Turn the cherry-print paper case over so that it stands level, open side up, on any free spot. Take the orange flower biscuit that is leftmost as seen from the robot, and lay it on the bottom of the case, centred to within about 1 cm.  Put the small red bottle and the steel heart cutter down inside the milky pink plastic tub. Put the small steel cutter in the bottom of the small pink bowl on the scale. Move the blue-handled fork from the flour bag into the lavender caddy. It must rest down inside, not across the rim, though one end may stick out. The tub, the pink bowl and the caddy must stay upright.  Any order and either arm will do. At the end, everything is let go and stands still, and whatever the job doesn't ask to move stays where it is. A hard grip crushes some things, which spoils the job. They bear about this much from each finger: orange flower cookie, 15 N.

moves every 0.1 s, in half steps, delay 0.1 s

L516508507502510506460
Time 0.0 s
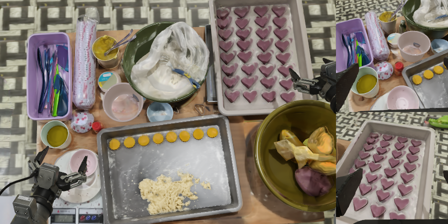C576 R596776355475560576595501531101e591733209 L435775292520558579597498477100e411682157

L529514512503520512460
L541518519505528516460
L547522521505532518460
L549522521505532518460
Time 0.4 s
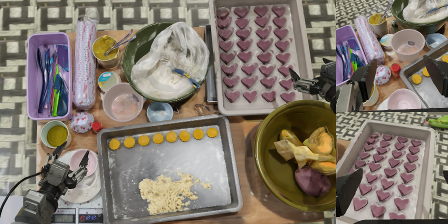C576 R596776355475560576595501531101e591733209 L442778295526558577592509462053e407684162

L547522521505530518467
L547522521505530518482
L547522521505532518493
L547522521505532520500
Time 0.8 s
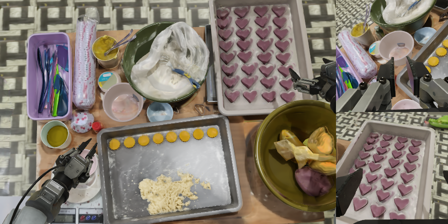C576 R596776355475560576595501531101e591733209 L451783299535560572579523443014e402688171

L545522521507530520500
L549522521505530518500
L547524521505532518500
L544520525507532518500
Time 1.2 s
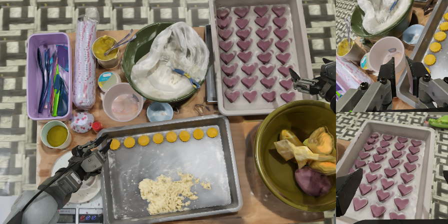C576 R596776355475560576595501531101e591733209 L461788302542563565559536428013e400693181

L545520523505530518500
L547520523505530518500
L547520523505532520500
L547522523505532520500
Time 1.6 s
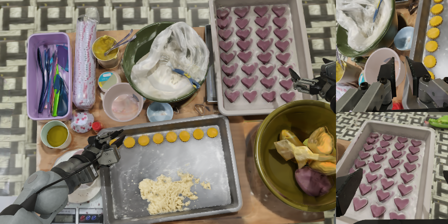C576 R596776355475560576595501531101e591733209 L470792306547567557534546418013e399698191

L546520525507530518500
L546520525507530518500
L549520523505530518500
L549518523505530518500
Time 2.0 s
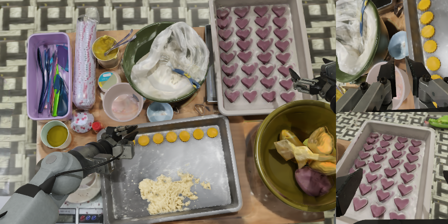C576 R596776355475560576595501531101e591733209 L479797310549573549508552415013e401705202

L549518523505532518500
L549520523505532518500
L548520525507532518500
L549520523507532518500
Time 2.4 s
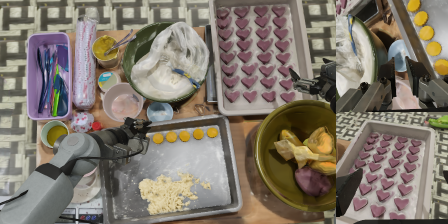C576 R596776355475560576595501531101e591733209 L488802314548578540480554418013e405711214

L547520523505530518500
L547520523505530518500
L549520523505532518500
L547522523505532518500
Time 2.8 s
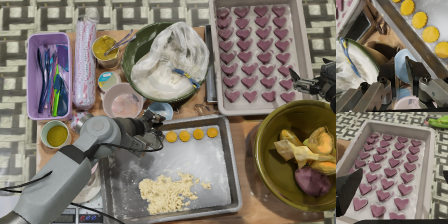C576 R596776355475560576595501531101e591733209 L498806318545583532455552428013e412715226

L546520525507532520500
L545522523505530520500
L549520521505530518500
L545522523505532520500
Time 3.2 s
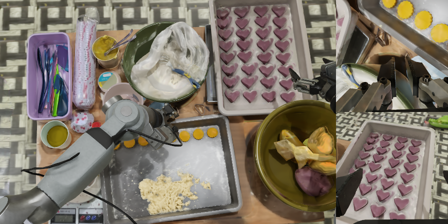C576 R596776355475560576595501531101e591733209 L507811323539588526432547443013e420719239

L545522521505532520500
L544522525507532520500
L543524521505532520500
L543522521505530520500
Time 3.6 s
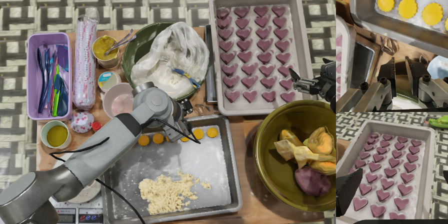C576 R596776355475560576595501531101e591733209 L517815327531593521415537463013e431720251

L539520523505528518500
L523514514503518512500
L517512513503514510500
L517514511503516512500
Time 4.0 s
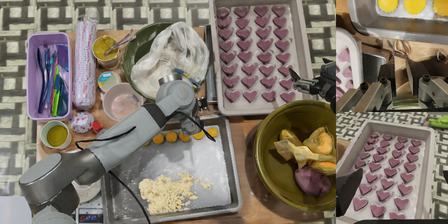C576 R596776355475560576595501531101e591733209 L524819330525595519406528479013e441719261

L523510512503516510500
L517510511501514508500e524482536
L508506507502508506500e512482529
L505504508502506506500
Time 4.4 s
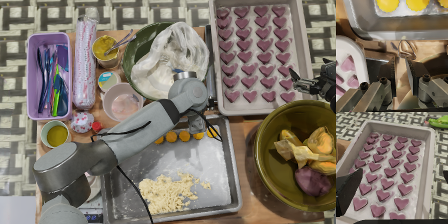C576 R596776355475560576595501531101e591733209 L528821332520596518403523489013e447717266

L508506505502508504500
L512504507502508504500
L510506507502508506500
L514504507502508506500e520482527
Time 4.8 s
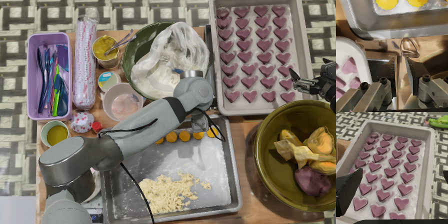C576 R596776355475560576595501531101e591733209 L529822333518597518402519494013e450716269

L506504504500506504500e511484523
L497500508
L498500504
hold
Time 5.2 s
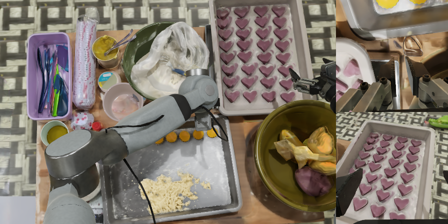C576 R596776355475560576595501531101e591733209 L531822334516597517402517497013e452714272

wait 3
L500524502500506500500
L500544504500510500500
L494536502500508502500
L492530501
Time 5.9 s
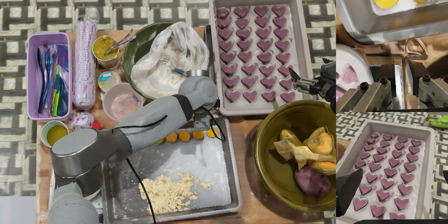C576 R596776355475560576595501531101e591733209 L531827334518597517402518502013e455714273

L498528502
L496528500e513492511
L496526498e511492511
L492520503
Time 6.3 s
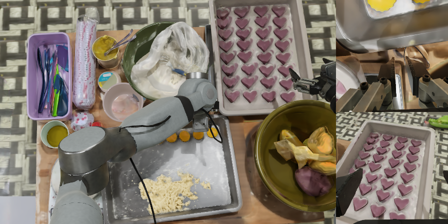C576 R596776355475560576595501531101e591733209 L532832334519597517402519504013e458713274

L484518499
L478522497
L494518498
L500516498
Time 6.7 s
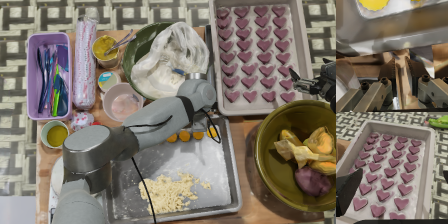C576 R596776355475560576595501531101e591733209 L531835335518597517402517504012e460713274

L498516498
L496510498500500500495
L498506498500500500495e500496506
L498502498500498500495
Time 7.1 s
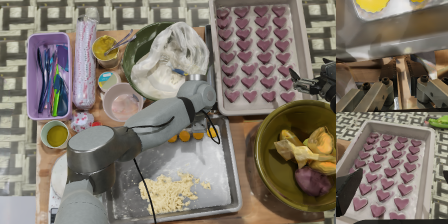C576 R596776355475560576595501531101e591733209 L531837334518597516402518504008e461713274

L496500502502500502495
hold
hold
hold
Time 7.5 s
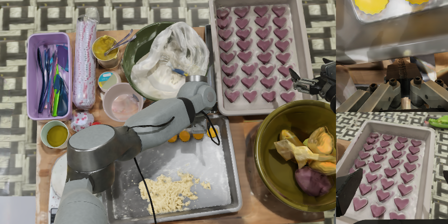C576 R596776355475560576595501531101e591733209 L531837334518597517402517504000e461713275

hold
L500500500500500500505
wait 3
L504484498
L506468496
L508438499
L506418500
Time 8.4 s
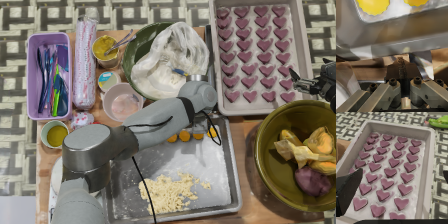C576 R596776355475560576595501531101e591733209 L530833333516597517401516503000e457712275

L493418488
L480428469502504500500
L467452456500506502500
L469466452500508500500e438482492
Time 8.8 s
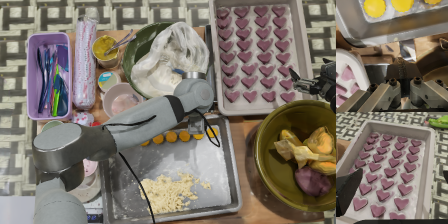C576 R596776355475560576595501531101e591733209 L525819329515597517401515504000e444709275

L461476453500506502500e439482490
L455480455502508504500
L455480459502508502500
L448484461500506504500
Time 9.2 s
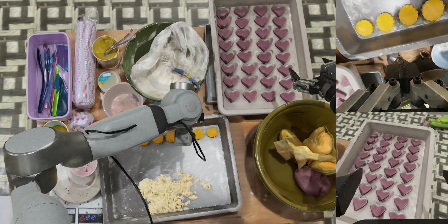C576 R596776355475560576595501531101e591733209 L516814321514598517401513509000e432706272

L444488468500506504500
L442490474500508502500
L437494484500506504500
L436496492502506504500
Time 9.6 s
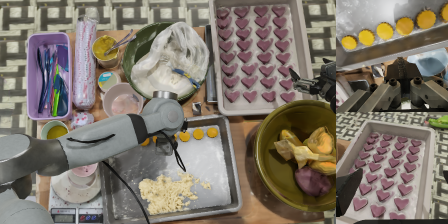C576 R596776355475560576595501531101e591733209 L504812315512598516401510513000e421702268

L438498502502508504500
L433500508500506504500
L436500522500506504500
L436504528502506504500
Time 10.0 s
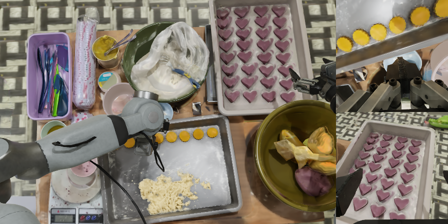C576 R596776355475560576595501531101e591733209 L491812316510598516402507517000e414697266

L438506534502504504500
L438508534500504506500e489466519
L441506542502506506500e494462526
L441506544502506506500
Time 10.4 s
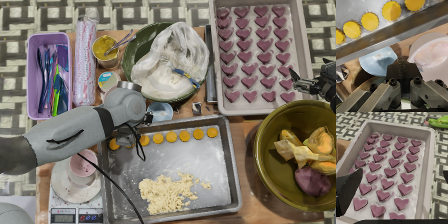C576 R596776355475560576595501531101e591733209 L479813322508598516402505521000e410692267

L460506527
L470506524
L472506524500504502500e505476522
L468504526e504470526
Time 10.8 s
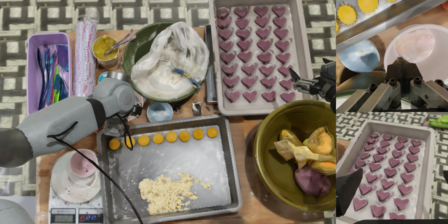C576 R596776355475560576595501531101e591733209 L471814328507598516403503523000e410689269

L474502522
L483502517502502502500
L487502513
L489502511e509480523
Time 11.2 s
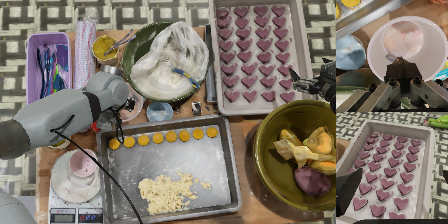C576 R596776355475560576595501531101e591733209 L467814332506598517403501524000e410685272

L489504511500502502500e510476527
L485502515
L489502511
L489502509
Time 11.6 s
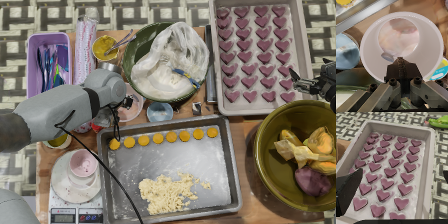C576 R596776355475560576595501531101e591733209 L465815334505598517403501525000e412682276

L496500504e507486514
Le507488512
hold
hold
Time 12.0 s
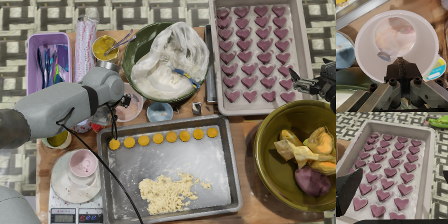C576 R596776355475560576595501531101e591733209 L463815335505598517403500525000e412680277

hold
L523500487500498500537
L544500477502494500537
L562502468504494498528
L564502464504492498510
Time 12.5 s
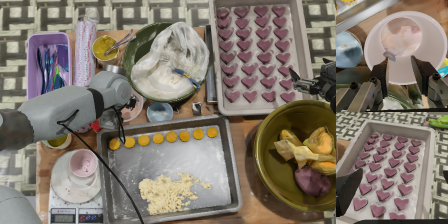C576 R596776355475560576595501531101e591733209 L468815333503598519402499522032e413682277

L566502464504492498500
L568502466504492498500
L568502470504490498500
L570500475504490498500
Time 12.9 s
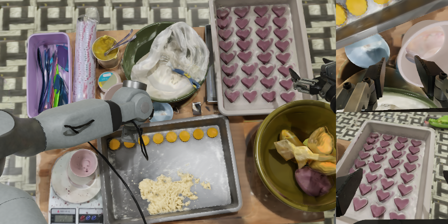C576 R596776355475560576595501531101e591733209 L481815327502597523401498515037e417686277

L570500478502492498500
L569500482502492498500
L569502492504490498500
L570504497504490498500
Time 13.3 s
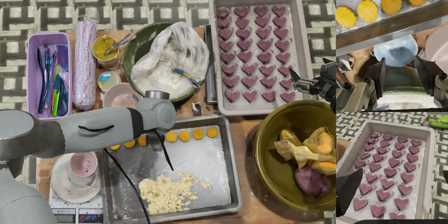C576 R596776355475560576595501531101e591733209 L494815324501597526400499508037e424692279

L566508504504490498500
L563512510506490498500
L561514514506488500500
L559516514504490500500
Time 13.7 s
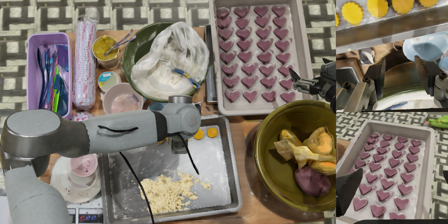C576 R596776355475560576595501531101e591733209 L508816325500595530400500501037e434697280

L535510510502494500500e534526494
L523510512502494500500e527524490
L527512512502492500500
L531510512502494500500
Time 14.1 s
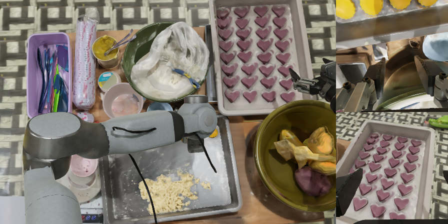C576 R596776355475560576595501531101e591733209 L516818328499595532400500496037e443702280

L521510511
L513508509502496500500
L514506507
L514506505500496500500
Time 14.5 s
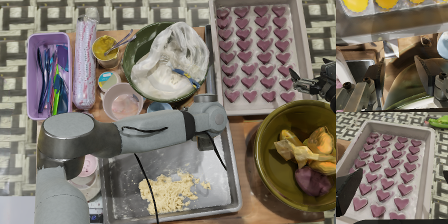C576 R596776355475560576595501531101e591733209 L521820330498594533400500494037e448704280

L512506507e515514491
L512506505e513516489
L510508503500496500500
L508506503
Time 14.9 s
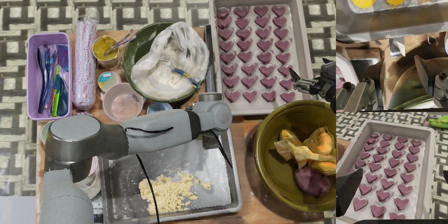C576 R596776355475560576595501531101e591733209 L524820331497594534400500492037e451706279

L502504502
hold
hold
hold
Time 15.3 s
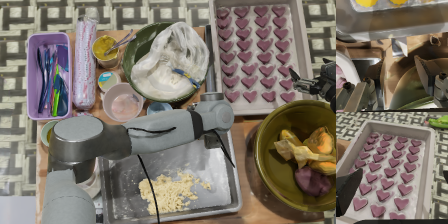C576 R596776355475560576595501531101e591733209 L525821332497594534400500491037e453707279

hold
L497522510
L495538518500502500500
L491532513
L491528509
L497528508
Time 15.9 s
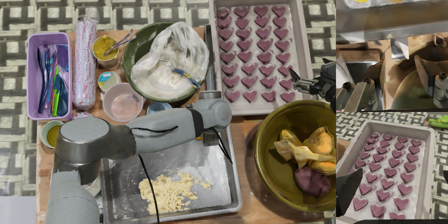C576 R596776355475560576595501531101e591733209 L524826335497594534400500491037e456708279

L496528506
L494524506
L496520506e511514487
L496512502e505512488
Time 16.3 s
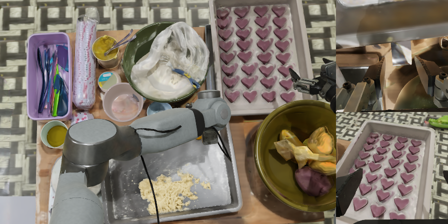C576 R596776355475560576595501531101e591733209 L524831336497594534400500492037e459709278

L500512498
L502512504
L500514504
L498514504
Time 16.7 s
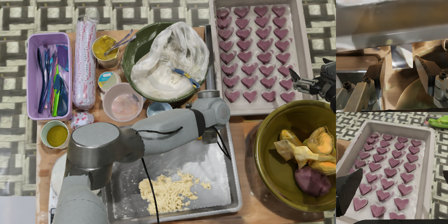C576 R596776355475560576595501531101e591733209 L524833337497594534400500492037e461711276

L498510502500500500494
L498504500500500500494
L498502498500502500488
L498502498500502500488
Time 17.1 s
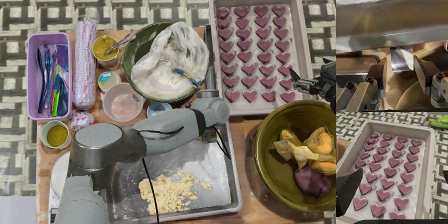C576 R596776355475560576595501531101e591733209 L524835337497594534400500491032e462711276

L498502498500500500488
L500502498500500500488
L500500498500500500494
L500500498500500500494
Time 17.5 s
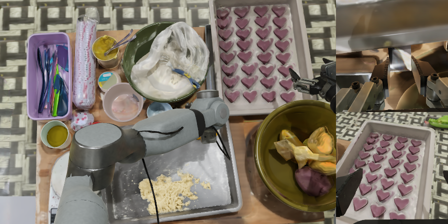C576 R596776355475560576595501531101e591733209 L524835337498594534400500492026e462711276

L498502500500500500494
L498502500500500500504
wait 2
L500484496
L504466494
L508434499
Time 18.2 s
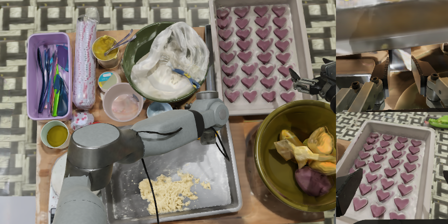C576 R596776355475560576595501531101e591733209 L523834336497594534400500492026e460711276

L510410503
L491414487
L478426468
L467450456
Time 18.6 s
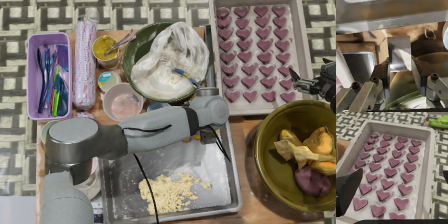C576 R596776355475560576595501531101e591733209 L520819334496594534400499491026e449707278

L469462456e437498478
L461470457e440498474
L457474455
L452476465
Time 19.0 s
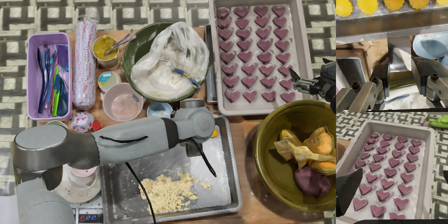C576 R596776355475560576595501531101e591733209 L511813325497594534400500492026e435705274

L448480471
L439486480
L437490488
L436492502
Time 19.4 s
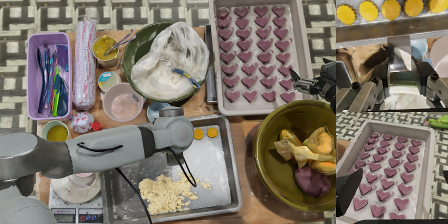C576 R596776355475560576595501531101e591733209 L498810319497594534400500491026e423702269

L437494510
L438496526
L440498532
L439500542e477488486
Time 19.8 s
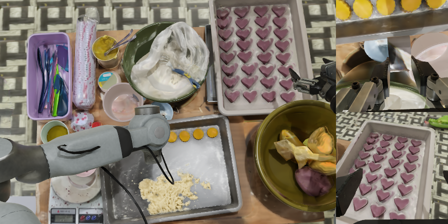C576 R596776355475560576595501531101e591733209 L485810321498594534400501492026e414697266

L441502548e481490489
L445504550
L447502551
L465498538
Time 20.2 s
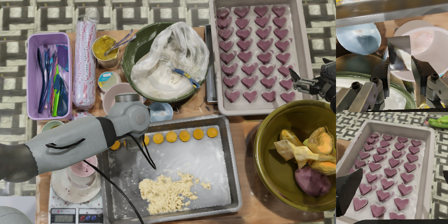C576 R596776355475560576595501531101e591733209 L474812329498594533400501492026e410694264

L474498532
L478500533
L474498536
L478496531
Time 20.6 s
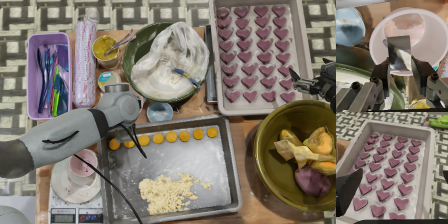C576 R596776355475560576595501531101e591733209 L468812335498594534400501492026e409693264

L484496525
L487496521
L489496519
L491496517
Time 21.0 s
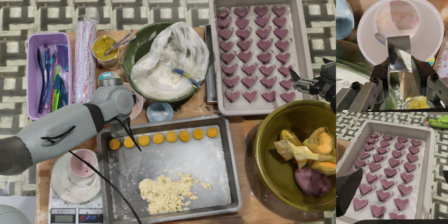C576 R596776355475560576595501531101e591733209 L465813338498594534400501492026e409692265

L491496519
L493496520
L495496518
L499496512
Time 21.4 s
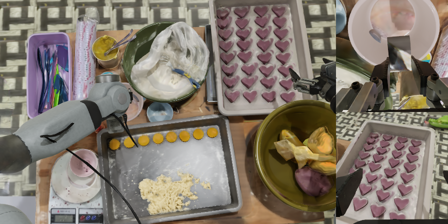C576 R596776355475560576595501531101e591733209 L462813340498594534400500492026e409692265

L501494508
L504494506
L504494506
L504494506
L504494506
L504496504
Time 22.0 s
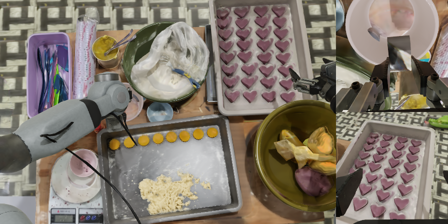C576 R596776355475560576595501531101e591733209 L462813341497594534400500492026e409692266

L504498502
hold
hold
hold
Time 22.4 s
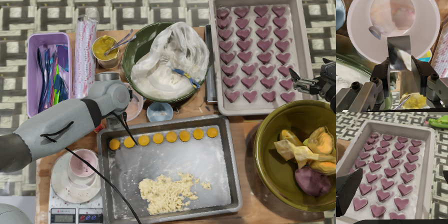C576 R596776355475560576595501531101e591733209 L462813342498594534400501492026e410692266

hold
L500522502
L500546502
L494564494
L491562491
L492546493
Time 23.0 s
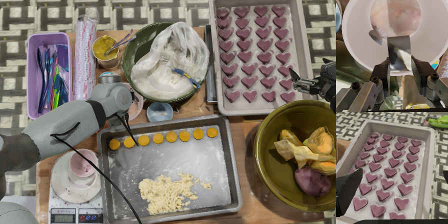C576 R596776355475560576595501531101e591733209 L463821342498594535400501493026e413695267

L494538498
L494534498
L492530495
L494526496
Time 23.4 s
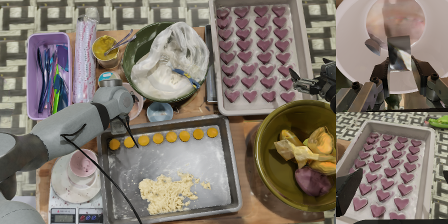C576 R596776355475560576595501531101e591733209 L463828342498594534400501492026e417699267

L496522498
L496514496
L494512496
L496516498
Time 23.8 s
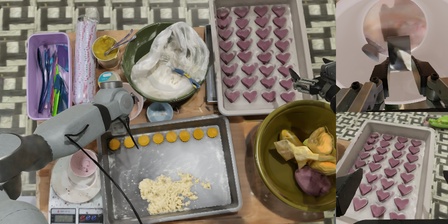C576 R596776355475560576595501531101e591733209 L463831342498594534400501492026e419700268

L498520496
L496518496
L496510496500500502514
L496506498500500502511
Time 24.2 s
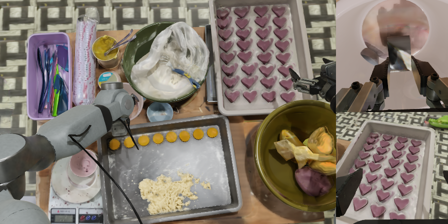C576 R596776355475560576595501531101e591733209 L463833342498594534400501492027e420701268

L498504498500498500508
L496504498
L496504496
L496502496
L496502498
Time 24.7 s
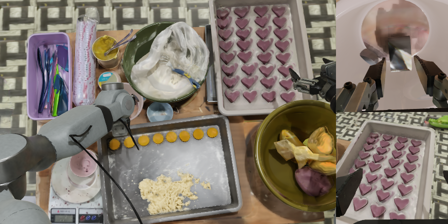C576 R596776355475560576595501531101e591733209 L463834342498594534400500492036e420702268

hold
hold
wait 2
L500474500
L500450500
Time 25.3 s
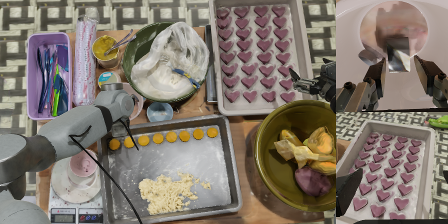C576 R596776355475560576595501531101e591733209 L462833341497594534400500491036e419701267

L504416504
L508398505
L498416496492490493509
L489442483485478487509
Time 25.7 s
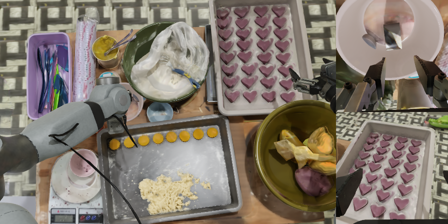C576 R596776355475560576595501531101e591733209 L461818340497595532401500489037e411694266

L475470480483474487506
L471486480483472489500
L469496480483472489500
L467500478483472489500
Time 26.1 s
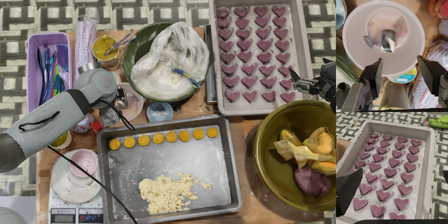C576 R596776355475560576595501531101e591733209 L457813335501598519405507469044e407691263

L464500476483470491500
L466500476483470489500e491506481
L468500476481472489500e491508481
L466500476481470489500
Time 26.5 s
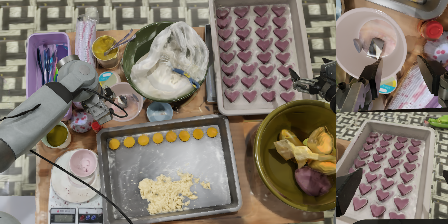C576 R596776355475560576595501531101e591733209 L451813329507600506415509448044e405691261

L467500478483470489500
L466504476483472489500
L469508478481472489500
L471510482483472491500
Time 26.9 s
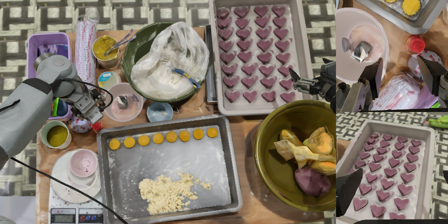C576 R596776355475560576595501531101e591733209 L446813324516598495429508430044e404692258

L480508493490482495500
L487510491490486495500
L495512492488486493500
L488512493490486493500
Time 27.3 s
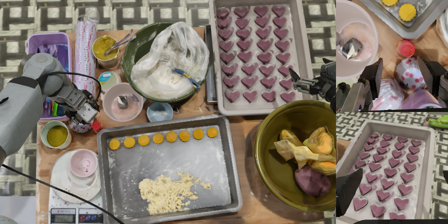C576 R596776355475560576595501531101e591733209 L443815321523597488440504420044e405693258

L490510493492488495500
L490510495492488497500
L496512496492490495500
L496514498494490496500
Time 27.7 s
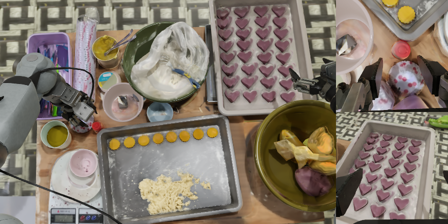C576 R596776355475560576595501531101e591733209 L441817320527595485448501415044e407695259

L494510498494492498500
L496504498
hold
hold
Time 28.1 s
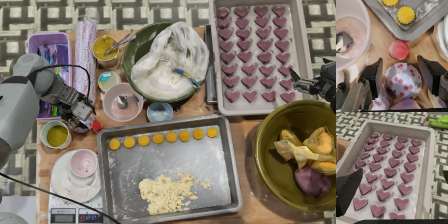C576 R596776355475560576595501531101e591733209 L440819319530594483452499412044e409697260

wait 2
L508522499
L512540495
L509536489
L503530488
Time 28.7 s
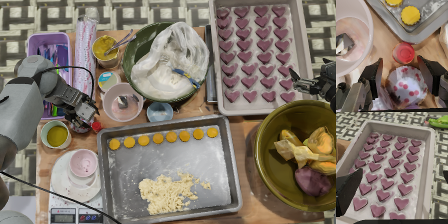C576 R596776355475560576595501531101e591733209 L443823320530594483452500412044e412699262

L503530492
L507530490
L503524490
L501520492
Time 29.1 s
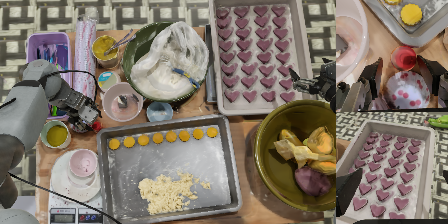C576 R596776355475560576595501531101e591733209 L444828319530594483452500412044e415701262

L500514494
L500512494
L500514494
L503516492
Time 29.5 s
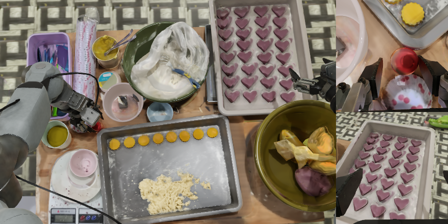C576 R596776355475560576595501531101e591733209 L445831318530594483452500412044e417702263

L503516492
L501514492500500500495
L498508496500500500495
L494504498500500500490
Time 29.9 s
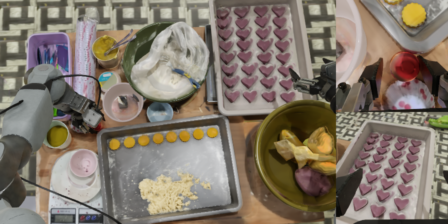C576 R596776355475560576595501531101e591733209 L445833318530594484452500412042e418703263

L498502496500500500490
L498502498500500502490
L498502498500500502490
L498502498500500500495
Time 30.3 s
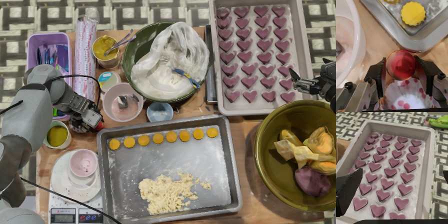C576 R596776355475560576595501531101e591733209 L445833318530594484452500412035e418704263

L498502498500500500495
L498502498500500500495
L498502498500500500505
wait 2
L499490510
L499480520
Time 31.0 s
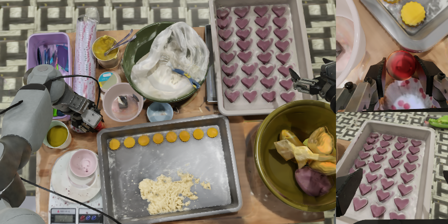C576 R596776355475560576595501531101e591733209 L445833318530594483452500413035e417703263

L499456522
L503436518
L511418515502498500500
L523406516502496498500
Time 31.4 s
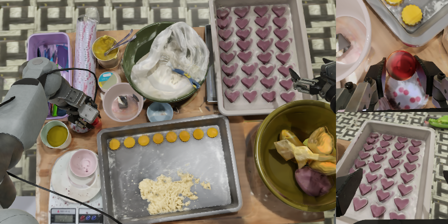C576 R596776355475560576595501531101e591733209 L444824320529594483453499412035e413700262

L549412523502490496500
L562426530502484498500
L574454531502484496500
L568474531502486496500
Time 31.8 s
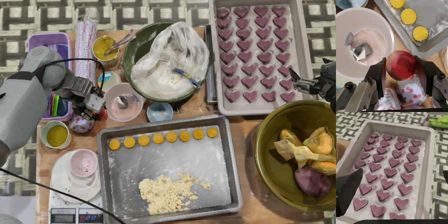C576 R596776355475560576595501531101e591733209 L452810324530594486462499408035e407695259

L543488519500492498500
L537496516500494498500
L535502518502492500500
L539502519502492498500
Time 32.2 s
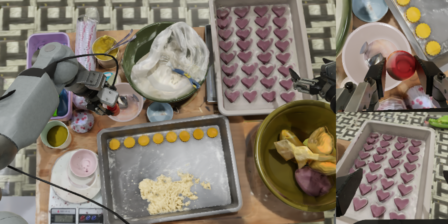C576 R596776355475560576595501531101e591733209 L461809327532594489469499405035e409696261

L529502514500494498500
L521502511
L517502511500496498500
L517502511500494498500
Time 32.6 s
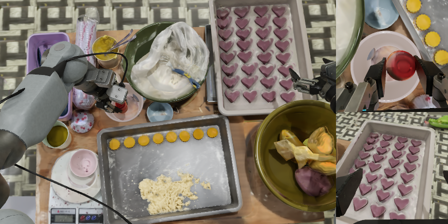C576 R596776355475560576595501531101e591733209 L466810329532594490472500404035e412698263

L515502509
L516502507500496500500
L516502507
L514500507500498498500
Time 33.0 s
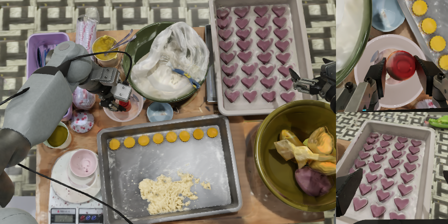C576 R596776355475560576595501531101e591733209 L469811331532594491475499403035e413699263

L508500505
L502498504
L504496502
L504496502
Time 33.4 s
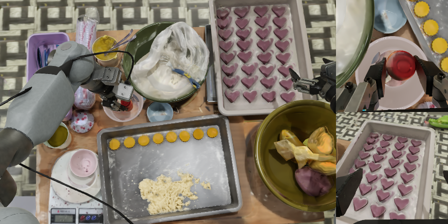C576 R596776355475560576595501531101e591733209 L470811331533594491476499403035e414699264

L504496502
L504496502
L504496502
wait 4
L498506500502512500500
L496514498502522500500
L492520493500528502500
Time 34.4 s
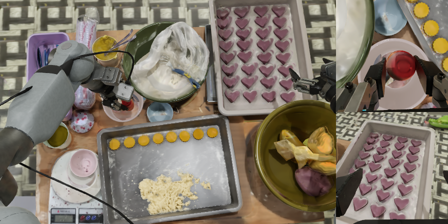C576 R596776355475560576595501531101e591733209 L470811331533594490470501404035e415699265

L488522493498532502500
L488526495498534502500
L488528497500534502500
L488542497500522502500
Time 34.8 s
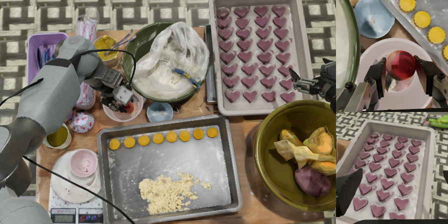C576 R596776355475560576595501531101e591733209 L470816330530594482448501415035e422700270

L490550499500508502500
L490542497
L492536495
L494532498
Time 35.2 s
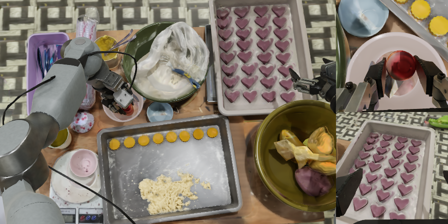C576 R596776355475560576595501531101e591733209 L469824330529594481442501418035e429702274

L494528496
L494524496
L494520498
L496518496
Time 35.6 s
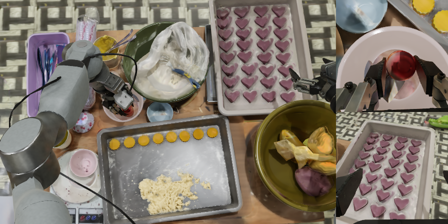C576 R596776355475560576595501531101e591733209 L469828330529594481442501418035e434704275

L496516496
L496518496
L496516498
L494510498500502502514
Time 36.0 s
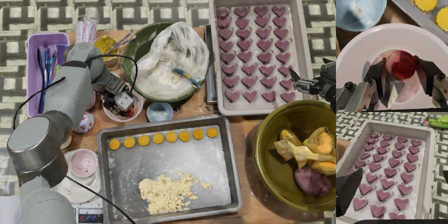C576 R596776355475560576595501531101e591733209 L469831330529594481442501418035e438705276

L494504498500502502508
L498502498500500502505
hold
hold
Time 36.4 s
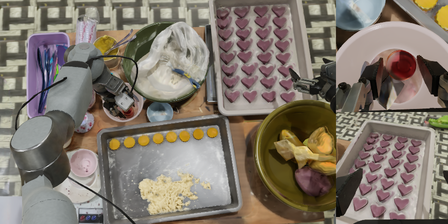C576 R596776355475560576595501531101e591733209 L469832330528594481442500419043e439705276

L496502498
L496502498
hold
hold
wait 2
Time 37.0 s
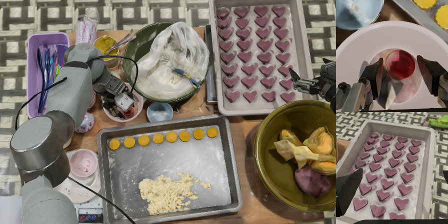C576 R596776355475560576595501531101e591733209 L468832330528594480442500419043e438705276

hold
L500474500
L500446500
L508414505500500496500
L517394509500498496500
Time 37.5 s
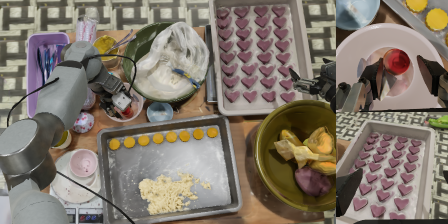C576 R596776355475560576595501531101e591733209 L466826328526594479443498418043e430703274

L525408516498482498483
L531430516496470498483
L529454512494466498488
L523468512494464498500
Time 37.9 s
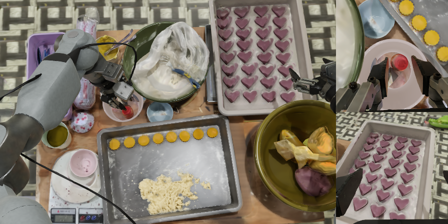C576 R596776355475560576595501531101e591733209 L470810331530594481457496410028e420698270

L524476508492464499500
L521478509492464499500
L523478510494464498500
L521480511494464500500
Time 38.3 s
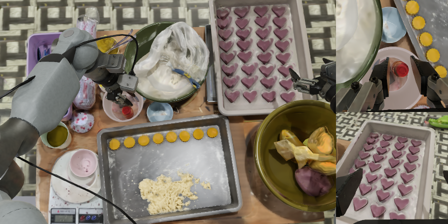C576 R596776355475560576595501531101e591733209 L474805332534593484483490402026e417699268

L523480510492464499500e488496493
L527478512492464497500e490496493
L519482511494464500500
L521482513494464500500
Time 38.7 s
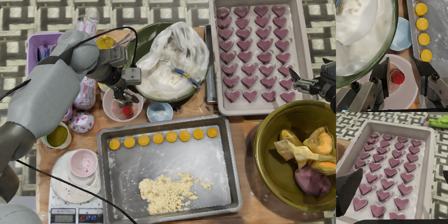C576 R596776355475560576595501531101e591733209 L478801334538592489511484402026e415699266

L523484510492464499500
L525484514492464499500
L527488512494464500500
L529488512494464500500
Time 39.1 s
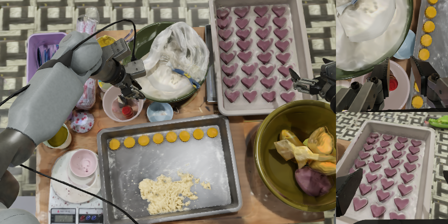C576 R596776355475560576595501531101e591733209 L481799336539592494538478410026e414699264

L529488510492464497500
L511492513494468506500
L505498512491464507500e490402563
L509500509491464507500e501428550
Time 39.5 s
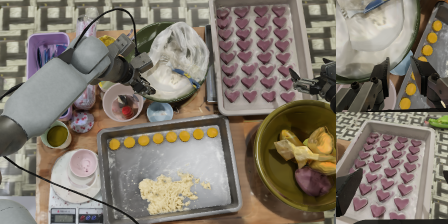C576 R596776355475560576595501531101e591733209 L489796339543590500560472425026e411689270

L511502513492464505500
L521498511492466503500
L523498512492466501500e511490515
L525498514494466502500
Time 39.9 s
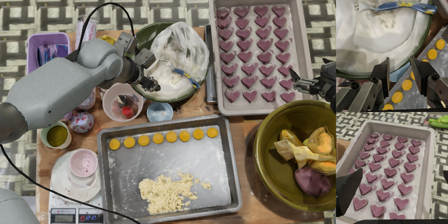C576 R596776355475560576595501531101e591733209 L492797341539592505579469448026e412681276

L525500514494466502500
L533498510492464499500
L533498514492464499500e517500515
L533498514494464498500e519492521
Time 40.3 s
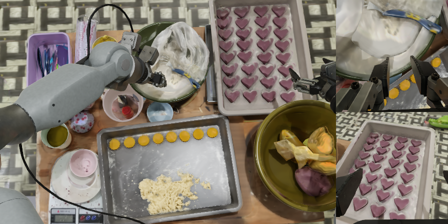C576 R596776355475560576595501531101e591733209 L497797343536593509591467473026e414684277

L523502516494466502500
L523504512492464501500
L529502514492464501500
L527502514492464499500
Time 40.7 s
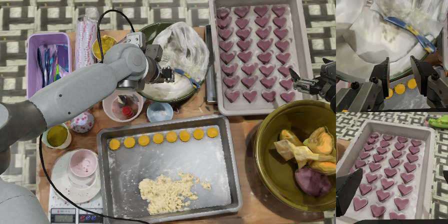C576 R596776355475560576595501531101e591733209 L502798346532594513595467500026e418685279

L529502514494462500500
L523504514492462501500e528518508
L529504510492464499500
L523502516494466500500
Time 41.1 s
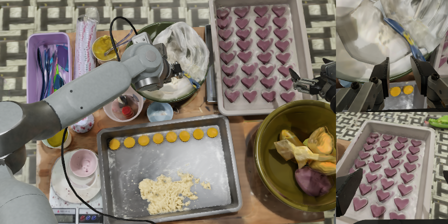C576 R596776355475560576595501531101e591733209 L507799348528595516591469528026e423689280

L516504507494478500500
L514502507496482500500
L511502509496478500500
L516502507494480500500
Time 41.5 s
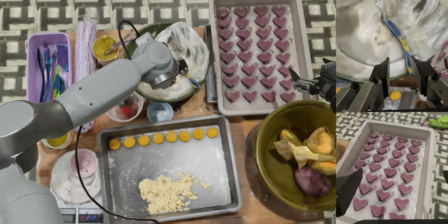C576 R596776355475560576595501531101e591733209 L510799350525595517584470545026e428692281

L512502507496484500500e520526493
L509502509496482500500e519528491
L512504505494480500500
L514502505496484500500
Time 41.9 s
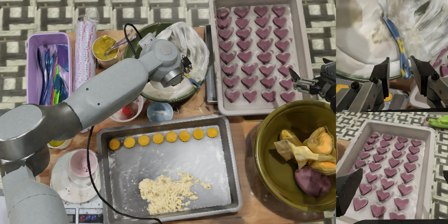C576 R596776355475560576595501531101e591733209 L512800351522596517578472556026e432696281

L508500505498492500500
hold
Le500508494
Le500508494
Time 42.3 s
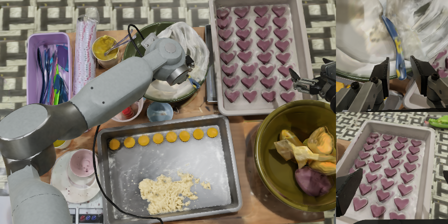C576 R596776355475560576595501531101e591733209 L513800352521596517575473560026e434697281

hold
hold
hold
hold
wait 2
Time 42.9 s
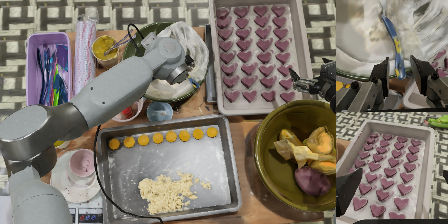C576 R596776355475560576595501531101e591733209 L514800352521596517575473561026e434698280

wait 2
L502522504
L503542510
L500536506500498500500
L498530504
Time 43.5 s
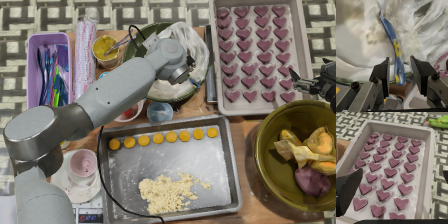C576 R596776355475560576595501531101e591733209 L514805353522596517575472560026e437699280

L504528506
L506528502
L502524502e518516495
L500520504e514514495
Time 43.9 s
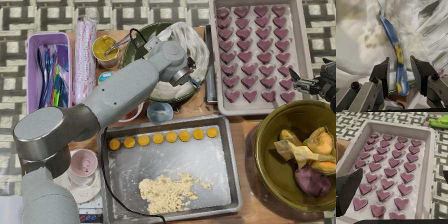C576 R596776355475560576595501531101e591733209 L515810354521596517575472561026e440701280

L502512502
L502508504
L504510504
L504514502
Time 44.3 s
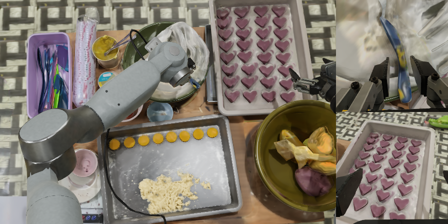C576 R596776355475560576595501531101e591733209 L515812354521596517574473561026e443703280

L502514502
L500510500500500500492
L500504500500500500492
L500500500500500500485
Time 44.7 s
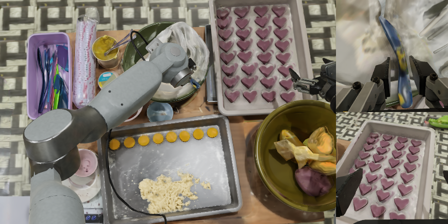C576 R596776355475560576595501531101e591733209 L516814355521596517574472561022e444704280

L500500500500500500487
L500500500500500500490
L500500500500500500491
L500500500500500500495
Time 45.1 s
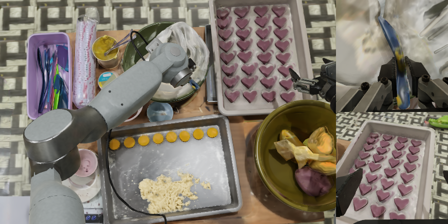C576 R596776355475560576595501531101e591733209 L516815355521596517574473561012e444704280

L500500500500500500495
L500500500500500500495
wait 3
L509480493
L517462485
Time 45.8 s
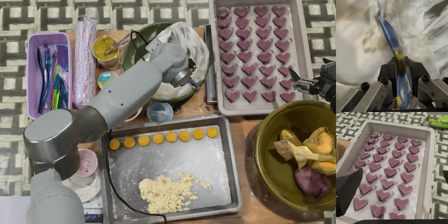C576 R596776355475560576595501531101e591733209 L516814354521596517574473561012e444703280

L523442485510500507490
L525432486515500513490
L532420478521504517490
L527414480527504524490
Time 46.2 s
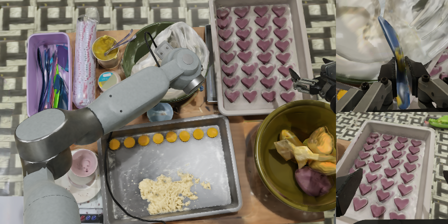C576 R596776355475560576595501531101e591733209 L518803351513596524576475560012e440701280

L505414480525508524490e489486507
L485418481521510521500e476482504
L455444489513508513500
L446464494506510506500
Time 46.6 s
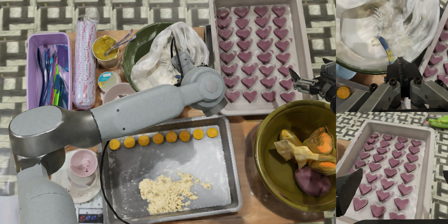C576 R596776355475560576595501531101e591733209 L516788348499592539582479553000e438698282

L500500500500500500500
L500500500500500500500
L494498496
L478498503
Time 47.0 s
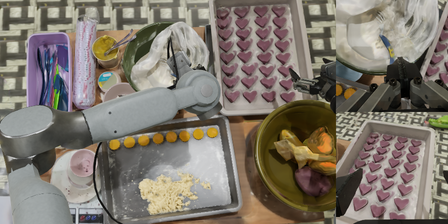C576 R596776355475560576595501531101e591733209 L513786347498592540584479551000e434696281

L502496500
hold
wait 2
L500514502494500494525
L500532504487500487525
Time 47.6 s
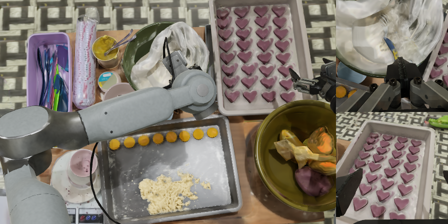C576 R596776355475560576595501531101e591733209 L512786347499592539584479550003e432696281

L491546509483496483520
L491548509483496483506
L489534507489498489500
L492528505491498491500
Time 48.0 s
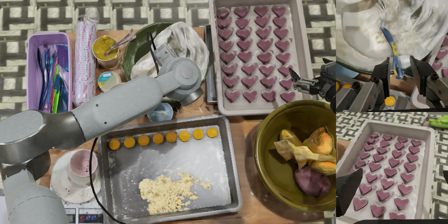C576 R596776355475560576595501531101e591733209 L512794348510595529581476553025e431698279

L498528504489498489500
L496528506489496489500
L498522506493498491500
L498516504494498494500
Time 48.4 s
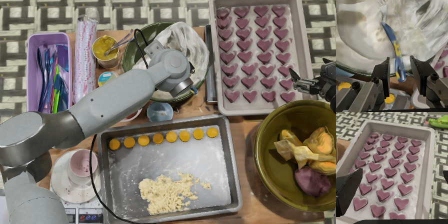C576 R596776355475560576595501531101e591733209 L512799348516596522579474555025e431699278

L500514500494498496500e505512492
L500514502494498496500
L500516500494498494500
L498518502494498494500
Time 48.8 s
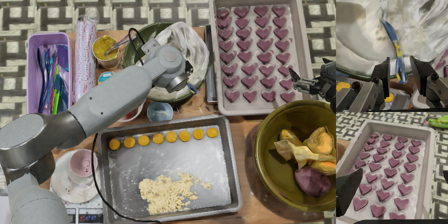C576 R596776355475560576595501531101e591733209 L512801349520596518578473556025e432701277

L498514502
L498506502
hold
hold
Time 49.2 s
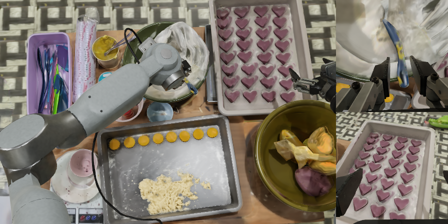C576 R596776355475560576595501531101e591733209 L511803349521596517577473557025e433701277

hold
L508522503502502496500
L512538507502504494500
L504540500500502496500
L502532504
L504528504
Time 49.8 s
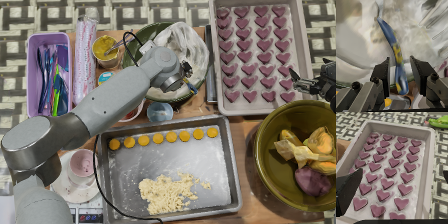C576 R596776355475560576595501531101e591733209 L514809350525595517577469556025e435703276

L504524502
L500520502
L500518502
L500512500
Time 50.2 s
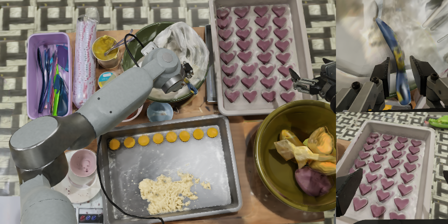C576 R596776355475560576595501531101e591733209 L515813351526595517577469556025e438705276

L500512500
L500514500
L502518500
L500516498
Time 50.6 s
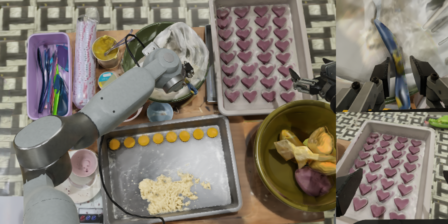C576 R596776355475560576595501531101e591733209 L515815352525595518577469556025e440705277

L501512492500502502475
L499508492500502502475
L501506492500500500485
L500506494500500500487
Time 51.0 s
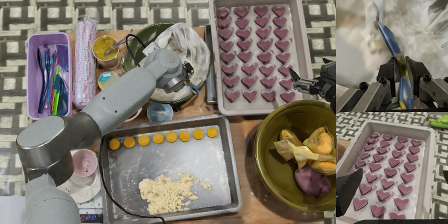C576 R596776355475560576595501531101e591733209 L515816352525595518577469555014e441705277

L500506494500500500487
L500506494500500500487
L500504494
L498504494
L498504494
L500504496
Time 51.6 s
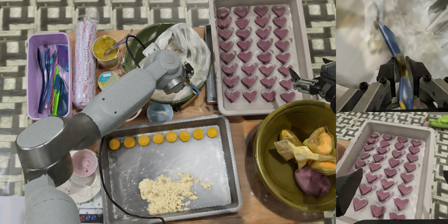C576 R596776355475560576595501531101e591733209 L515816352525595519577468555014e440705277

L500504496
L500504496
L498504496
L498504496
L498504496
L498504496
L498504496
L498504496
L498504496
L507486488
L513468479
L521444479506502506490
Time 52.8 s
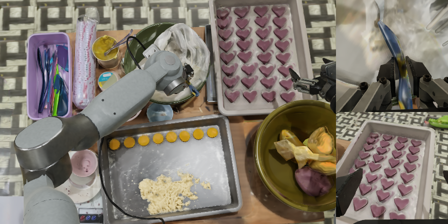C576 R596776355475560576595501531101e591733209 L515815350524595518577469556014e439705276

L523432483513502511490
L527416488523502516490
L523410485529502520490
L507408484527506520490e484490501
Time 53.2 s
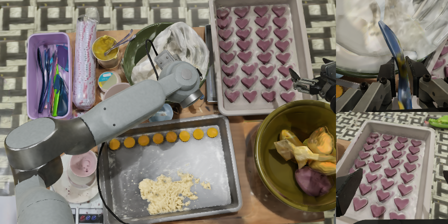C576 R596776355475560576595501531101e591733209 L518802346513595529580472553014e435703276

L485412485525508520490e476486498
L458438495515508513490
L450458499507510509490
L431470510506506506490
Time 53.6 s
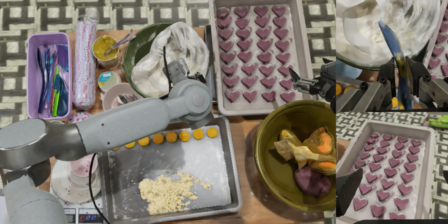C576 R596776355475560576595501531101e591733209 L513789343504591541586476544014e429700276

L435474510504508504490
L433478510502508504490
L433478510502508502490
L433480510502508502490e450484469
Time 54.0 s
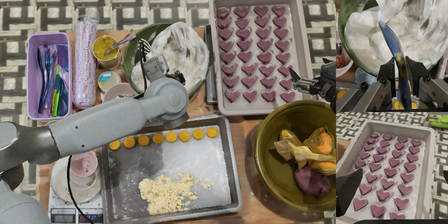C576 R596776355475560576595501531101e591733209 L499785344503591542590479539014e418695272

L431482510502506504490e454486467
L435484510502506504490
L433484512502508504490
L431484514504508504490
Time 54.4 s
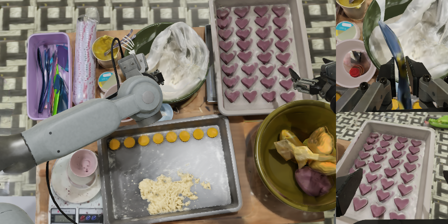C576 R596776355475560576595501531101e591733209 L485784344503591541593482533014e409691266

L429486511504506504490
L431490510502506504490
L431488512502508504490e464482464
L429490511502508504490e466484462
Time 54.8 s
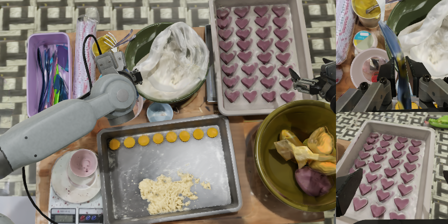C576 R596776355475560576595501531101e591733209 L471783345503591541595485527014e401685260

L429494509502506502490
L427500511504506504490
L425502511504506506490
L429510507502506504490
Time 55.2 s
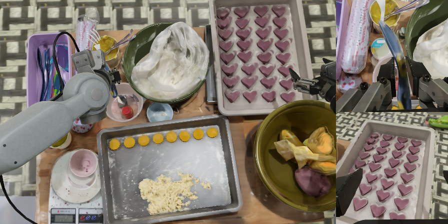C576 R596776355475560576595501531101e591733209 L457783346503591542597487521014e395682254

L429512509502506504490
L427518507500506506490
L429520507500508506490
L431522510502508506490e491500479
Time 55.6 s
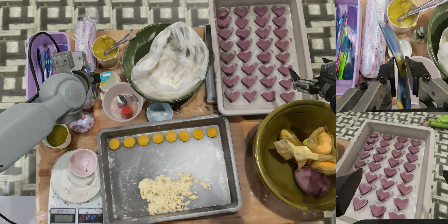C576 R596776355475560576595501531101e591733209 L444787346503591542598490515014e391678250

L429524509502506506490e493502480
L435530508502506504490
L433530510502506504490
L433534506500506504490
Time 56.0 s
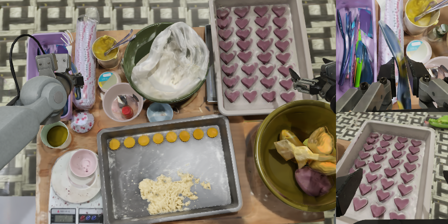C576 R596776355475560576595501531101e591733209 L432793347503591542599493509014e390679247

L431534506502506506490
L433534506502506506490
L439534506502506506490
L459520507
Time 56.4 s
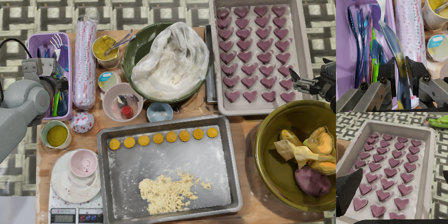C576 R596776355475560576595501531101e591733209 L420801347502591542600496503014e390679246

L468518506502502502490
L471518510502504502490
L465518508
L473512508502502502490
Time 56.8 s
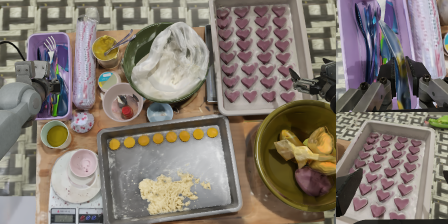C576 R596776355475560576595501531101e591733209 L414806347502591542600498500014e391680247

L477508509
L482506507502502502490
L486504507
L488504507
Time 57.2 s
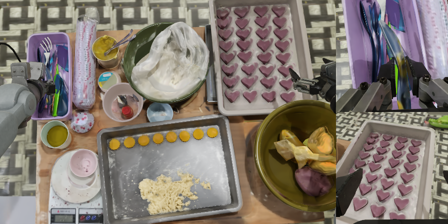C576 R596776355475560576595501531101e591733209 L410809347501591542600499498014e392681248

L487504509502502500490
L487504509
L487502509
L491498507
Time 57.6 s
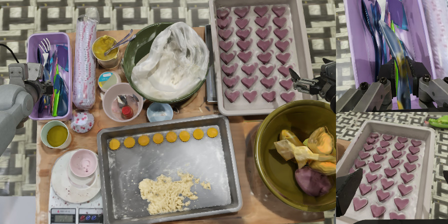C576 R596776355475560576595501531101e591733209 L408811347502591542600499497014e392682248

L495494508
L499494508
L499494508
L497494508
L500494506
L500494506
L500496504
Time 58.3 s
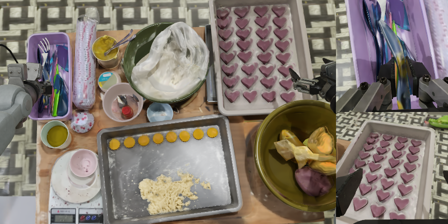C576 R596776355475560576595501531101e591733209 L407811348502591542600499497014e392682249

L500498504
L500498500
L500498500
L496524502
L494548502
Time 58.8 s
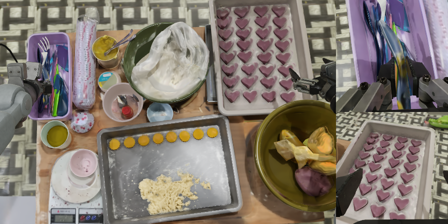C576 R596776355475560576595501531101e591733209 L407811349502590543600499497014e393682249

L496564494
L495562492
L494546494
L494538494
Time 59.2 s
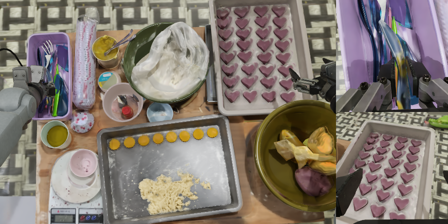C576 R596776355475560576595501531101e591733209 L407821349502590543600499497014e398688252

L496534494
L498530494
L498526494
L498520494
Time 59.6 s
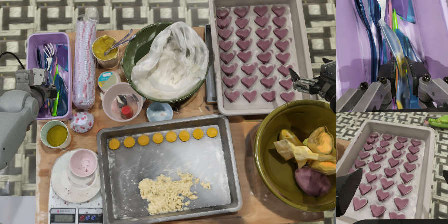C576 R596776355475560576595501531101e591733209 L407827349502590543600499497013e401692254

L498514494
L498514496
L500516496
L502520494
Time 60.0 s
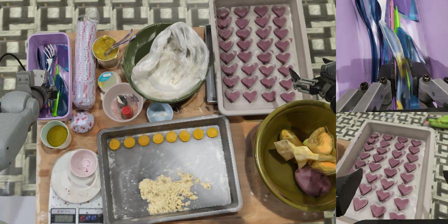C576 R596776355475560576595501531101e591733209 L406829349502590543600499498013e403694255

L500518494
L500512494498502502516
L498506494498502502516
L500504496500500500513e501506492
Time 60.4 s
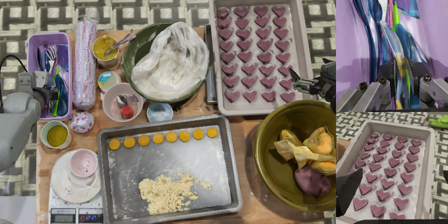C576 R596776355475560576595501531101e591733209 L406832349501590543600500497020e404695256

Le501506492
L500504494
L500504494
hold
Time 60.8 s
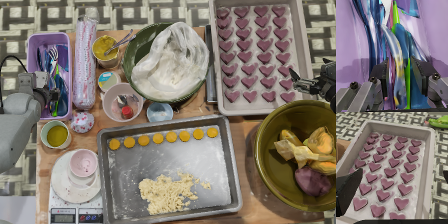C576 R596776355475560576595501531101e591733209 L406832349501590543600500497028e404696255

hold
hold
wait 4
R488498493503490492500 L500474500
R477494486507480486500 L500450500
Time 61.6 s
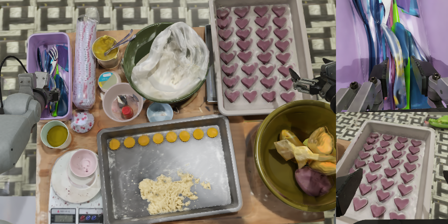C576 R595776354474560576595500532101e591733209 L406831348501591542600500497028e403695254

R473494482507478484500 L504430506
R473498482507480484500 L512424507
R473496484507480484500e539484483 L514426505500502498500
R471496480507476482500e547482483 L524438494495512508472
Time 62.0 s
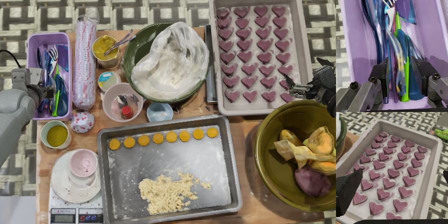C576 R590775352470559575588487545101e597731206 L405819347501591542600501497028e396687250

R467494478509472479500 L539450483493520518472
R462494475509470479500 L554472473489524519484
R460494475509470479500 L554490469489526521500
R463494478509470479500 L550496469488526523500
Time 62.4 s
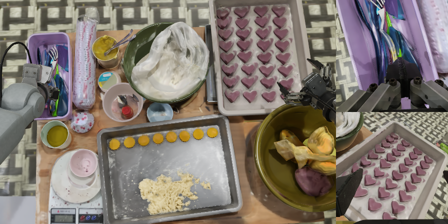C576 R583773348464558573574471560101e605727203 L411811343493593536598513484000e393682250

R462494475509470479500 L554498467487526521500
R463492478511470479500 L552498471489526521500
R462492475511470479500 L548500471488526523500
R464494476511470479500 L544508471486526523500e523494546
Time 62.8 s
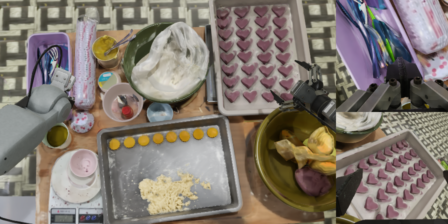C576 R576771344458559569554455571101e611724201 L419811336482594529589528464000e395682254

R462494475513470481500 L542514477489526521500e530488558
R462494475513470481500 L527520482488526523500
R462494475513472481500 L521528481486526525500
R463492478515472481500 L513536489486524525500e566484589
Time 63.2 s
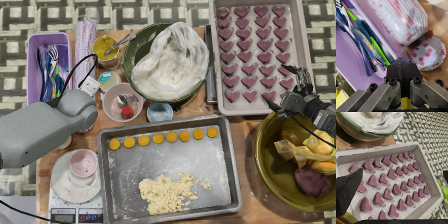C576 R568770339452559565530441575101e617720201 L427815330472593524575537446000e402681265

R461494477517470483500 L504538496488526525500
R461494477519470485500 L496534502490522523500
R464494476519472485500 L494532498491518519500e567502552
R464494476521474485500 L494516504495510512500
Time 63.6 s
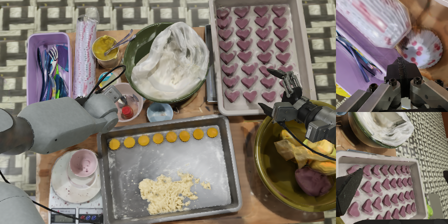C576 R561768335446556562506429570101e621717201 L429823328461589522559543431000e415681279

R463494478523474487500 L492502505
R462496475523474489500 L494498504
R464496476523474491500 Le522476526
R464496476525474492500 Le530472532
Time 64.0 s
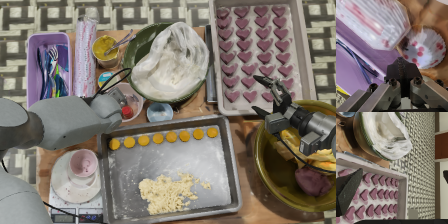C576 R553766331439550561487418555101e624715200 L429825328459589521556543429000e420680283

R468498476525474492500 L495494510
R466498476524476494500e528480508
R467498478526476494500e535474514 Le526478526
R466502474527476492500 Le536472532
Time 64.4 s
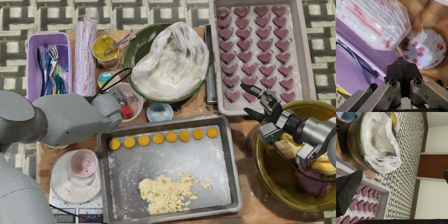C576 R546764326430542558474410534101e627713200 L429824329459588521556543429000e423678286

R465498478526478494500 L496494506
R463496478526478496500e529478522 L496498500
R465496478528478494500e534474530 Le530480524
R466500476529476492500 Le538476529
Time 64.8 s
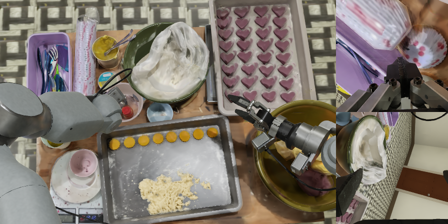C576 R538763322423533554466406509101e631710203 L429824329458588522556544429000e426675289

R463498478528478496500 L496496506
R465496482530480498500 L496498502
R465498480530482498500e510494525
R463498480530482498500e508496525 Le535482520
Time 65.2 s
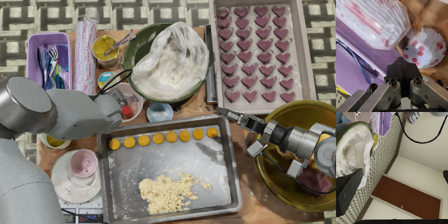C576 R531762317415524548464409481101e633709207 L428824329458588522555544429000e430673291

R464500476530480496500 Le537482522
R463496480532482498500 L496496506
R463496480532484500500
R463498480532484502500
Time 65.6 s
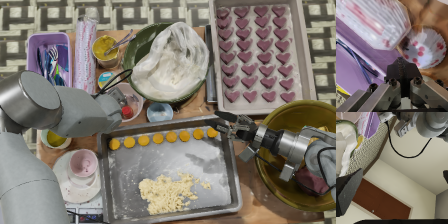C576 R523761312410515540466417455101e633710211 L429824329458588522555544429000e434671294

R463498478532484502500 Le523490512
R463498480532486502500 Le525490514
R461496479534486502500 L500498504
R461496479534488504500
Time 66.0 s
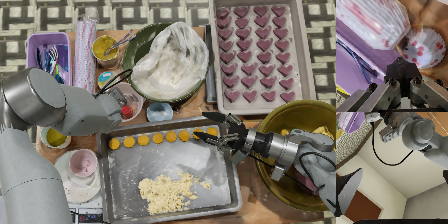C576 R515760307405504532474431432101e629713214 L429824329458588522555544429000e436671295

R461496479534488504500
R461500477534488504500
R461496479534490506500
R461498479534490508500
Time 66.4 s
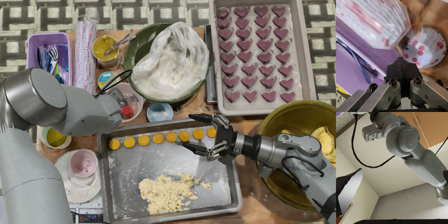C576 R507758302403494523483451415101e623718217 L428824329458588522555544429000e436670295

R459498477534490508500 Le512494507
R461500479534492508500 Le514494507
R463498480532492508500
R477502488518494503500
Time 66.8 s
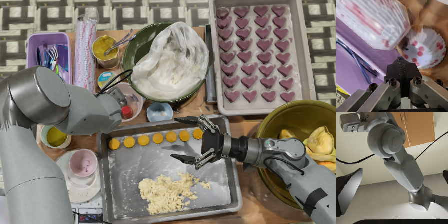C576 R499757297402483513491474404101e616723220 L429824329458588522555544429000e438670296

R480502493516496503500
R481498491520496505500
R479498489516496505500
R485500491514496503500e468516494
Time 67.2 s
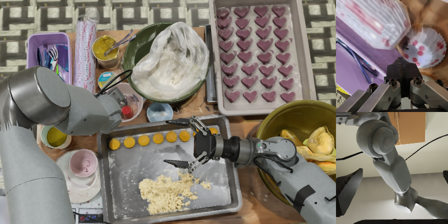C576 R495757295403478507495487401101e611726222 L428824329458588522555544429000e438670296

R490502495508498503500e469516488
R492500501506502502500
R492502493508498503500
R488498493510498505500
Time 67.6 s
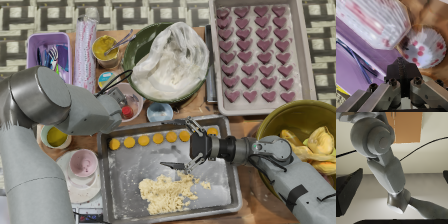C576 R492757293403476504497494400101e606728221 L429824329458588522555544429000e438670296

R486500495510498503500e468514494
R490500495508498501500e471512490
hold
hold
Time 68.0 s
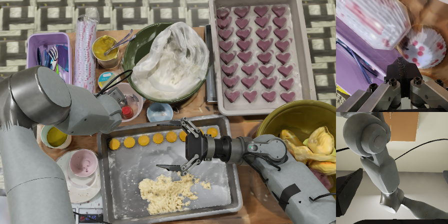C576 R490756292403474501499500400101e602730221 L429824329458588522555544429000e438670296

hold
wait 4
L492514503500498500500
L484528505
L478536505500498500500
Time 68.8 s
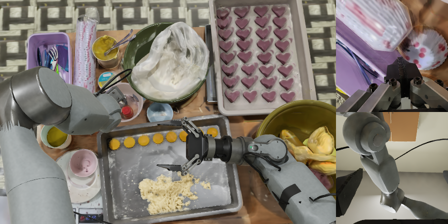C576 R490756292403474501499500400101e602730220 L428826330458588522556544430000e439671296

L478536505
L482530507
L486528505
L488524505
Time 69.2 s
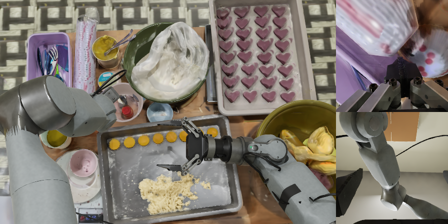C576 R490756292403474501499500400101e602730220 L424832331458588521557543430000e439677294

L490520503
L498512496500500496500
L507506486499500490500
L509502479499498486500
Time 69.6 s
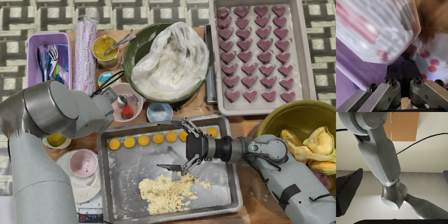C576 R490756292403474501499500400101e602730220 L424835331461589521558542430000e439680293

L513502479499498484500
L518502475497498484500
L520502475495498482500
L520504477495500484500e465492488
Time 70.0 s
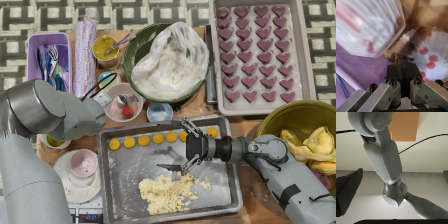C576 R490756292403474501499500400101e602730220 L426836327471594520563534431000e434677292

L515502479497500486500e467494486
L511502483497498492500
L507502488
L504484494498504500500
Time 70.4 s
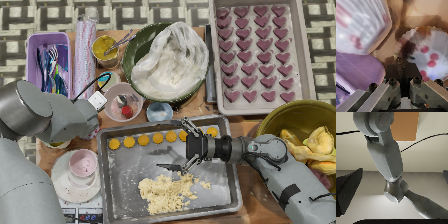C576 R490756292403474501499500400101e602730220 L428836325478596518566528430000e429675291

L502464496498508500500
L498470498494520500500
L500486494492530499500
L505496490492534499540
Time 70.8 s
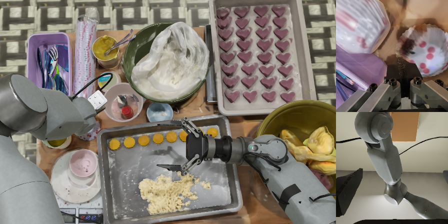C576 R490756292403474501499500400101e602730220 L430831324481597517558525423000e429670292

L505500488490534501540
L503500490490534501540e504494504
L502500494492534499538e502496502
L502500494492532499525
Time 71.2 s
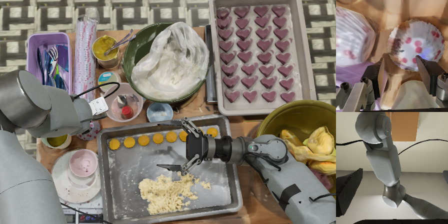C576 R490756292403474501499500400101e602730220 L431831322486598515536519409046e431668294

L504500494492534501513
L504500496492534501500
L502500494492534499500
L500500496492534499500e506500502
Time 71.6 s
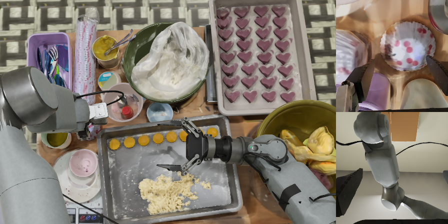C576 R490756292403474501499500400101e602730220 L433831320490599512512513402065e434667295

L500500496492534501500e504500502
L504502496492534499531
L506502494490534499531
L500500494492534501522
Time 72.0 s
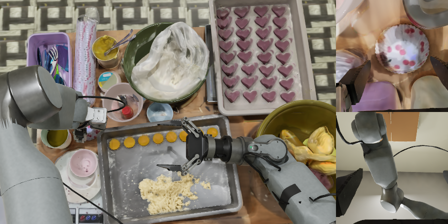C576 R490756292403474501499500400101e602730220 L434831319493599507486506401083e437667296

L502500496492534501506
L500500496492528501500e498504498
L500500500496524500500e488504495
L502502498498510498500
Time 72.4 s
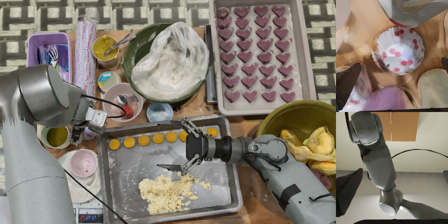C576 R490756292403474501499500400101e602730220 L434831318493600503464500407096e439667297

L502504496
hold
hold
hold
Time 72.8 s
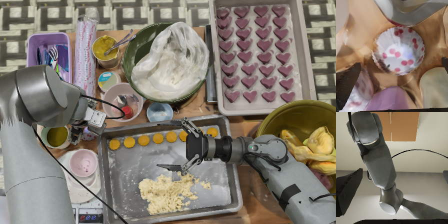C576 R490756292403474501499500400101e602730220 L435831318494600503461500408096e439668297

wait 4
L498516500
L498530502
L498534500500502502500
L502524502
L502518502e489522489
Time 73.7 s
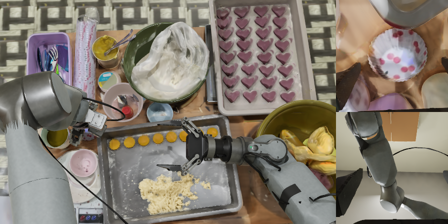C576 R490756292403474501499500400101e602730220 L434837318493600502461500408096e439673295

L500516504e483520487
L498516504
L500512502
L500512500
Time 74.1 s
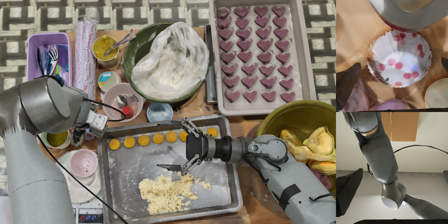C576 R490756292403474501499500400101e602730220 L434840318493600503461500408096e438677294

L502512502
L502512502
L502506502500500500495
L502502500500500500495e492504495
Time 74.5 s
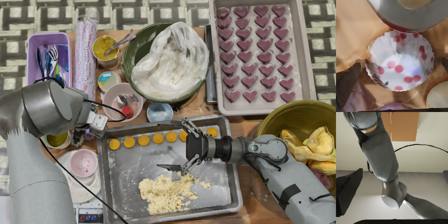C576 R490756292403474501499500400101e602730220 L434842318493600502460500408097e438679293

L502502498500500500495e490504495
L502504498500500500492
L502504496500500500492
L500502494500500500492
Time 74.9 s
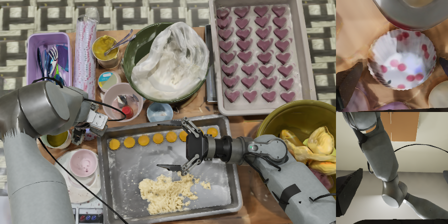C576 R490756292403474501499500400101e602730220 L434841319493600503460500408091e437679292

L501500492500500500492
L501502492500500500492
L500502494500500500492
L502502494500500500495
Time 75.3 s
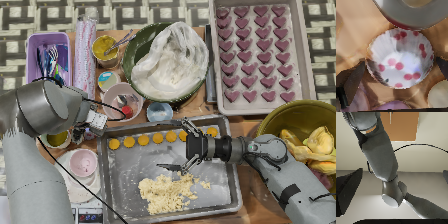C576 R490756292403474501499500400101e602730220 L434841319493600503460500408087e437678293

L502504494500500500495
L502504494500500500506
L500502494
L500502494
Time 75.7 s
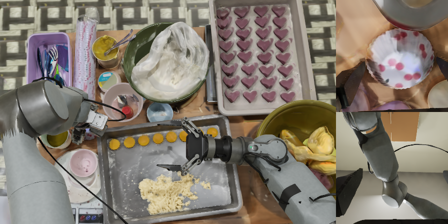C576 R490756292403474501499500400101e602730220 L434841319493600503461500408087e437678293

L502504494
L502504494
L502504494
L500504494
L500504494
L502504494
L502504494
L500504494
L500504494
L502504494
L502496494498500500508
L502488494
L500482498
L496480504
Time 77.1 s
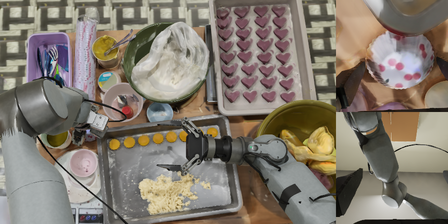C576 R490756292403474501499500400101e602730220 L435840318494600502461499408087e436677293

L496488502
L498496502
hold
hold
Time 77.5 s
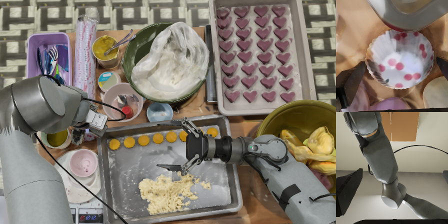C576 R490756292403474501499500400101e602730220 L434838318494600502461499408087e436674294

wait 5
L498484506
L495470508
L495460510
L498456504
L506444500
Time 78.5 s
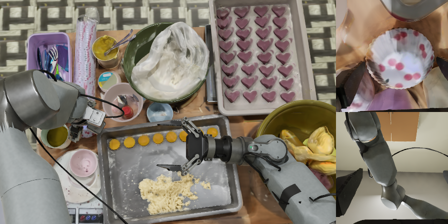C576 R490756292403474501499500400101e602730220 L433832320493600503460500408087e434668295

L512432497
L529422490500504500500e474424500
L539418481500508500500e474420496
L560420472498510496500
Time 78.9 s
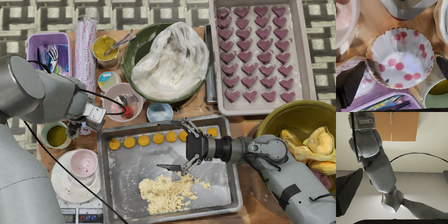C576 R490756292403474501499500400101e602730220 L436818319492600503459500409087e431655296

L564422466498514498500
L562424464500516500500
L565424462500516498500
L563424462498516498500
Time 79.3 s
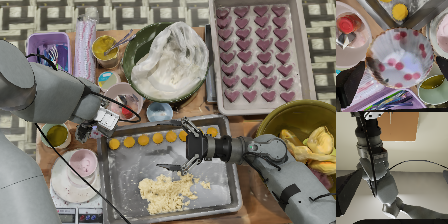C576 R490756292403474501499500400101e602730220 L448802313493600504450500413087e431640296

L562424464498516500500e503438490
L562424464498516500500e501440486
L568424464498514498500
L564424466500516498500
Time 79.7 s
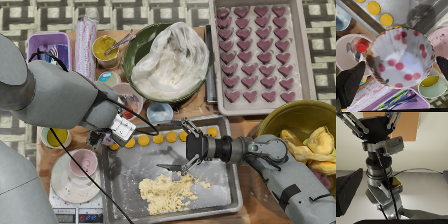C576 R490756292403474501499500400101e602730220 L460787306493600504441499419087e433627294

L564424466500516498500
L560424464500516500500
L562422466500516500500e501450478
L562424464498516498500e494456476
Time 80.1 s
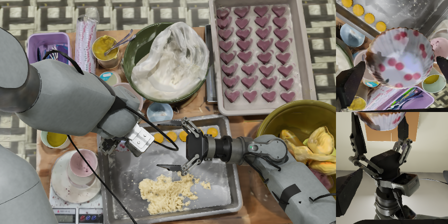C576 R490756292403474501499500400101e602730220 L472772299494600505432499427087e437614291

L564426468500516496500
L550440475500512500500
L539452479500510500500
L521474489e495490492
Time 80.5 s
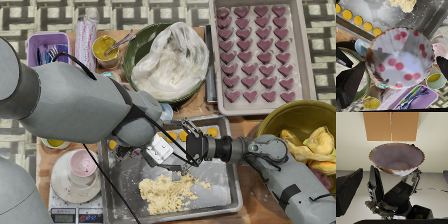C576 R490756292403474501499500400101e602730220 L482758294495600505425500433087e438606287

L506492494e488504497
hold
L502502496
hold
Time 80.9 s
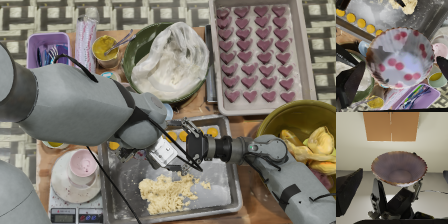C576 R490756292403474501499500400101e602730220 L484756293495600506424500435087e437605286

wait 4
R484492503
R470486506
R474484502
R480488503
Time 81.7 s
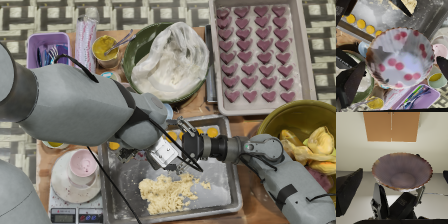C576 R487755293403474501498500400101e600730220 L484756293495600506424500435087e437605287

R480492503
R478490501
R486492501
R488494501
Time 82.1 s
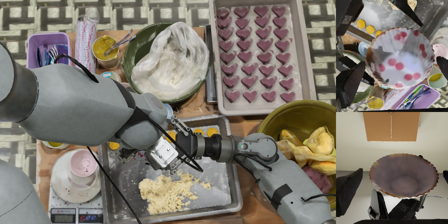C576 R483754293403474501499500400101e599731221 L484756293495600506424500435087e437605287

R486494501
R484494501
R484494501
R488494501
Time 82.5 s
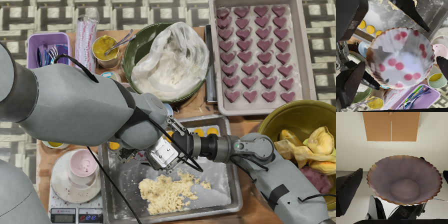C576 R481753293403474501498500400101e598731221 L484756293495600506424500435087e437605287

R494496502500500500495
R498498502500500500495
R498498502500500500492
R498498502500500500492
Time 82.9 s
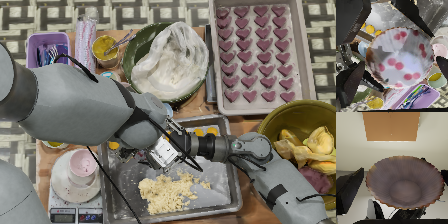C576 R480753293403474501498500400096e597732221 L484756293495600506424500435087e437605287

R498498500500500500492
R500498500500500500492
R500498500500500500492
R500500500500500500492
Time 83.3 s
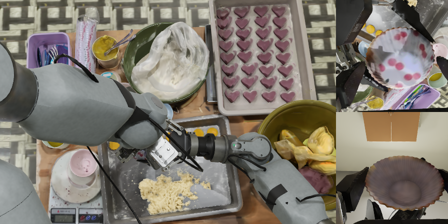C576 R479753293403474501499500400087e597732221 L484756293495600506424500435087e437605287

R500500500500500500492
R500500502500500500495
R500500500500500500495
R500500500500500500506
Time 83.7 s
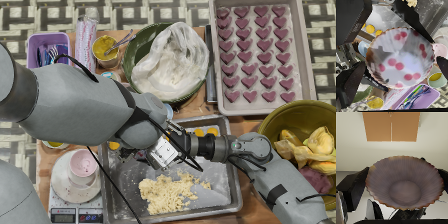C576 R479753293403474501499500400086e597732221 L484756293495600506424500435087e437605287

hold
hold
hold
L500500500500500500514
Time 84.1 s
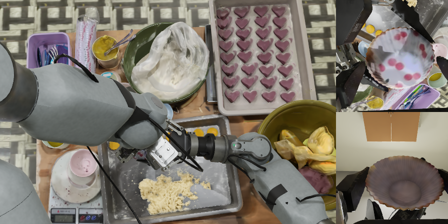C576 R479753293403474501499500400087e597732221 L484756293495600506424500435087e437605287

L500500500500500500506
hold
hold
hold
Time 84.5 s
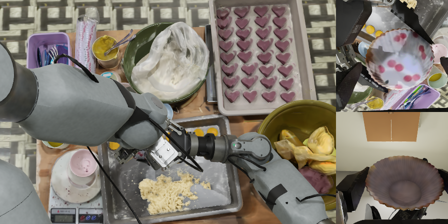C576 R479753293403474501499500400087e597732221 L484756293495600506424500435094e437605286

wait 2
L492478501
L482458501
R504510500488502497500 L458466501
R506520502476504494500 L438484502
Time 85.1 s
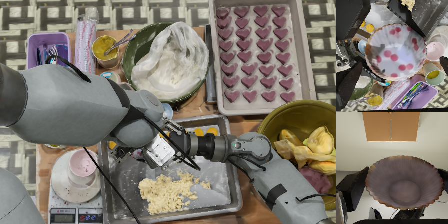C576 R479753293403474502498498400087e597732221 L482752293496600506424500435093e434601282

R508530499468506494500 L428492499
R508532499466508494500 L428494499e443494458
R510532499464508494500e525490480 L428498501e442500460
R510530499464508494500e525490482 L430502499
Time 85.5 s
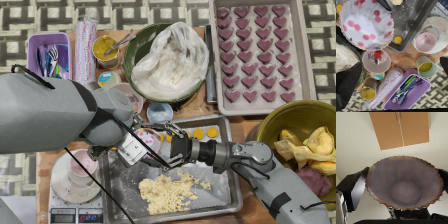C576 R481759294403481512493475403087e599731216 L468750293495600506424500435093e424599275

R508532495464506492500 L450510501500498502495
R506530494464508494500 L470518504500496502495
R508528497466508496500 L480524505500498500495
R510528499466510496500 L478526505500498500495
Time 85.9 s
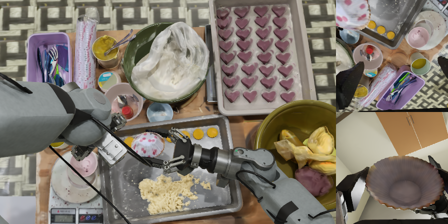C576 R482765294403490522486451414087e603729212 L460752294495600506425500434089e419600272

R510528501464510496500 L484528503500496502495
R510526499464510498500 L492528503500496502495
R510526501466512500500 L496530504500498500495
R510526499466514500500 L498532504500498500495
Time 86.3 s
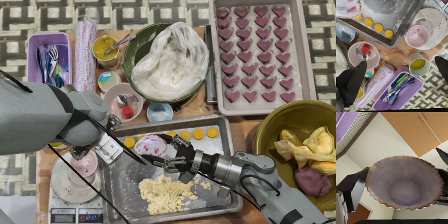C576 R484771295405500531478431431087e604728206 L457758294494600506426500433083e419604275

R506524498466514500500 L498532504500498502495
R506522498466514502500 L500532506500498502495
R508522501466516504500 L500532506500498500495e495532516
R508524501466516504500 L500532506500498500495e493534514
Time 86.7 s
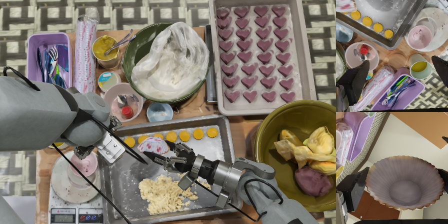C576 R486777295409509540472415454087e602728200 L457764295494600506427500432077e420609279

R506522500468516504500e492496475 L500530504502498500495
R508522501468516504500e493496478 L500530506502498502495
R506524496468516504500 L500532504500498502495
R506524498468518506500 L500532506500498500495
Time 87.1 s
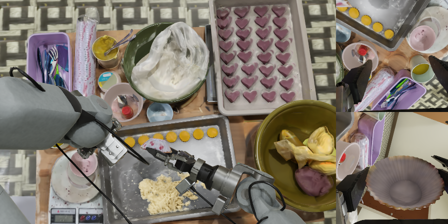C576 R488782296414517547471406480087e599727194 L457771296493600507428500431071e420615282

R506522498470518506500 L498532504500498500495
R510524501470520506500 L500532506500498502495
R508522501469520508500e489496479 L500532506500498502495
R508522501469520508500e495496486 L500532506502496500495
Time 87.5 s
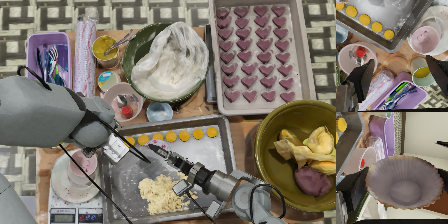C576 R489787296420525554475404507087e593727188 L457777297493600506429499430064e421621286

R508524497469520508500 L500532506502496500495
R506522498471520508500 L500532504500498500495
R508524499471522508500e489498485 L500530506500498502495
R510522501471522510500e497498492 L500530506500498502495
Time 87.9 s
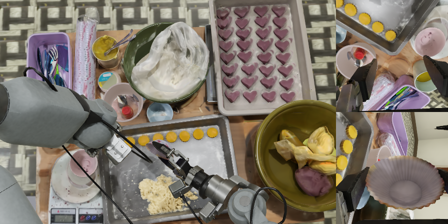C576 R491792297427533559483407532087e590727184 L457783298493599507430500428058e422627288

R504524494471520510500 L502532506500498500495e499534508
R506524498473522510500 L498532504502498500495e498534506
R508522501475524512500e494498496 L498532504502498502495
R512526501473524514500e506500502 L500532504500498502495
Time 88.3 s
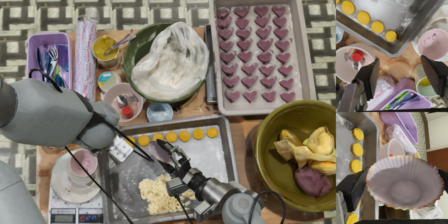C576 R492797297434540564498415552087e586726181 L457790299492599508431500428052e423633290

R506530494475522514500 L501532508500498500495
R506526500477524515500 L500532506500496500495
R506528496477524517500e498502502 L500532504
R512530499479526517500e511502509 L500532506
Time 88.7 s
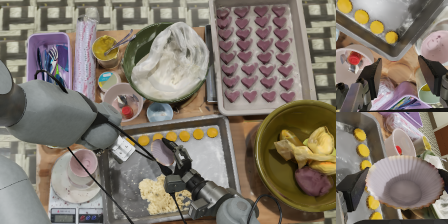C576 R494802297441544567519427565087e583726180 L458796300491599507432500426046e424639292

R508530497483522517500 L500532506502498502500
R504526498483524521500 L502532504
R508528499483526521500e494502504 L502532504500498500500
R510530497483526521500e505504510 L500530506
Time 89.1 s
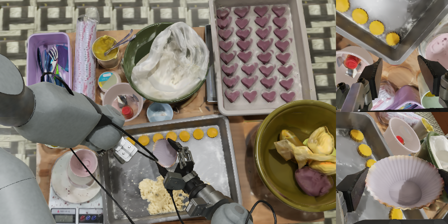C576 R495807298447545572542440569087e582727180 L458803301491599508433500426045e426645294

R508530497485522521500 L500530506500496500500
R506526498485524521500 L500532504
R510528499485526521500e491504507 L500532504502498502500
R510530497484526523500e501506514 L502532504
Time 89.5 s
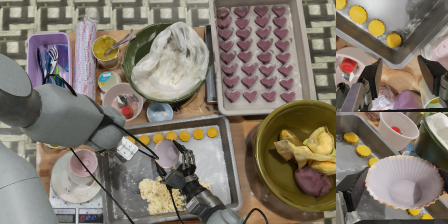C576 R497812298453545576563457565087e579727181 L458809302490599508435500424045e427650294

R508532497487522521500 L502532504500498500500
R506526500487524521500 L500532506
R508526501486526523500e489506513 L500532506500496500500
R510528499486528523500e499508518 L502530506
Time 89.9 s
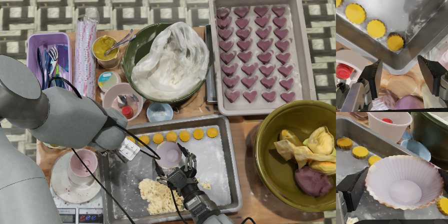C576 R499817299460546579580476554087e576728182 L458815303490599508436500423045e429656295

R506534496489524521500 L502526504
R502534498488524523500 L502524504500498502500
R506538498491516515500e492510526 L500520502
R506536500495508508500e514514537 L500516504
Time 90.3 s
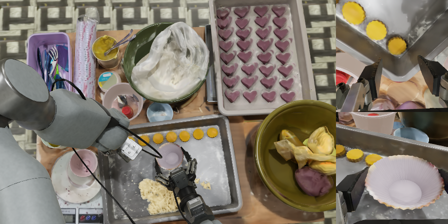C576 R500823298467546582592495540087e573729185 L458820303489599508437500422045e431661295

R504530500498504504500 L498512502
R500524498 L500508502
R500520498498504502500e512508529 L500506500
R500512502e522508532 L502504500
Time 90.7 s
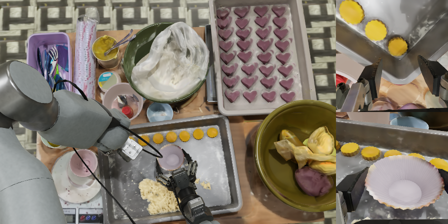C576 R501828298468547582593500536087e574731190 L458822304489599508437499422045e432663295

R496508500
R500512500
R502516500
R500516500e514506531
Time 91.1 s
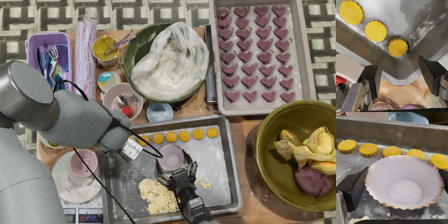C576 R501831298469547583593500536087e576733195 L458823304489599508437499422045e432663295

R498508500e520506531
hold
hold
hold
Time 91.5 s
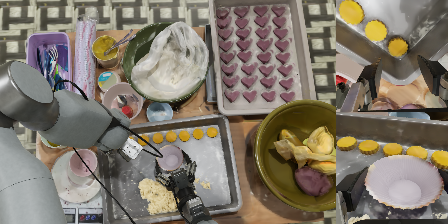C576 R501832298468547582593500536087e578733199 L458823304489599508437499422045e432663295

hold
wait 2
R502502502500500500514
R502502500500500500514
R500500500500500500510
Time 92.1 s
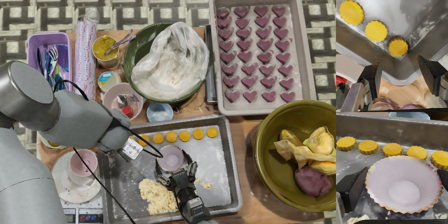C576 R501832298469547583593500536093e578733199 L458823304489599508437499422045e432663295

hold
hold
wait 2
R507490480
R515478461
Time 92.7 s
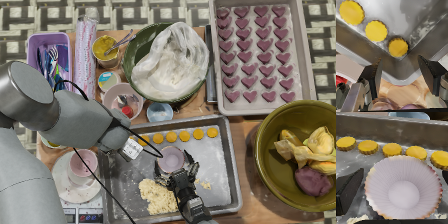C576 R501832298469547583593500536099e579733198 L458823304489599508437499422045e432664295

R523470447 L498524502
R527462450e562480468 L496546504
R538454466e572478477 L494556504
R541450479 L492554505
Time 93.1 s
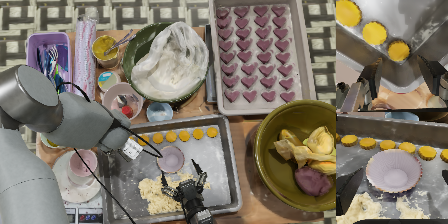C576 R508826289469547583594499535099e588730192 L458829304489599508437499422045e433668295

R531460488 L494538506
R535460492 L494526506
R545454493 L498522506e495524490
R542462497 L498516504e491520489
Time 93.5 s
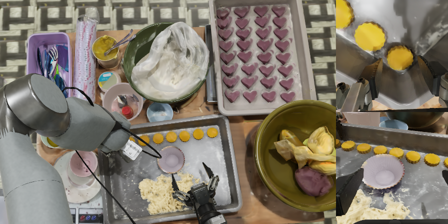C576 R516818287469547582593500536099e600725188 L457836305489599508437499422045e435675293

R538462494 L498508500502498500495
R545454493 L498502502502500500495
R540464495 L498500500500500500495
R536462496 L498500500500500500495
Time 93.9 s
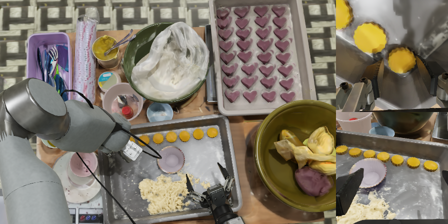C576 R526810286469547583593499536099e610719185 L457838305489599509437500422041e434677292

R545454493 L496500500500500500495
R541464493 L496500500500500500495
R532468494 L498500500500500500495
R530468496 L500500500500500500495
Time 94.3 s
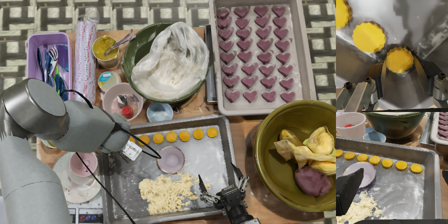C576 R534802285469547583593500536099e619712183 L457838305489599509438500422036e434677292

R532472496 L500500500500500500495
R524476498 L500500500500500500495
R514484497 L500500500500500500508
R512486497e507486488
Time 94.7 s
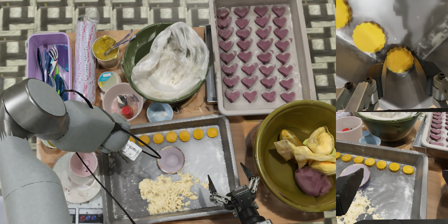C576 R539797284469547582593500536099e624707182 L457838305489599509438500422035e434677292

R512488497e507486488
R514490497
R510490499
R510490499
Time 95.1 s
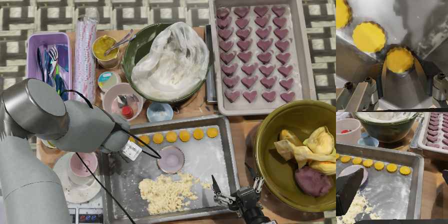C576 R542795284469547583593500536099e626705181 L457838305489599509438500422035e434677292

R510490497
R508492497 Le490504495
R504496498 Le490504495
hold
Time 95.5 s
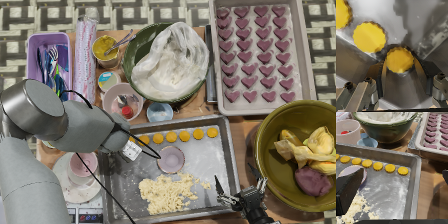C576 R544794283469547582593500536099e628703181 L457838305489599509437500422035e433677292

hold
hold
L500482500
L500466500
L510444503
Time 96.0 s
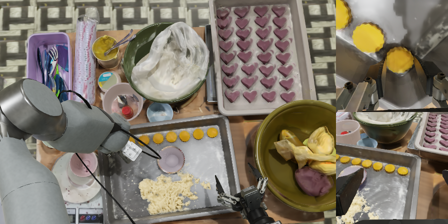C576 R544793283469547583593500536099e628703181 L457836304489599508438500422035e432676292

L516432499
L541454493
L557478486
L569492480
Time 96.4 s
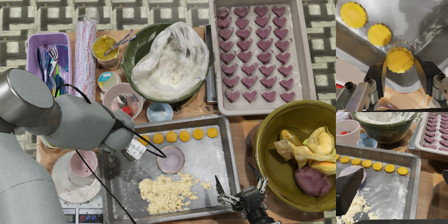C576 R544793283469547583593500536099e628703181 L461826304488599509438500422035e432669294

L567498480
L565502480
L565502480
L567502480e522526499
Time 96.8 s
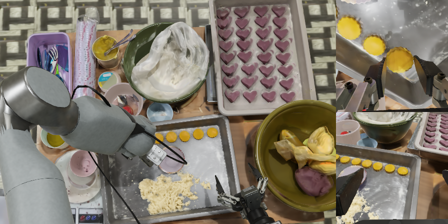C576 R544793283469547583593500536099e628703181 L475826300489599509438500422035e438671295

L567502480e522528497
L567502480
L563500484
L539500491
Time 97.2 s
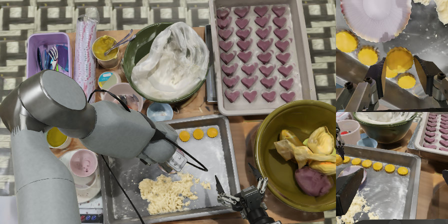C576 R544793283469547583593500536099e628703181 L488826296489599509437500422035e443676296

L532502494
L530502494
L539500493
L526500494e504518494
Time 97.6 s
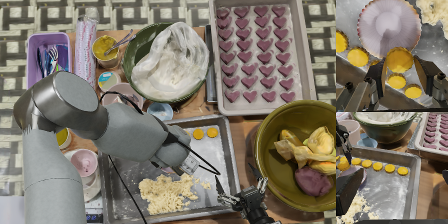C576 R544793283469547583593500536099e628703181 L495826294489599509437500422035e448678296

L520500495e500516494
L518500495
L516500499
L516500499
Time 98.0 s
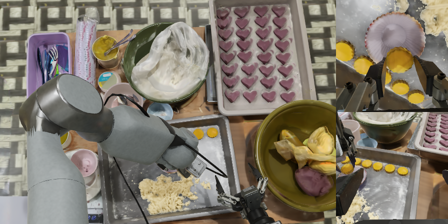C576 R544793283469547583593500536099e628703181 L499826293489599509437500422035e449681295

L514500497
L514500497
L510500499
L504500500e492510493
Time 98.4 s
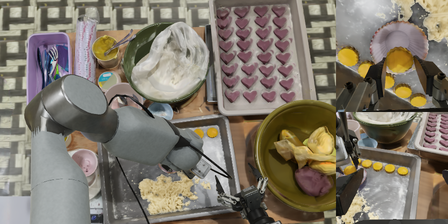C576 R544793283469547583593500536099e628703181 L502826292489599509437500422035e451682295

Le490510493
hold
hold
L500500504
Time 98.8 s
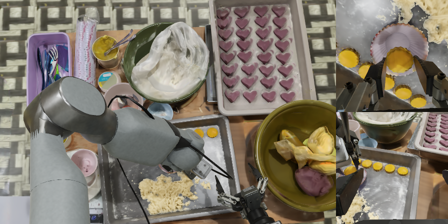C576 R544793283469547583593500536099e628703181 L502826292489599508437500422035e450683295

hold
hold
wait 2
L500516498
L500530496
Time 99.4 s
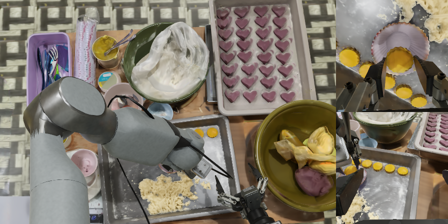C576 R544793283469547583593500536099e628703181 L502827293489599509438500422035e450683294

L502528494
L502522496
L502520500
L502520500e495524488
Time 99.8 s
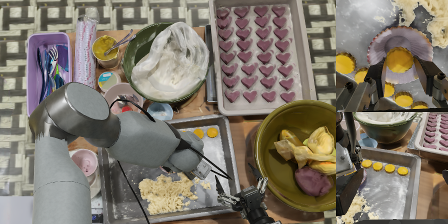C576 R544793283469547583593500536099e628703181 L502832292489599508438500422035e452687293

L500518500e491524485
L502510496
L502510498
L502512498
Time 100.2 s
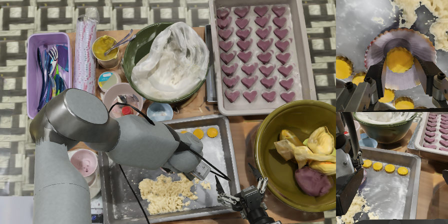C576 R544793283469547583593500536099e628703181 L502835292489599509438500422035e451690291

L502514498
L504510500500502500514
L502504500500500500506e494510494
Le492508493
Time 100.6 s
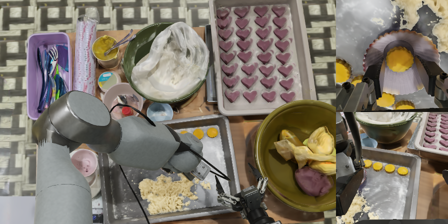C576 R544793283469547583593500536099e628703181 L502837292488599509437500422040e452692290

hold
hold
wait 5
L502476500
L502452500
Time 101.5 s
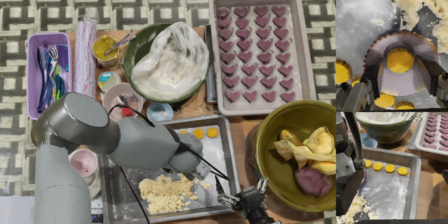C576 R544793283469547583593500536099e628703181 L502836292489599508438499422041e451692290

L507438522502512502471
L509438543504522504471
L512456561507528509481e521464521
L510476565507530511495e527480514
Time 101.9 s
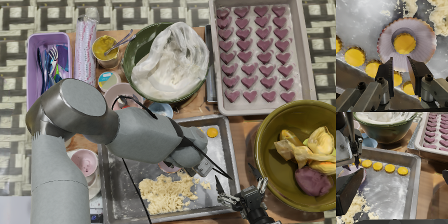C576 R544793283469547583593500536099e628703181 L503825297487598511430499429015e452684294

L514488563505528508500
L511490573509530509500
L507492575509530511500
L505496572507530512500e518508499
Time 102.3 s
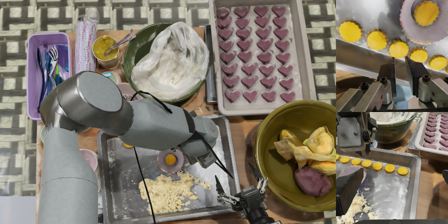C576 R544793283469547583593500536099e628703181 L506823310484597519416497446013e459680297

L507498575507530511500e509518493
L510504559505524508500
L506500538504516506500
L502502534504516506500e497520492
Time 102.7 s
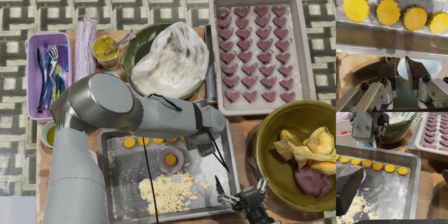C576 R544793283469547583593500536099e628703181 L508823322482595527407493463013e463682297

L500504538506518506500e491528487
L506510526502512504500
L507508522502512504500
L503502520504508502500e491520489
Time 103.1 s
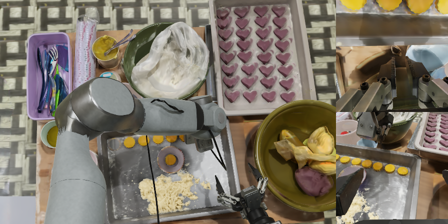C576 R544793283469547583593500536099e628703181 L508824329482593531404490474013e463685295

L499506512502506502500e481528485
L500512504500504502500
L503510508500506502500
L501510510502508502500
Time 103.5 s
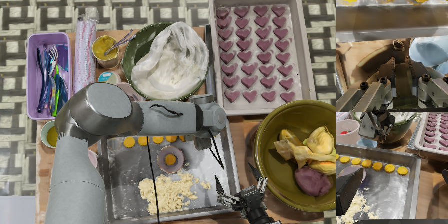C576 R544793283469547583593500536099e628703181 L509825331482592534403488479013e462689293

L501510512502508502500e491526485
L500508506500506502500e485530483
L500506500
hold
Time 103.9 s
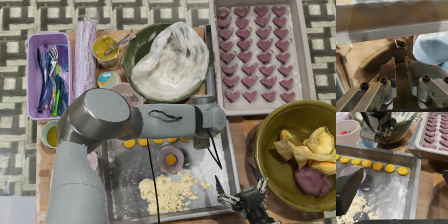C576 R544793283469547583593500536099e628703181 L509827333482592535402487484013e462692291

hold
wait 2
L498518504
L497534508
L496530506
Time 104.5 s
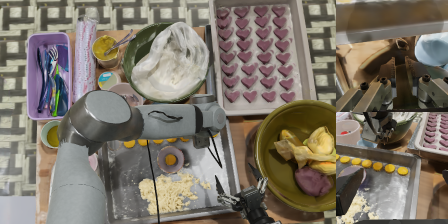C576 R544793283469547583593500536099e628703181 L509829334482592535402487484013e462694290

L494524506e497534478
L495522508e496536474
L496526498
L498518502
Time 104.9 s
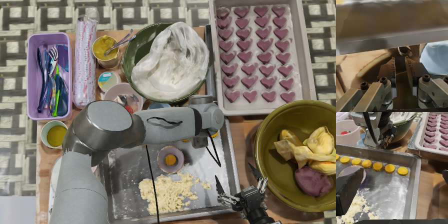C576 R544793283469547583593500536099e628703181 L508834335482592535402487484013e463700286

L500508504
L500508504e497518486
L500512504e497524482
L496512496
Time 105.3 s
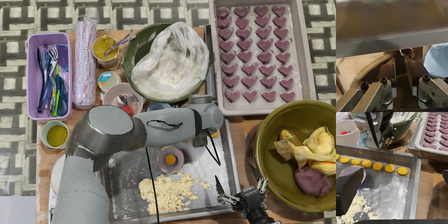C576 R544793283469547583593500536099e628703181 L508836336482592536402487484013e464702284

L496510500
L498512504
L500508502
L500504502500500500495e497512490
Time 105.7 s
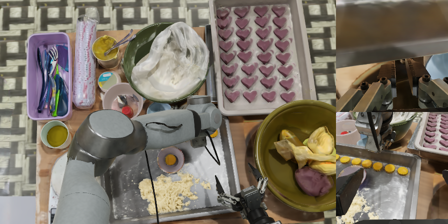C576 R544793283469547583593500536099e628703181 L508838336482592535402487484013e464705282

L500502500500500500495e495512490
L498502496
hold
hold
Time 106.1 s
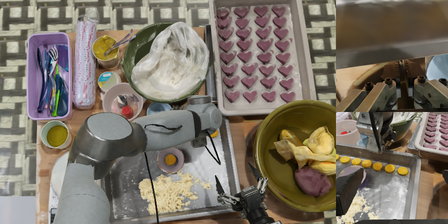C576 R544793283469547583593500536099e628703181 L508839336482592535402487484006e464706281

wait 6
L510502501500506494500
L518504499499512488500
L524504498495516484500
L528504494495516484500
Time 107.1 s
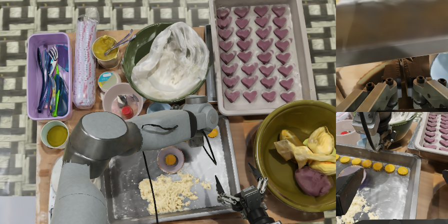C576 R544793283469547583593500536099e628703181 L510839337489593536401492489004e461705282

L529504492495514484500e472506492
L529504490495514486500e475508490
L517504491497506492505
L509504491496502496505
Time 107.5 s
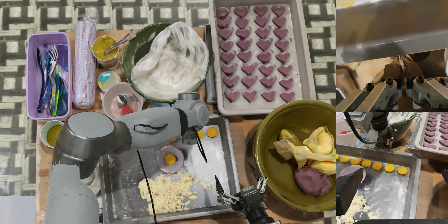C576 R544793283469547583593500536099e628703181 L514839337501594534400502498005e456705281

L507504490
L505504490
L505504490
L505504490
L503490488
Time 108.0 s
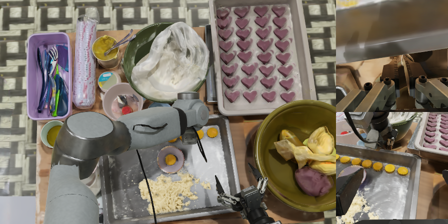C576 R544793283469547583593500536099e628703181 L514839337502594534400503498008e455705281

L503476484
L498468494498488498517
L500466504498476496517
L500468504496472496511
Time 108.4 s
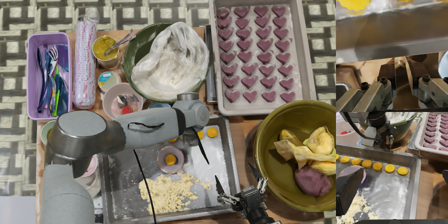C576 R544793283469547583593500536099e628703181 L514835334501595531400504492017e452704281

L498468504494468494500e483510487
L498472506496472494500e485512487
L498480502496476496500
L502490500498488498500
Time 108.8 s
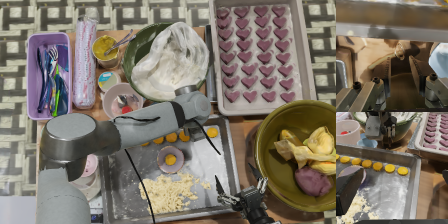C576 R544793283469547583593500536099e628703181 L513830334498596527404506472024e449705280

L502494504
hold
L500498504
L500498504
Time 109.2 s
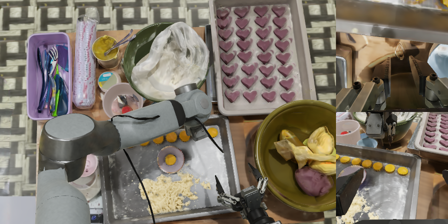C576 R544793283469547583593500536099e628703181 L513829333498596527405506469024e449705280

L500498504
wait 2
L497516508504498506500
L495530512507498511500
L496532504507498511500
L494528502504500506500
L496522504
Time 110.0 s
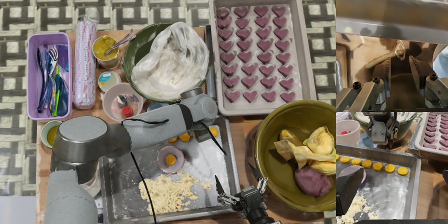C576 R544793283469547583593500536099e628703181 L513833336492595531405503468024e455708279

L496518504
L496518502e509514487
L498514500e507514486
L500514496
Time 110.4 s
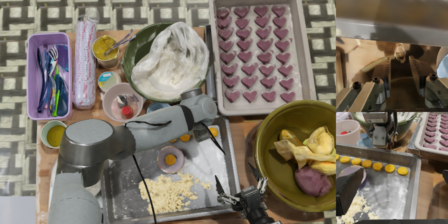C576 R544793283469547583593500536099e628703181 L512837337491594532405502468024e457709278

L502514502
L500514500
L498508500500500500494
L498504498500500500494
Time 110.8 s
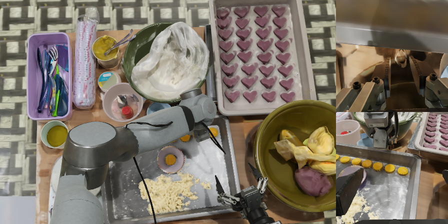C576 R544793283469547583593500536099e628703181 L512839337492594532405502468023e459711276

L498504496500500500488
L500504496500500500489
L500504496500500500491
L500504496500500500493
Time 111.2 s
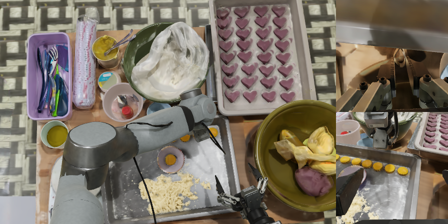C576 R544793283469547583593500536099e628703181 L512839338491594532405502468014e459711276

L500504496498500500495
L500502496498500500495
L500502496500500500504
L500502496
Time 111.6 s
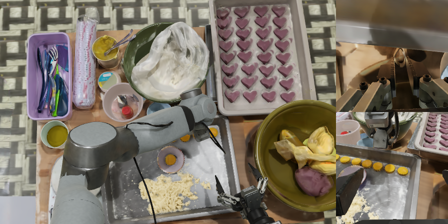C576 R544793283469547583593500536099e628703181 L512839338491594532405502468014e459711276

L500502496
L500502496
L500502496
L500502496
L500502496
L500502496
L500502496
L500502496
L500502496
L500502496
L500502496
L501484492
L503464488
L507434488
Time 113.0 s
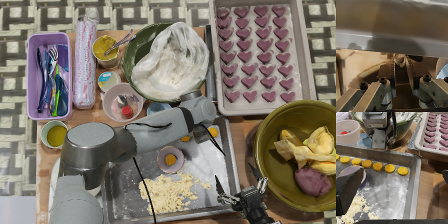C576 R544793283469547583593500536099e628703181 L512838335491595531405502468014e456710277

L513410487
L499414478
L482426475500504496500
L460446473500504498500
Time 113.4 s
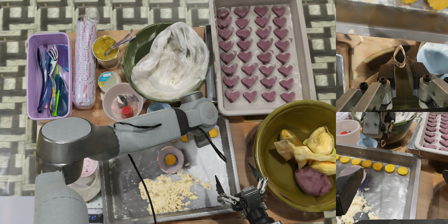C576 R544793283469547583593500536099e628703181 L510823330491595531405502468014e445706278

L453456477502504500500e429486481
L452464475502506500500e431488475
L452468473
L448472475502504498500
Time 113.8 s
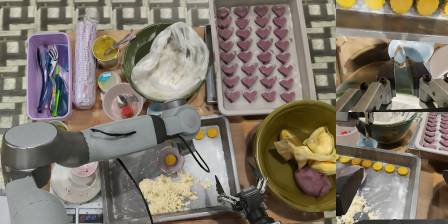C576 R544793283469547583593500536099e628703181 L499816324492595531404502471014e430702274

L446474474
L444478474502504500500
L446478474
L444482474502504500500
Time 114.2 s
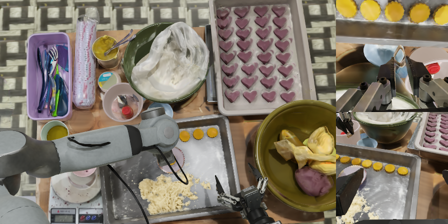C576 R544793283469547583593500536099e628703181 L487812317493595532404502473014e417697269

L444486474502504500500
L442490474500504500500
L442494472500504500500
L440496474502504500500e451478455
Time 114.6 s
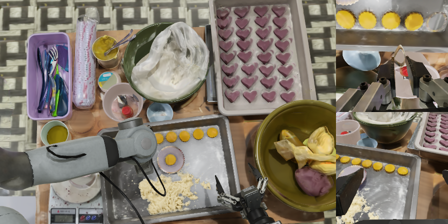C576 R544793283469547583593500536099e628703181 L475811311494595532403502476014e407692263

L442498470502504500500e453480453
L442498468500504500500
L442498472
L438502472502504500500
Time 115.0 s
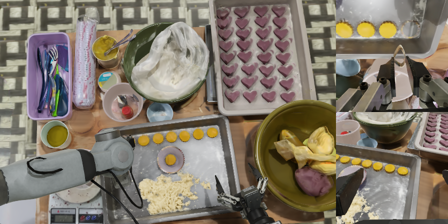C576 R544793283469547583593500536099e628703181 L462811304495595532402502479014e398687254

L440504470
L438504468500504500500
L444502472
L463500486
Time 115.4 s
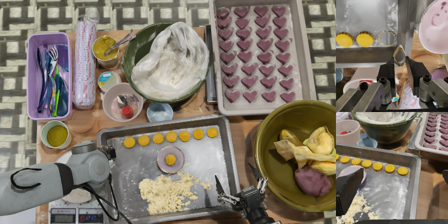C576 R544793283469547583593500536099e628703181 L450812297497595532402503482014e391681246

L471502488
L471502490502504500500
L463502486
L472500492e489494477
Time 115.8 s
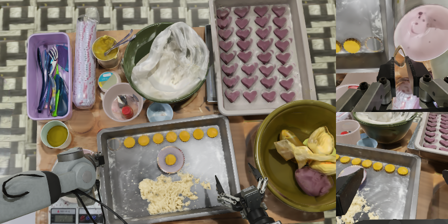C576 R544793283469547583593500536099e628703181 L443813293497595532401503483014e388678242

L478500497e491496479
L484500499
L484500501
L486498503502502500500
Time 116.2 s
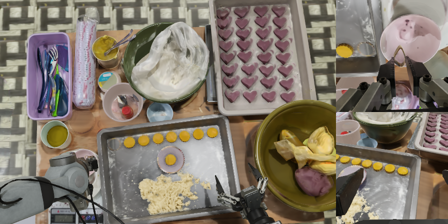C576 R544793283469547583593500536099e628703181 L439814291497595532401502484014e387676239

L486498501
L484500501
L486500501
L492498503
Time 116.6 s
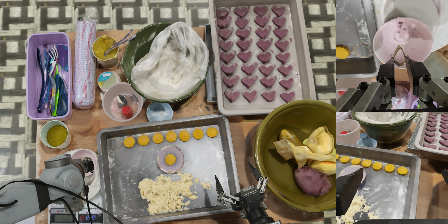C576 R544793283469547583593500536099e628703181 L437814290498595532401503484014e386675237

L498498506
L499498508
L499496508
L499496508
L499496508
L499498508
L499498508
L500498506
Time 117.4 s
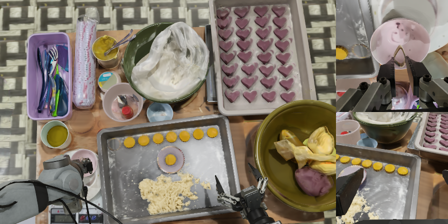C576 R544793283469547583593500536099e628703181 L436814290497595532401502484014e386675237

L498498504
hold
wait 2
L500520498
L500536496
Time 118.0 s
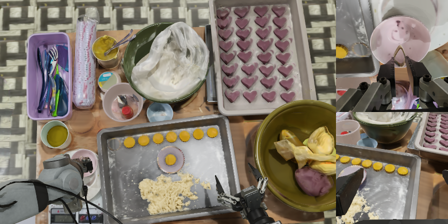C576 R544793283469547583593500536099e628703181 L436814291497594533401502484014e386675237

L503534490
L499528490
L500526494
L501526492
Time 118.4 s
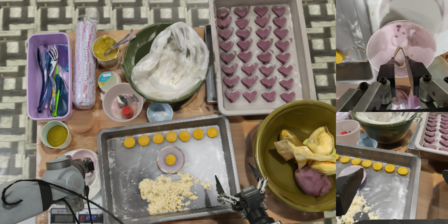C576 R544793283469547583593500536099e628703181 L436820290497594533401502484014e387679239

L502522494
L502516494
L502516494
L501518492
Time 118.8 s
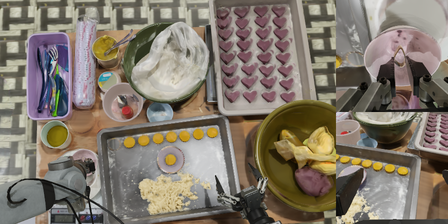C576 R544793283469547583593500536099e628703181 L436824291497594533401502484014e389681240

L501518492
L500512494
L502508494498502500514
L502504494498502500507
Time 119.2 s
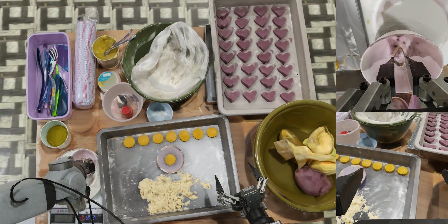C576 R544793283469547583593500536099e628703181 L436826290497594533401502484015e390682240

L504502494
L504502496
L502502496
L502502496
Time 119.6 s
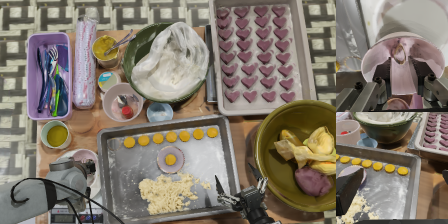C576 R544793283469547583593500536099e628703181 L436826290497594533401502485021e390682241

hold
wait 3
L500480500
L500458500
L500432502
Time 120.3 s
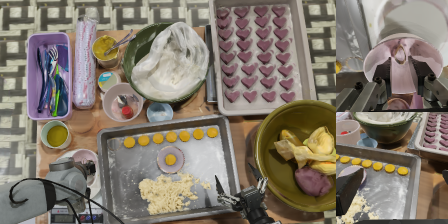C576 R544793283469547583593500536099e628703181 L436824289497595532401502485021e389681240

L504418504
L506410506
L506406504
L506424504
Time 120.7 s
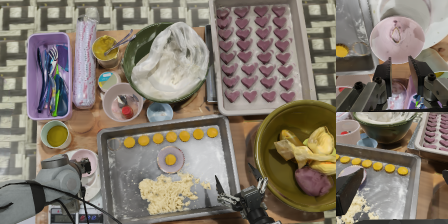C576 R544793283469547583593500536099e628703181 L435808289497595532401501485021e384672235

L508446505
L506472504
L502490504
Le499504490
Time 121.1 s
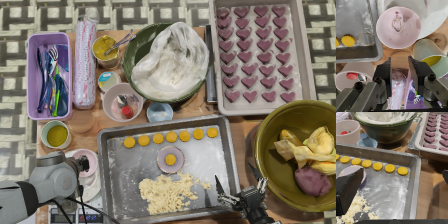C576 R544793283469547583593500536099e628703181 L436799289497595532401502485021e382666231

Le499504490
hold
hold
hold
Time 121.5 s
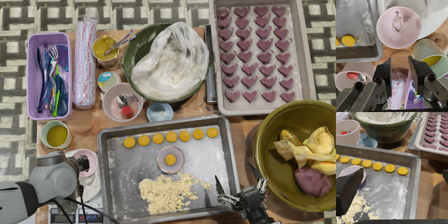C576 R544793283469547583593500536099e628703181 L436799289497595532401502485021e382667231

hold
hold
hold
hold
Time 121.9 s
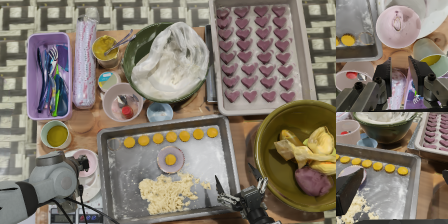C576 R544793283469547583593500536099e628703181 L436799290497595532401502485021e382667230

hold
hold
hold
hold
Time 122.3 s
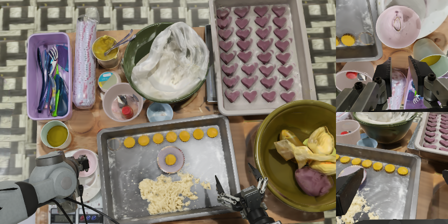C576 R544793283469547583593500536099e628703181 L436799290497595532401502485021e382667230

hold
hold
hold
hold
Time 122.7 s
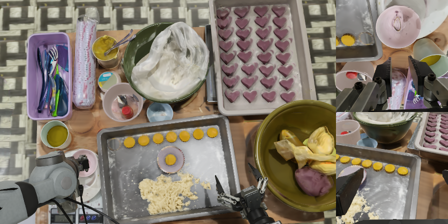C576 R544793283469547583593500536099e628703181 L436799290497595532401502485021e382667230

hold
hold
hold
hold
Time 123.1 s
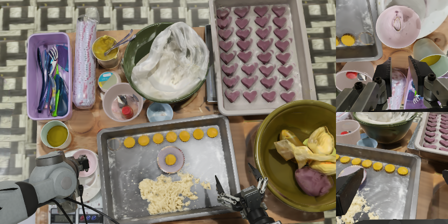C576 R544793283469547583593500536099e628703181 L436799290497595532401502485021e382667230

done
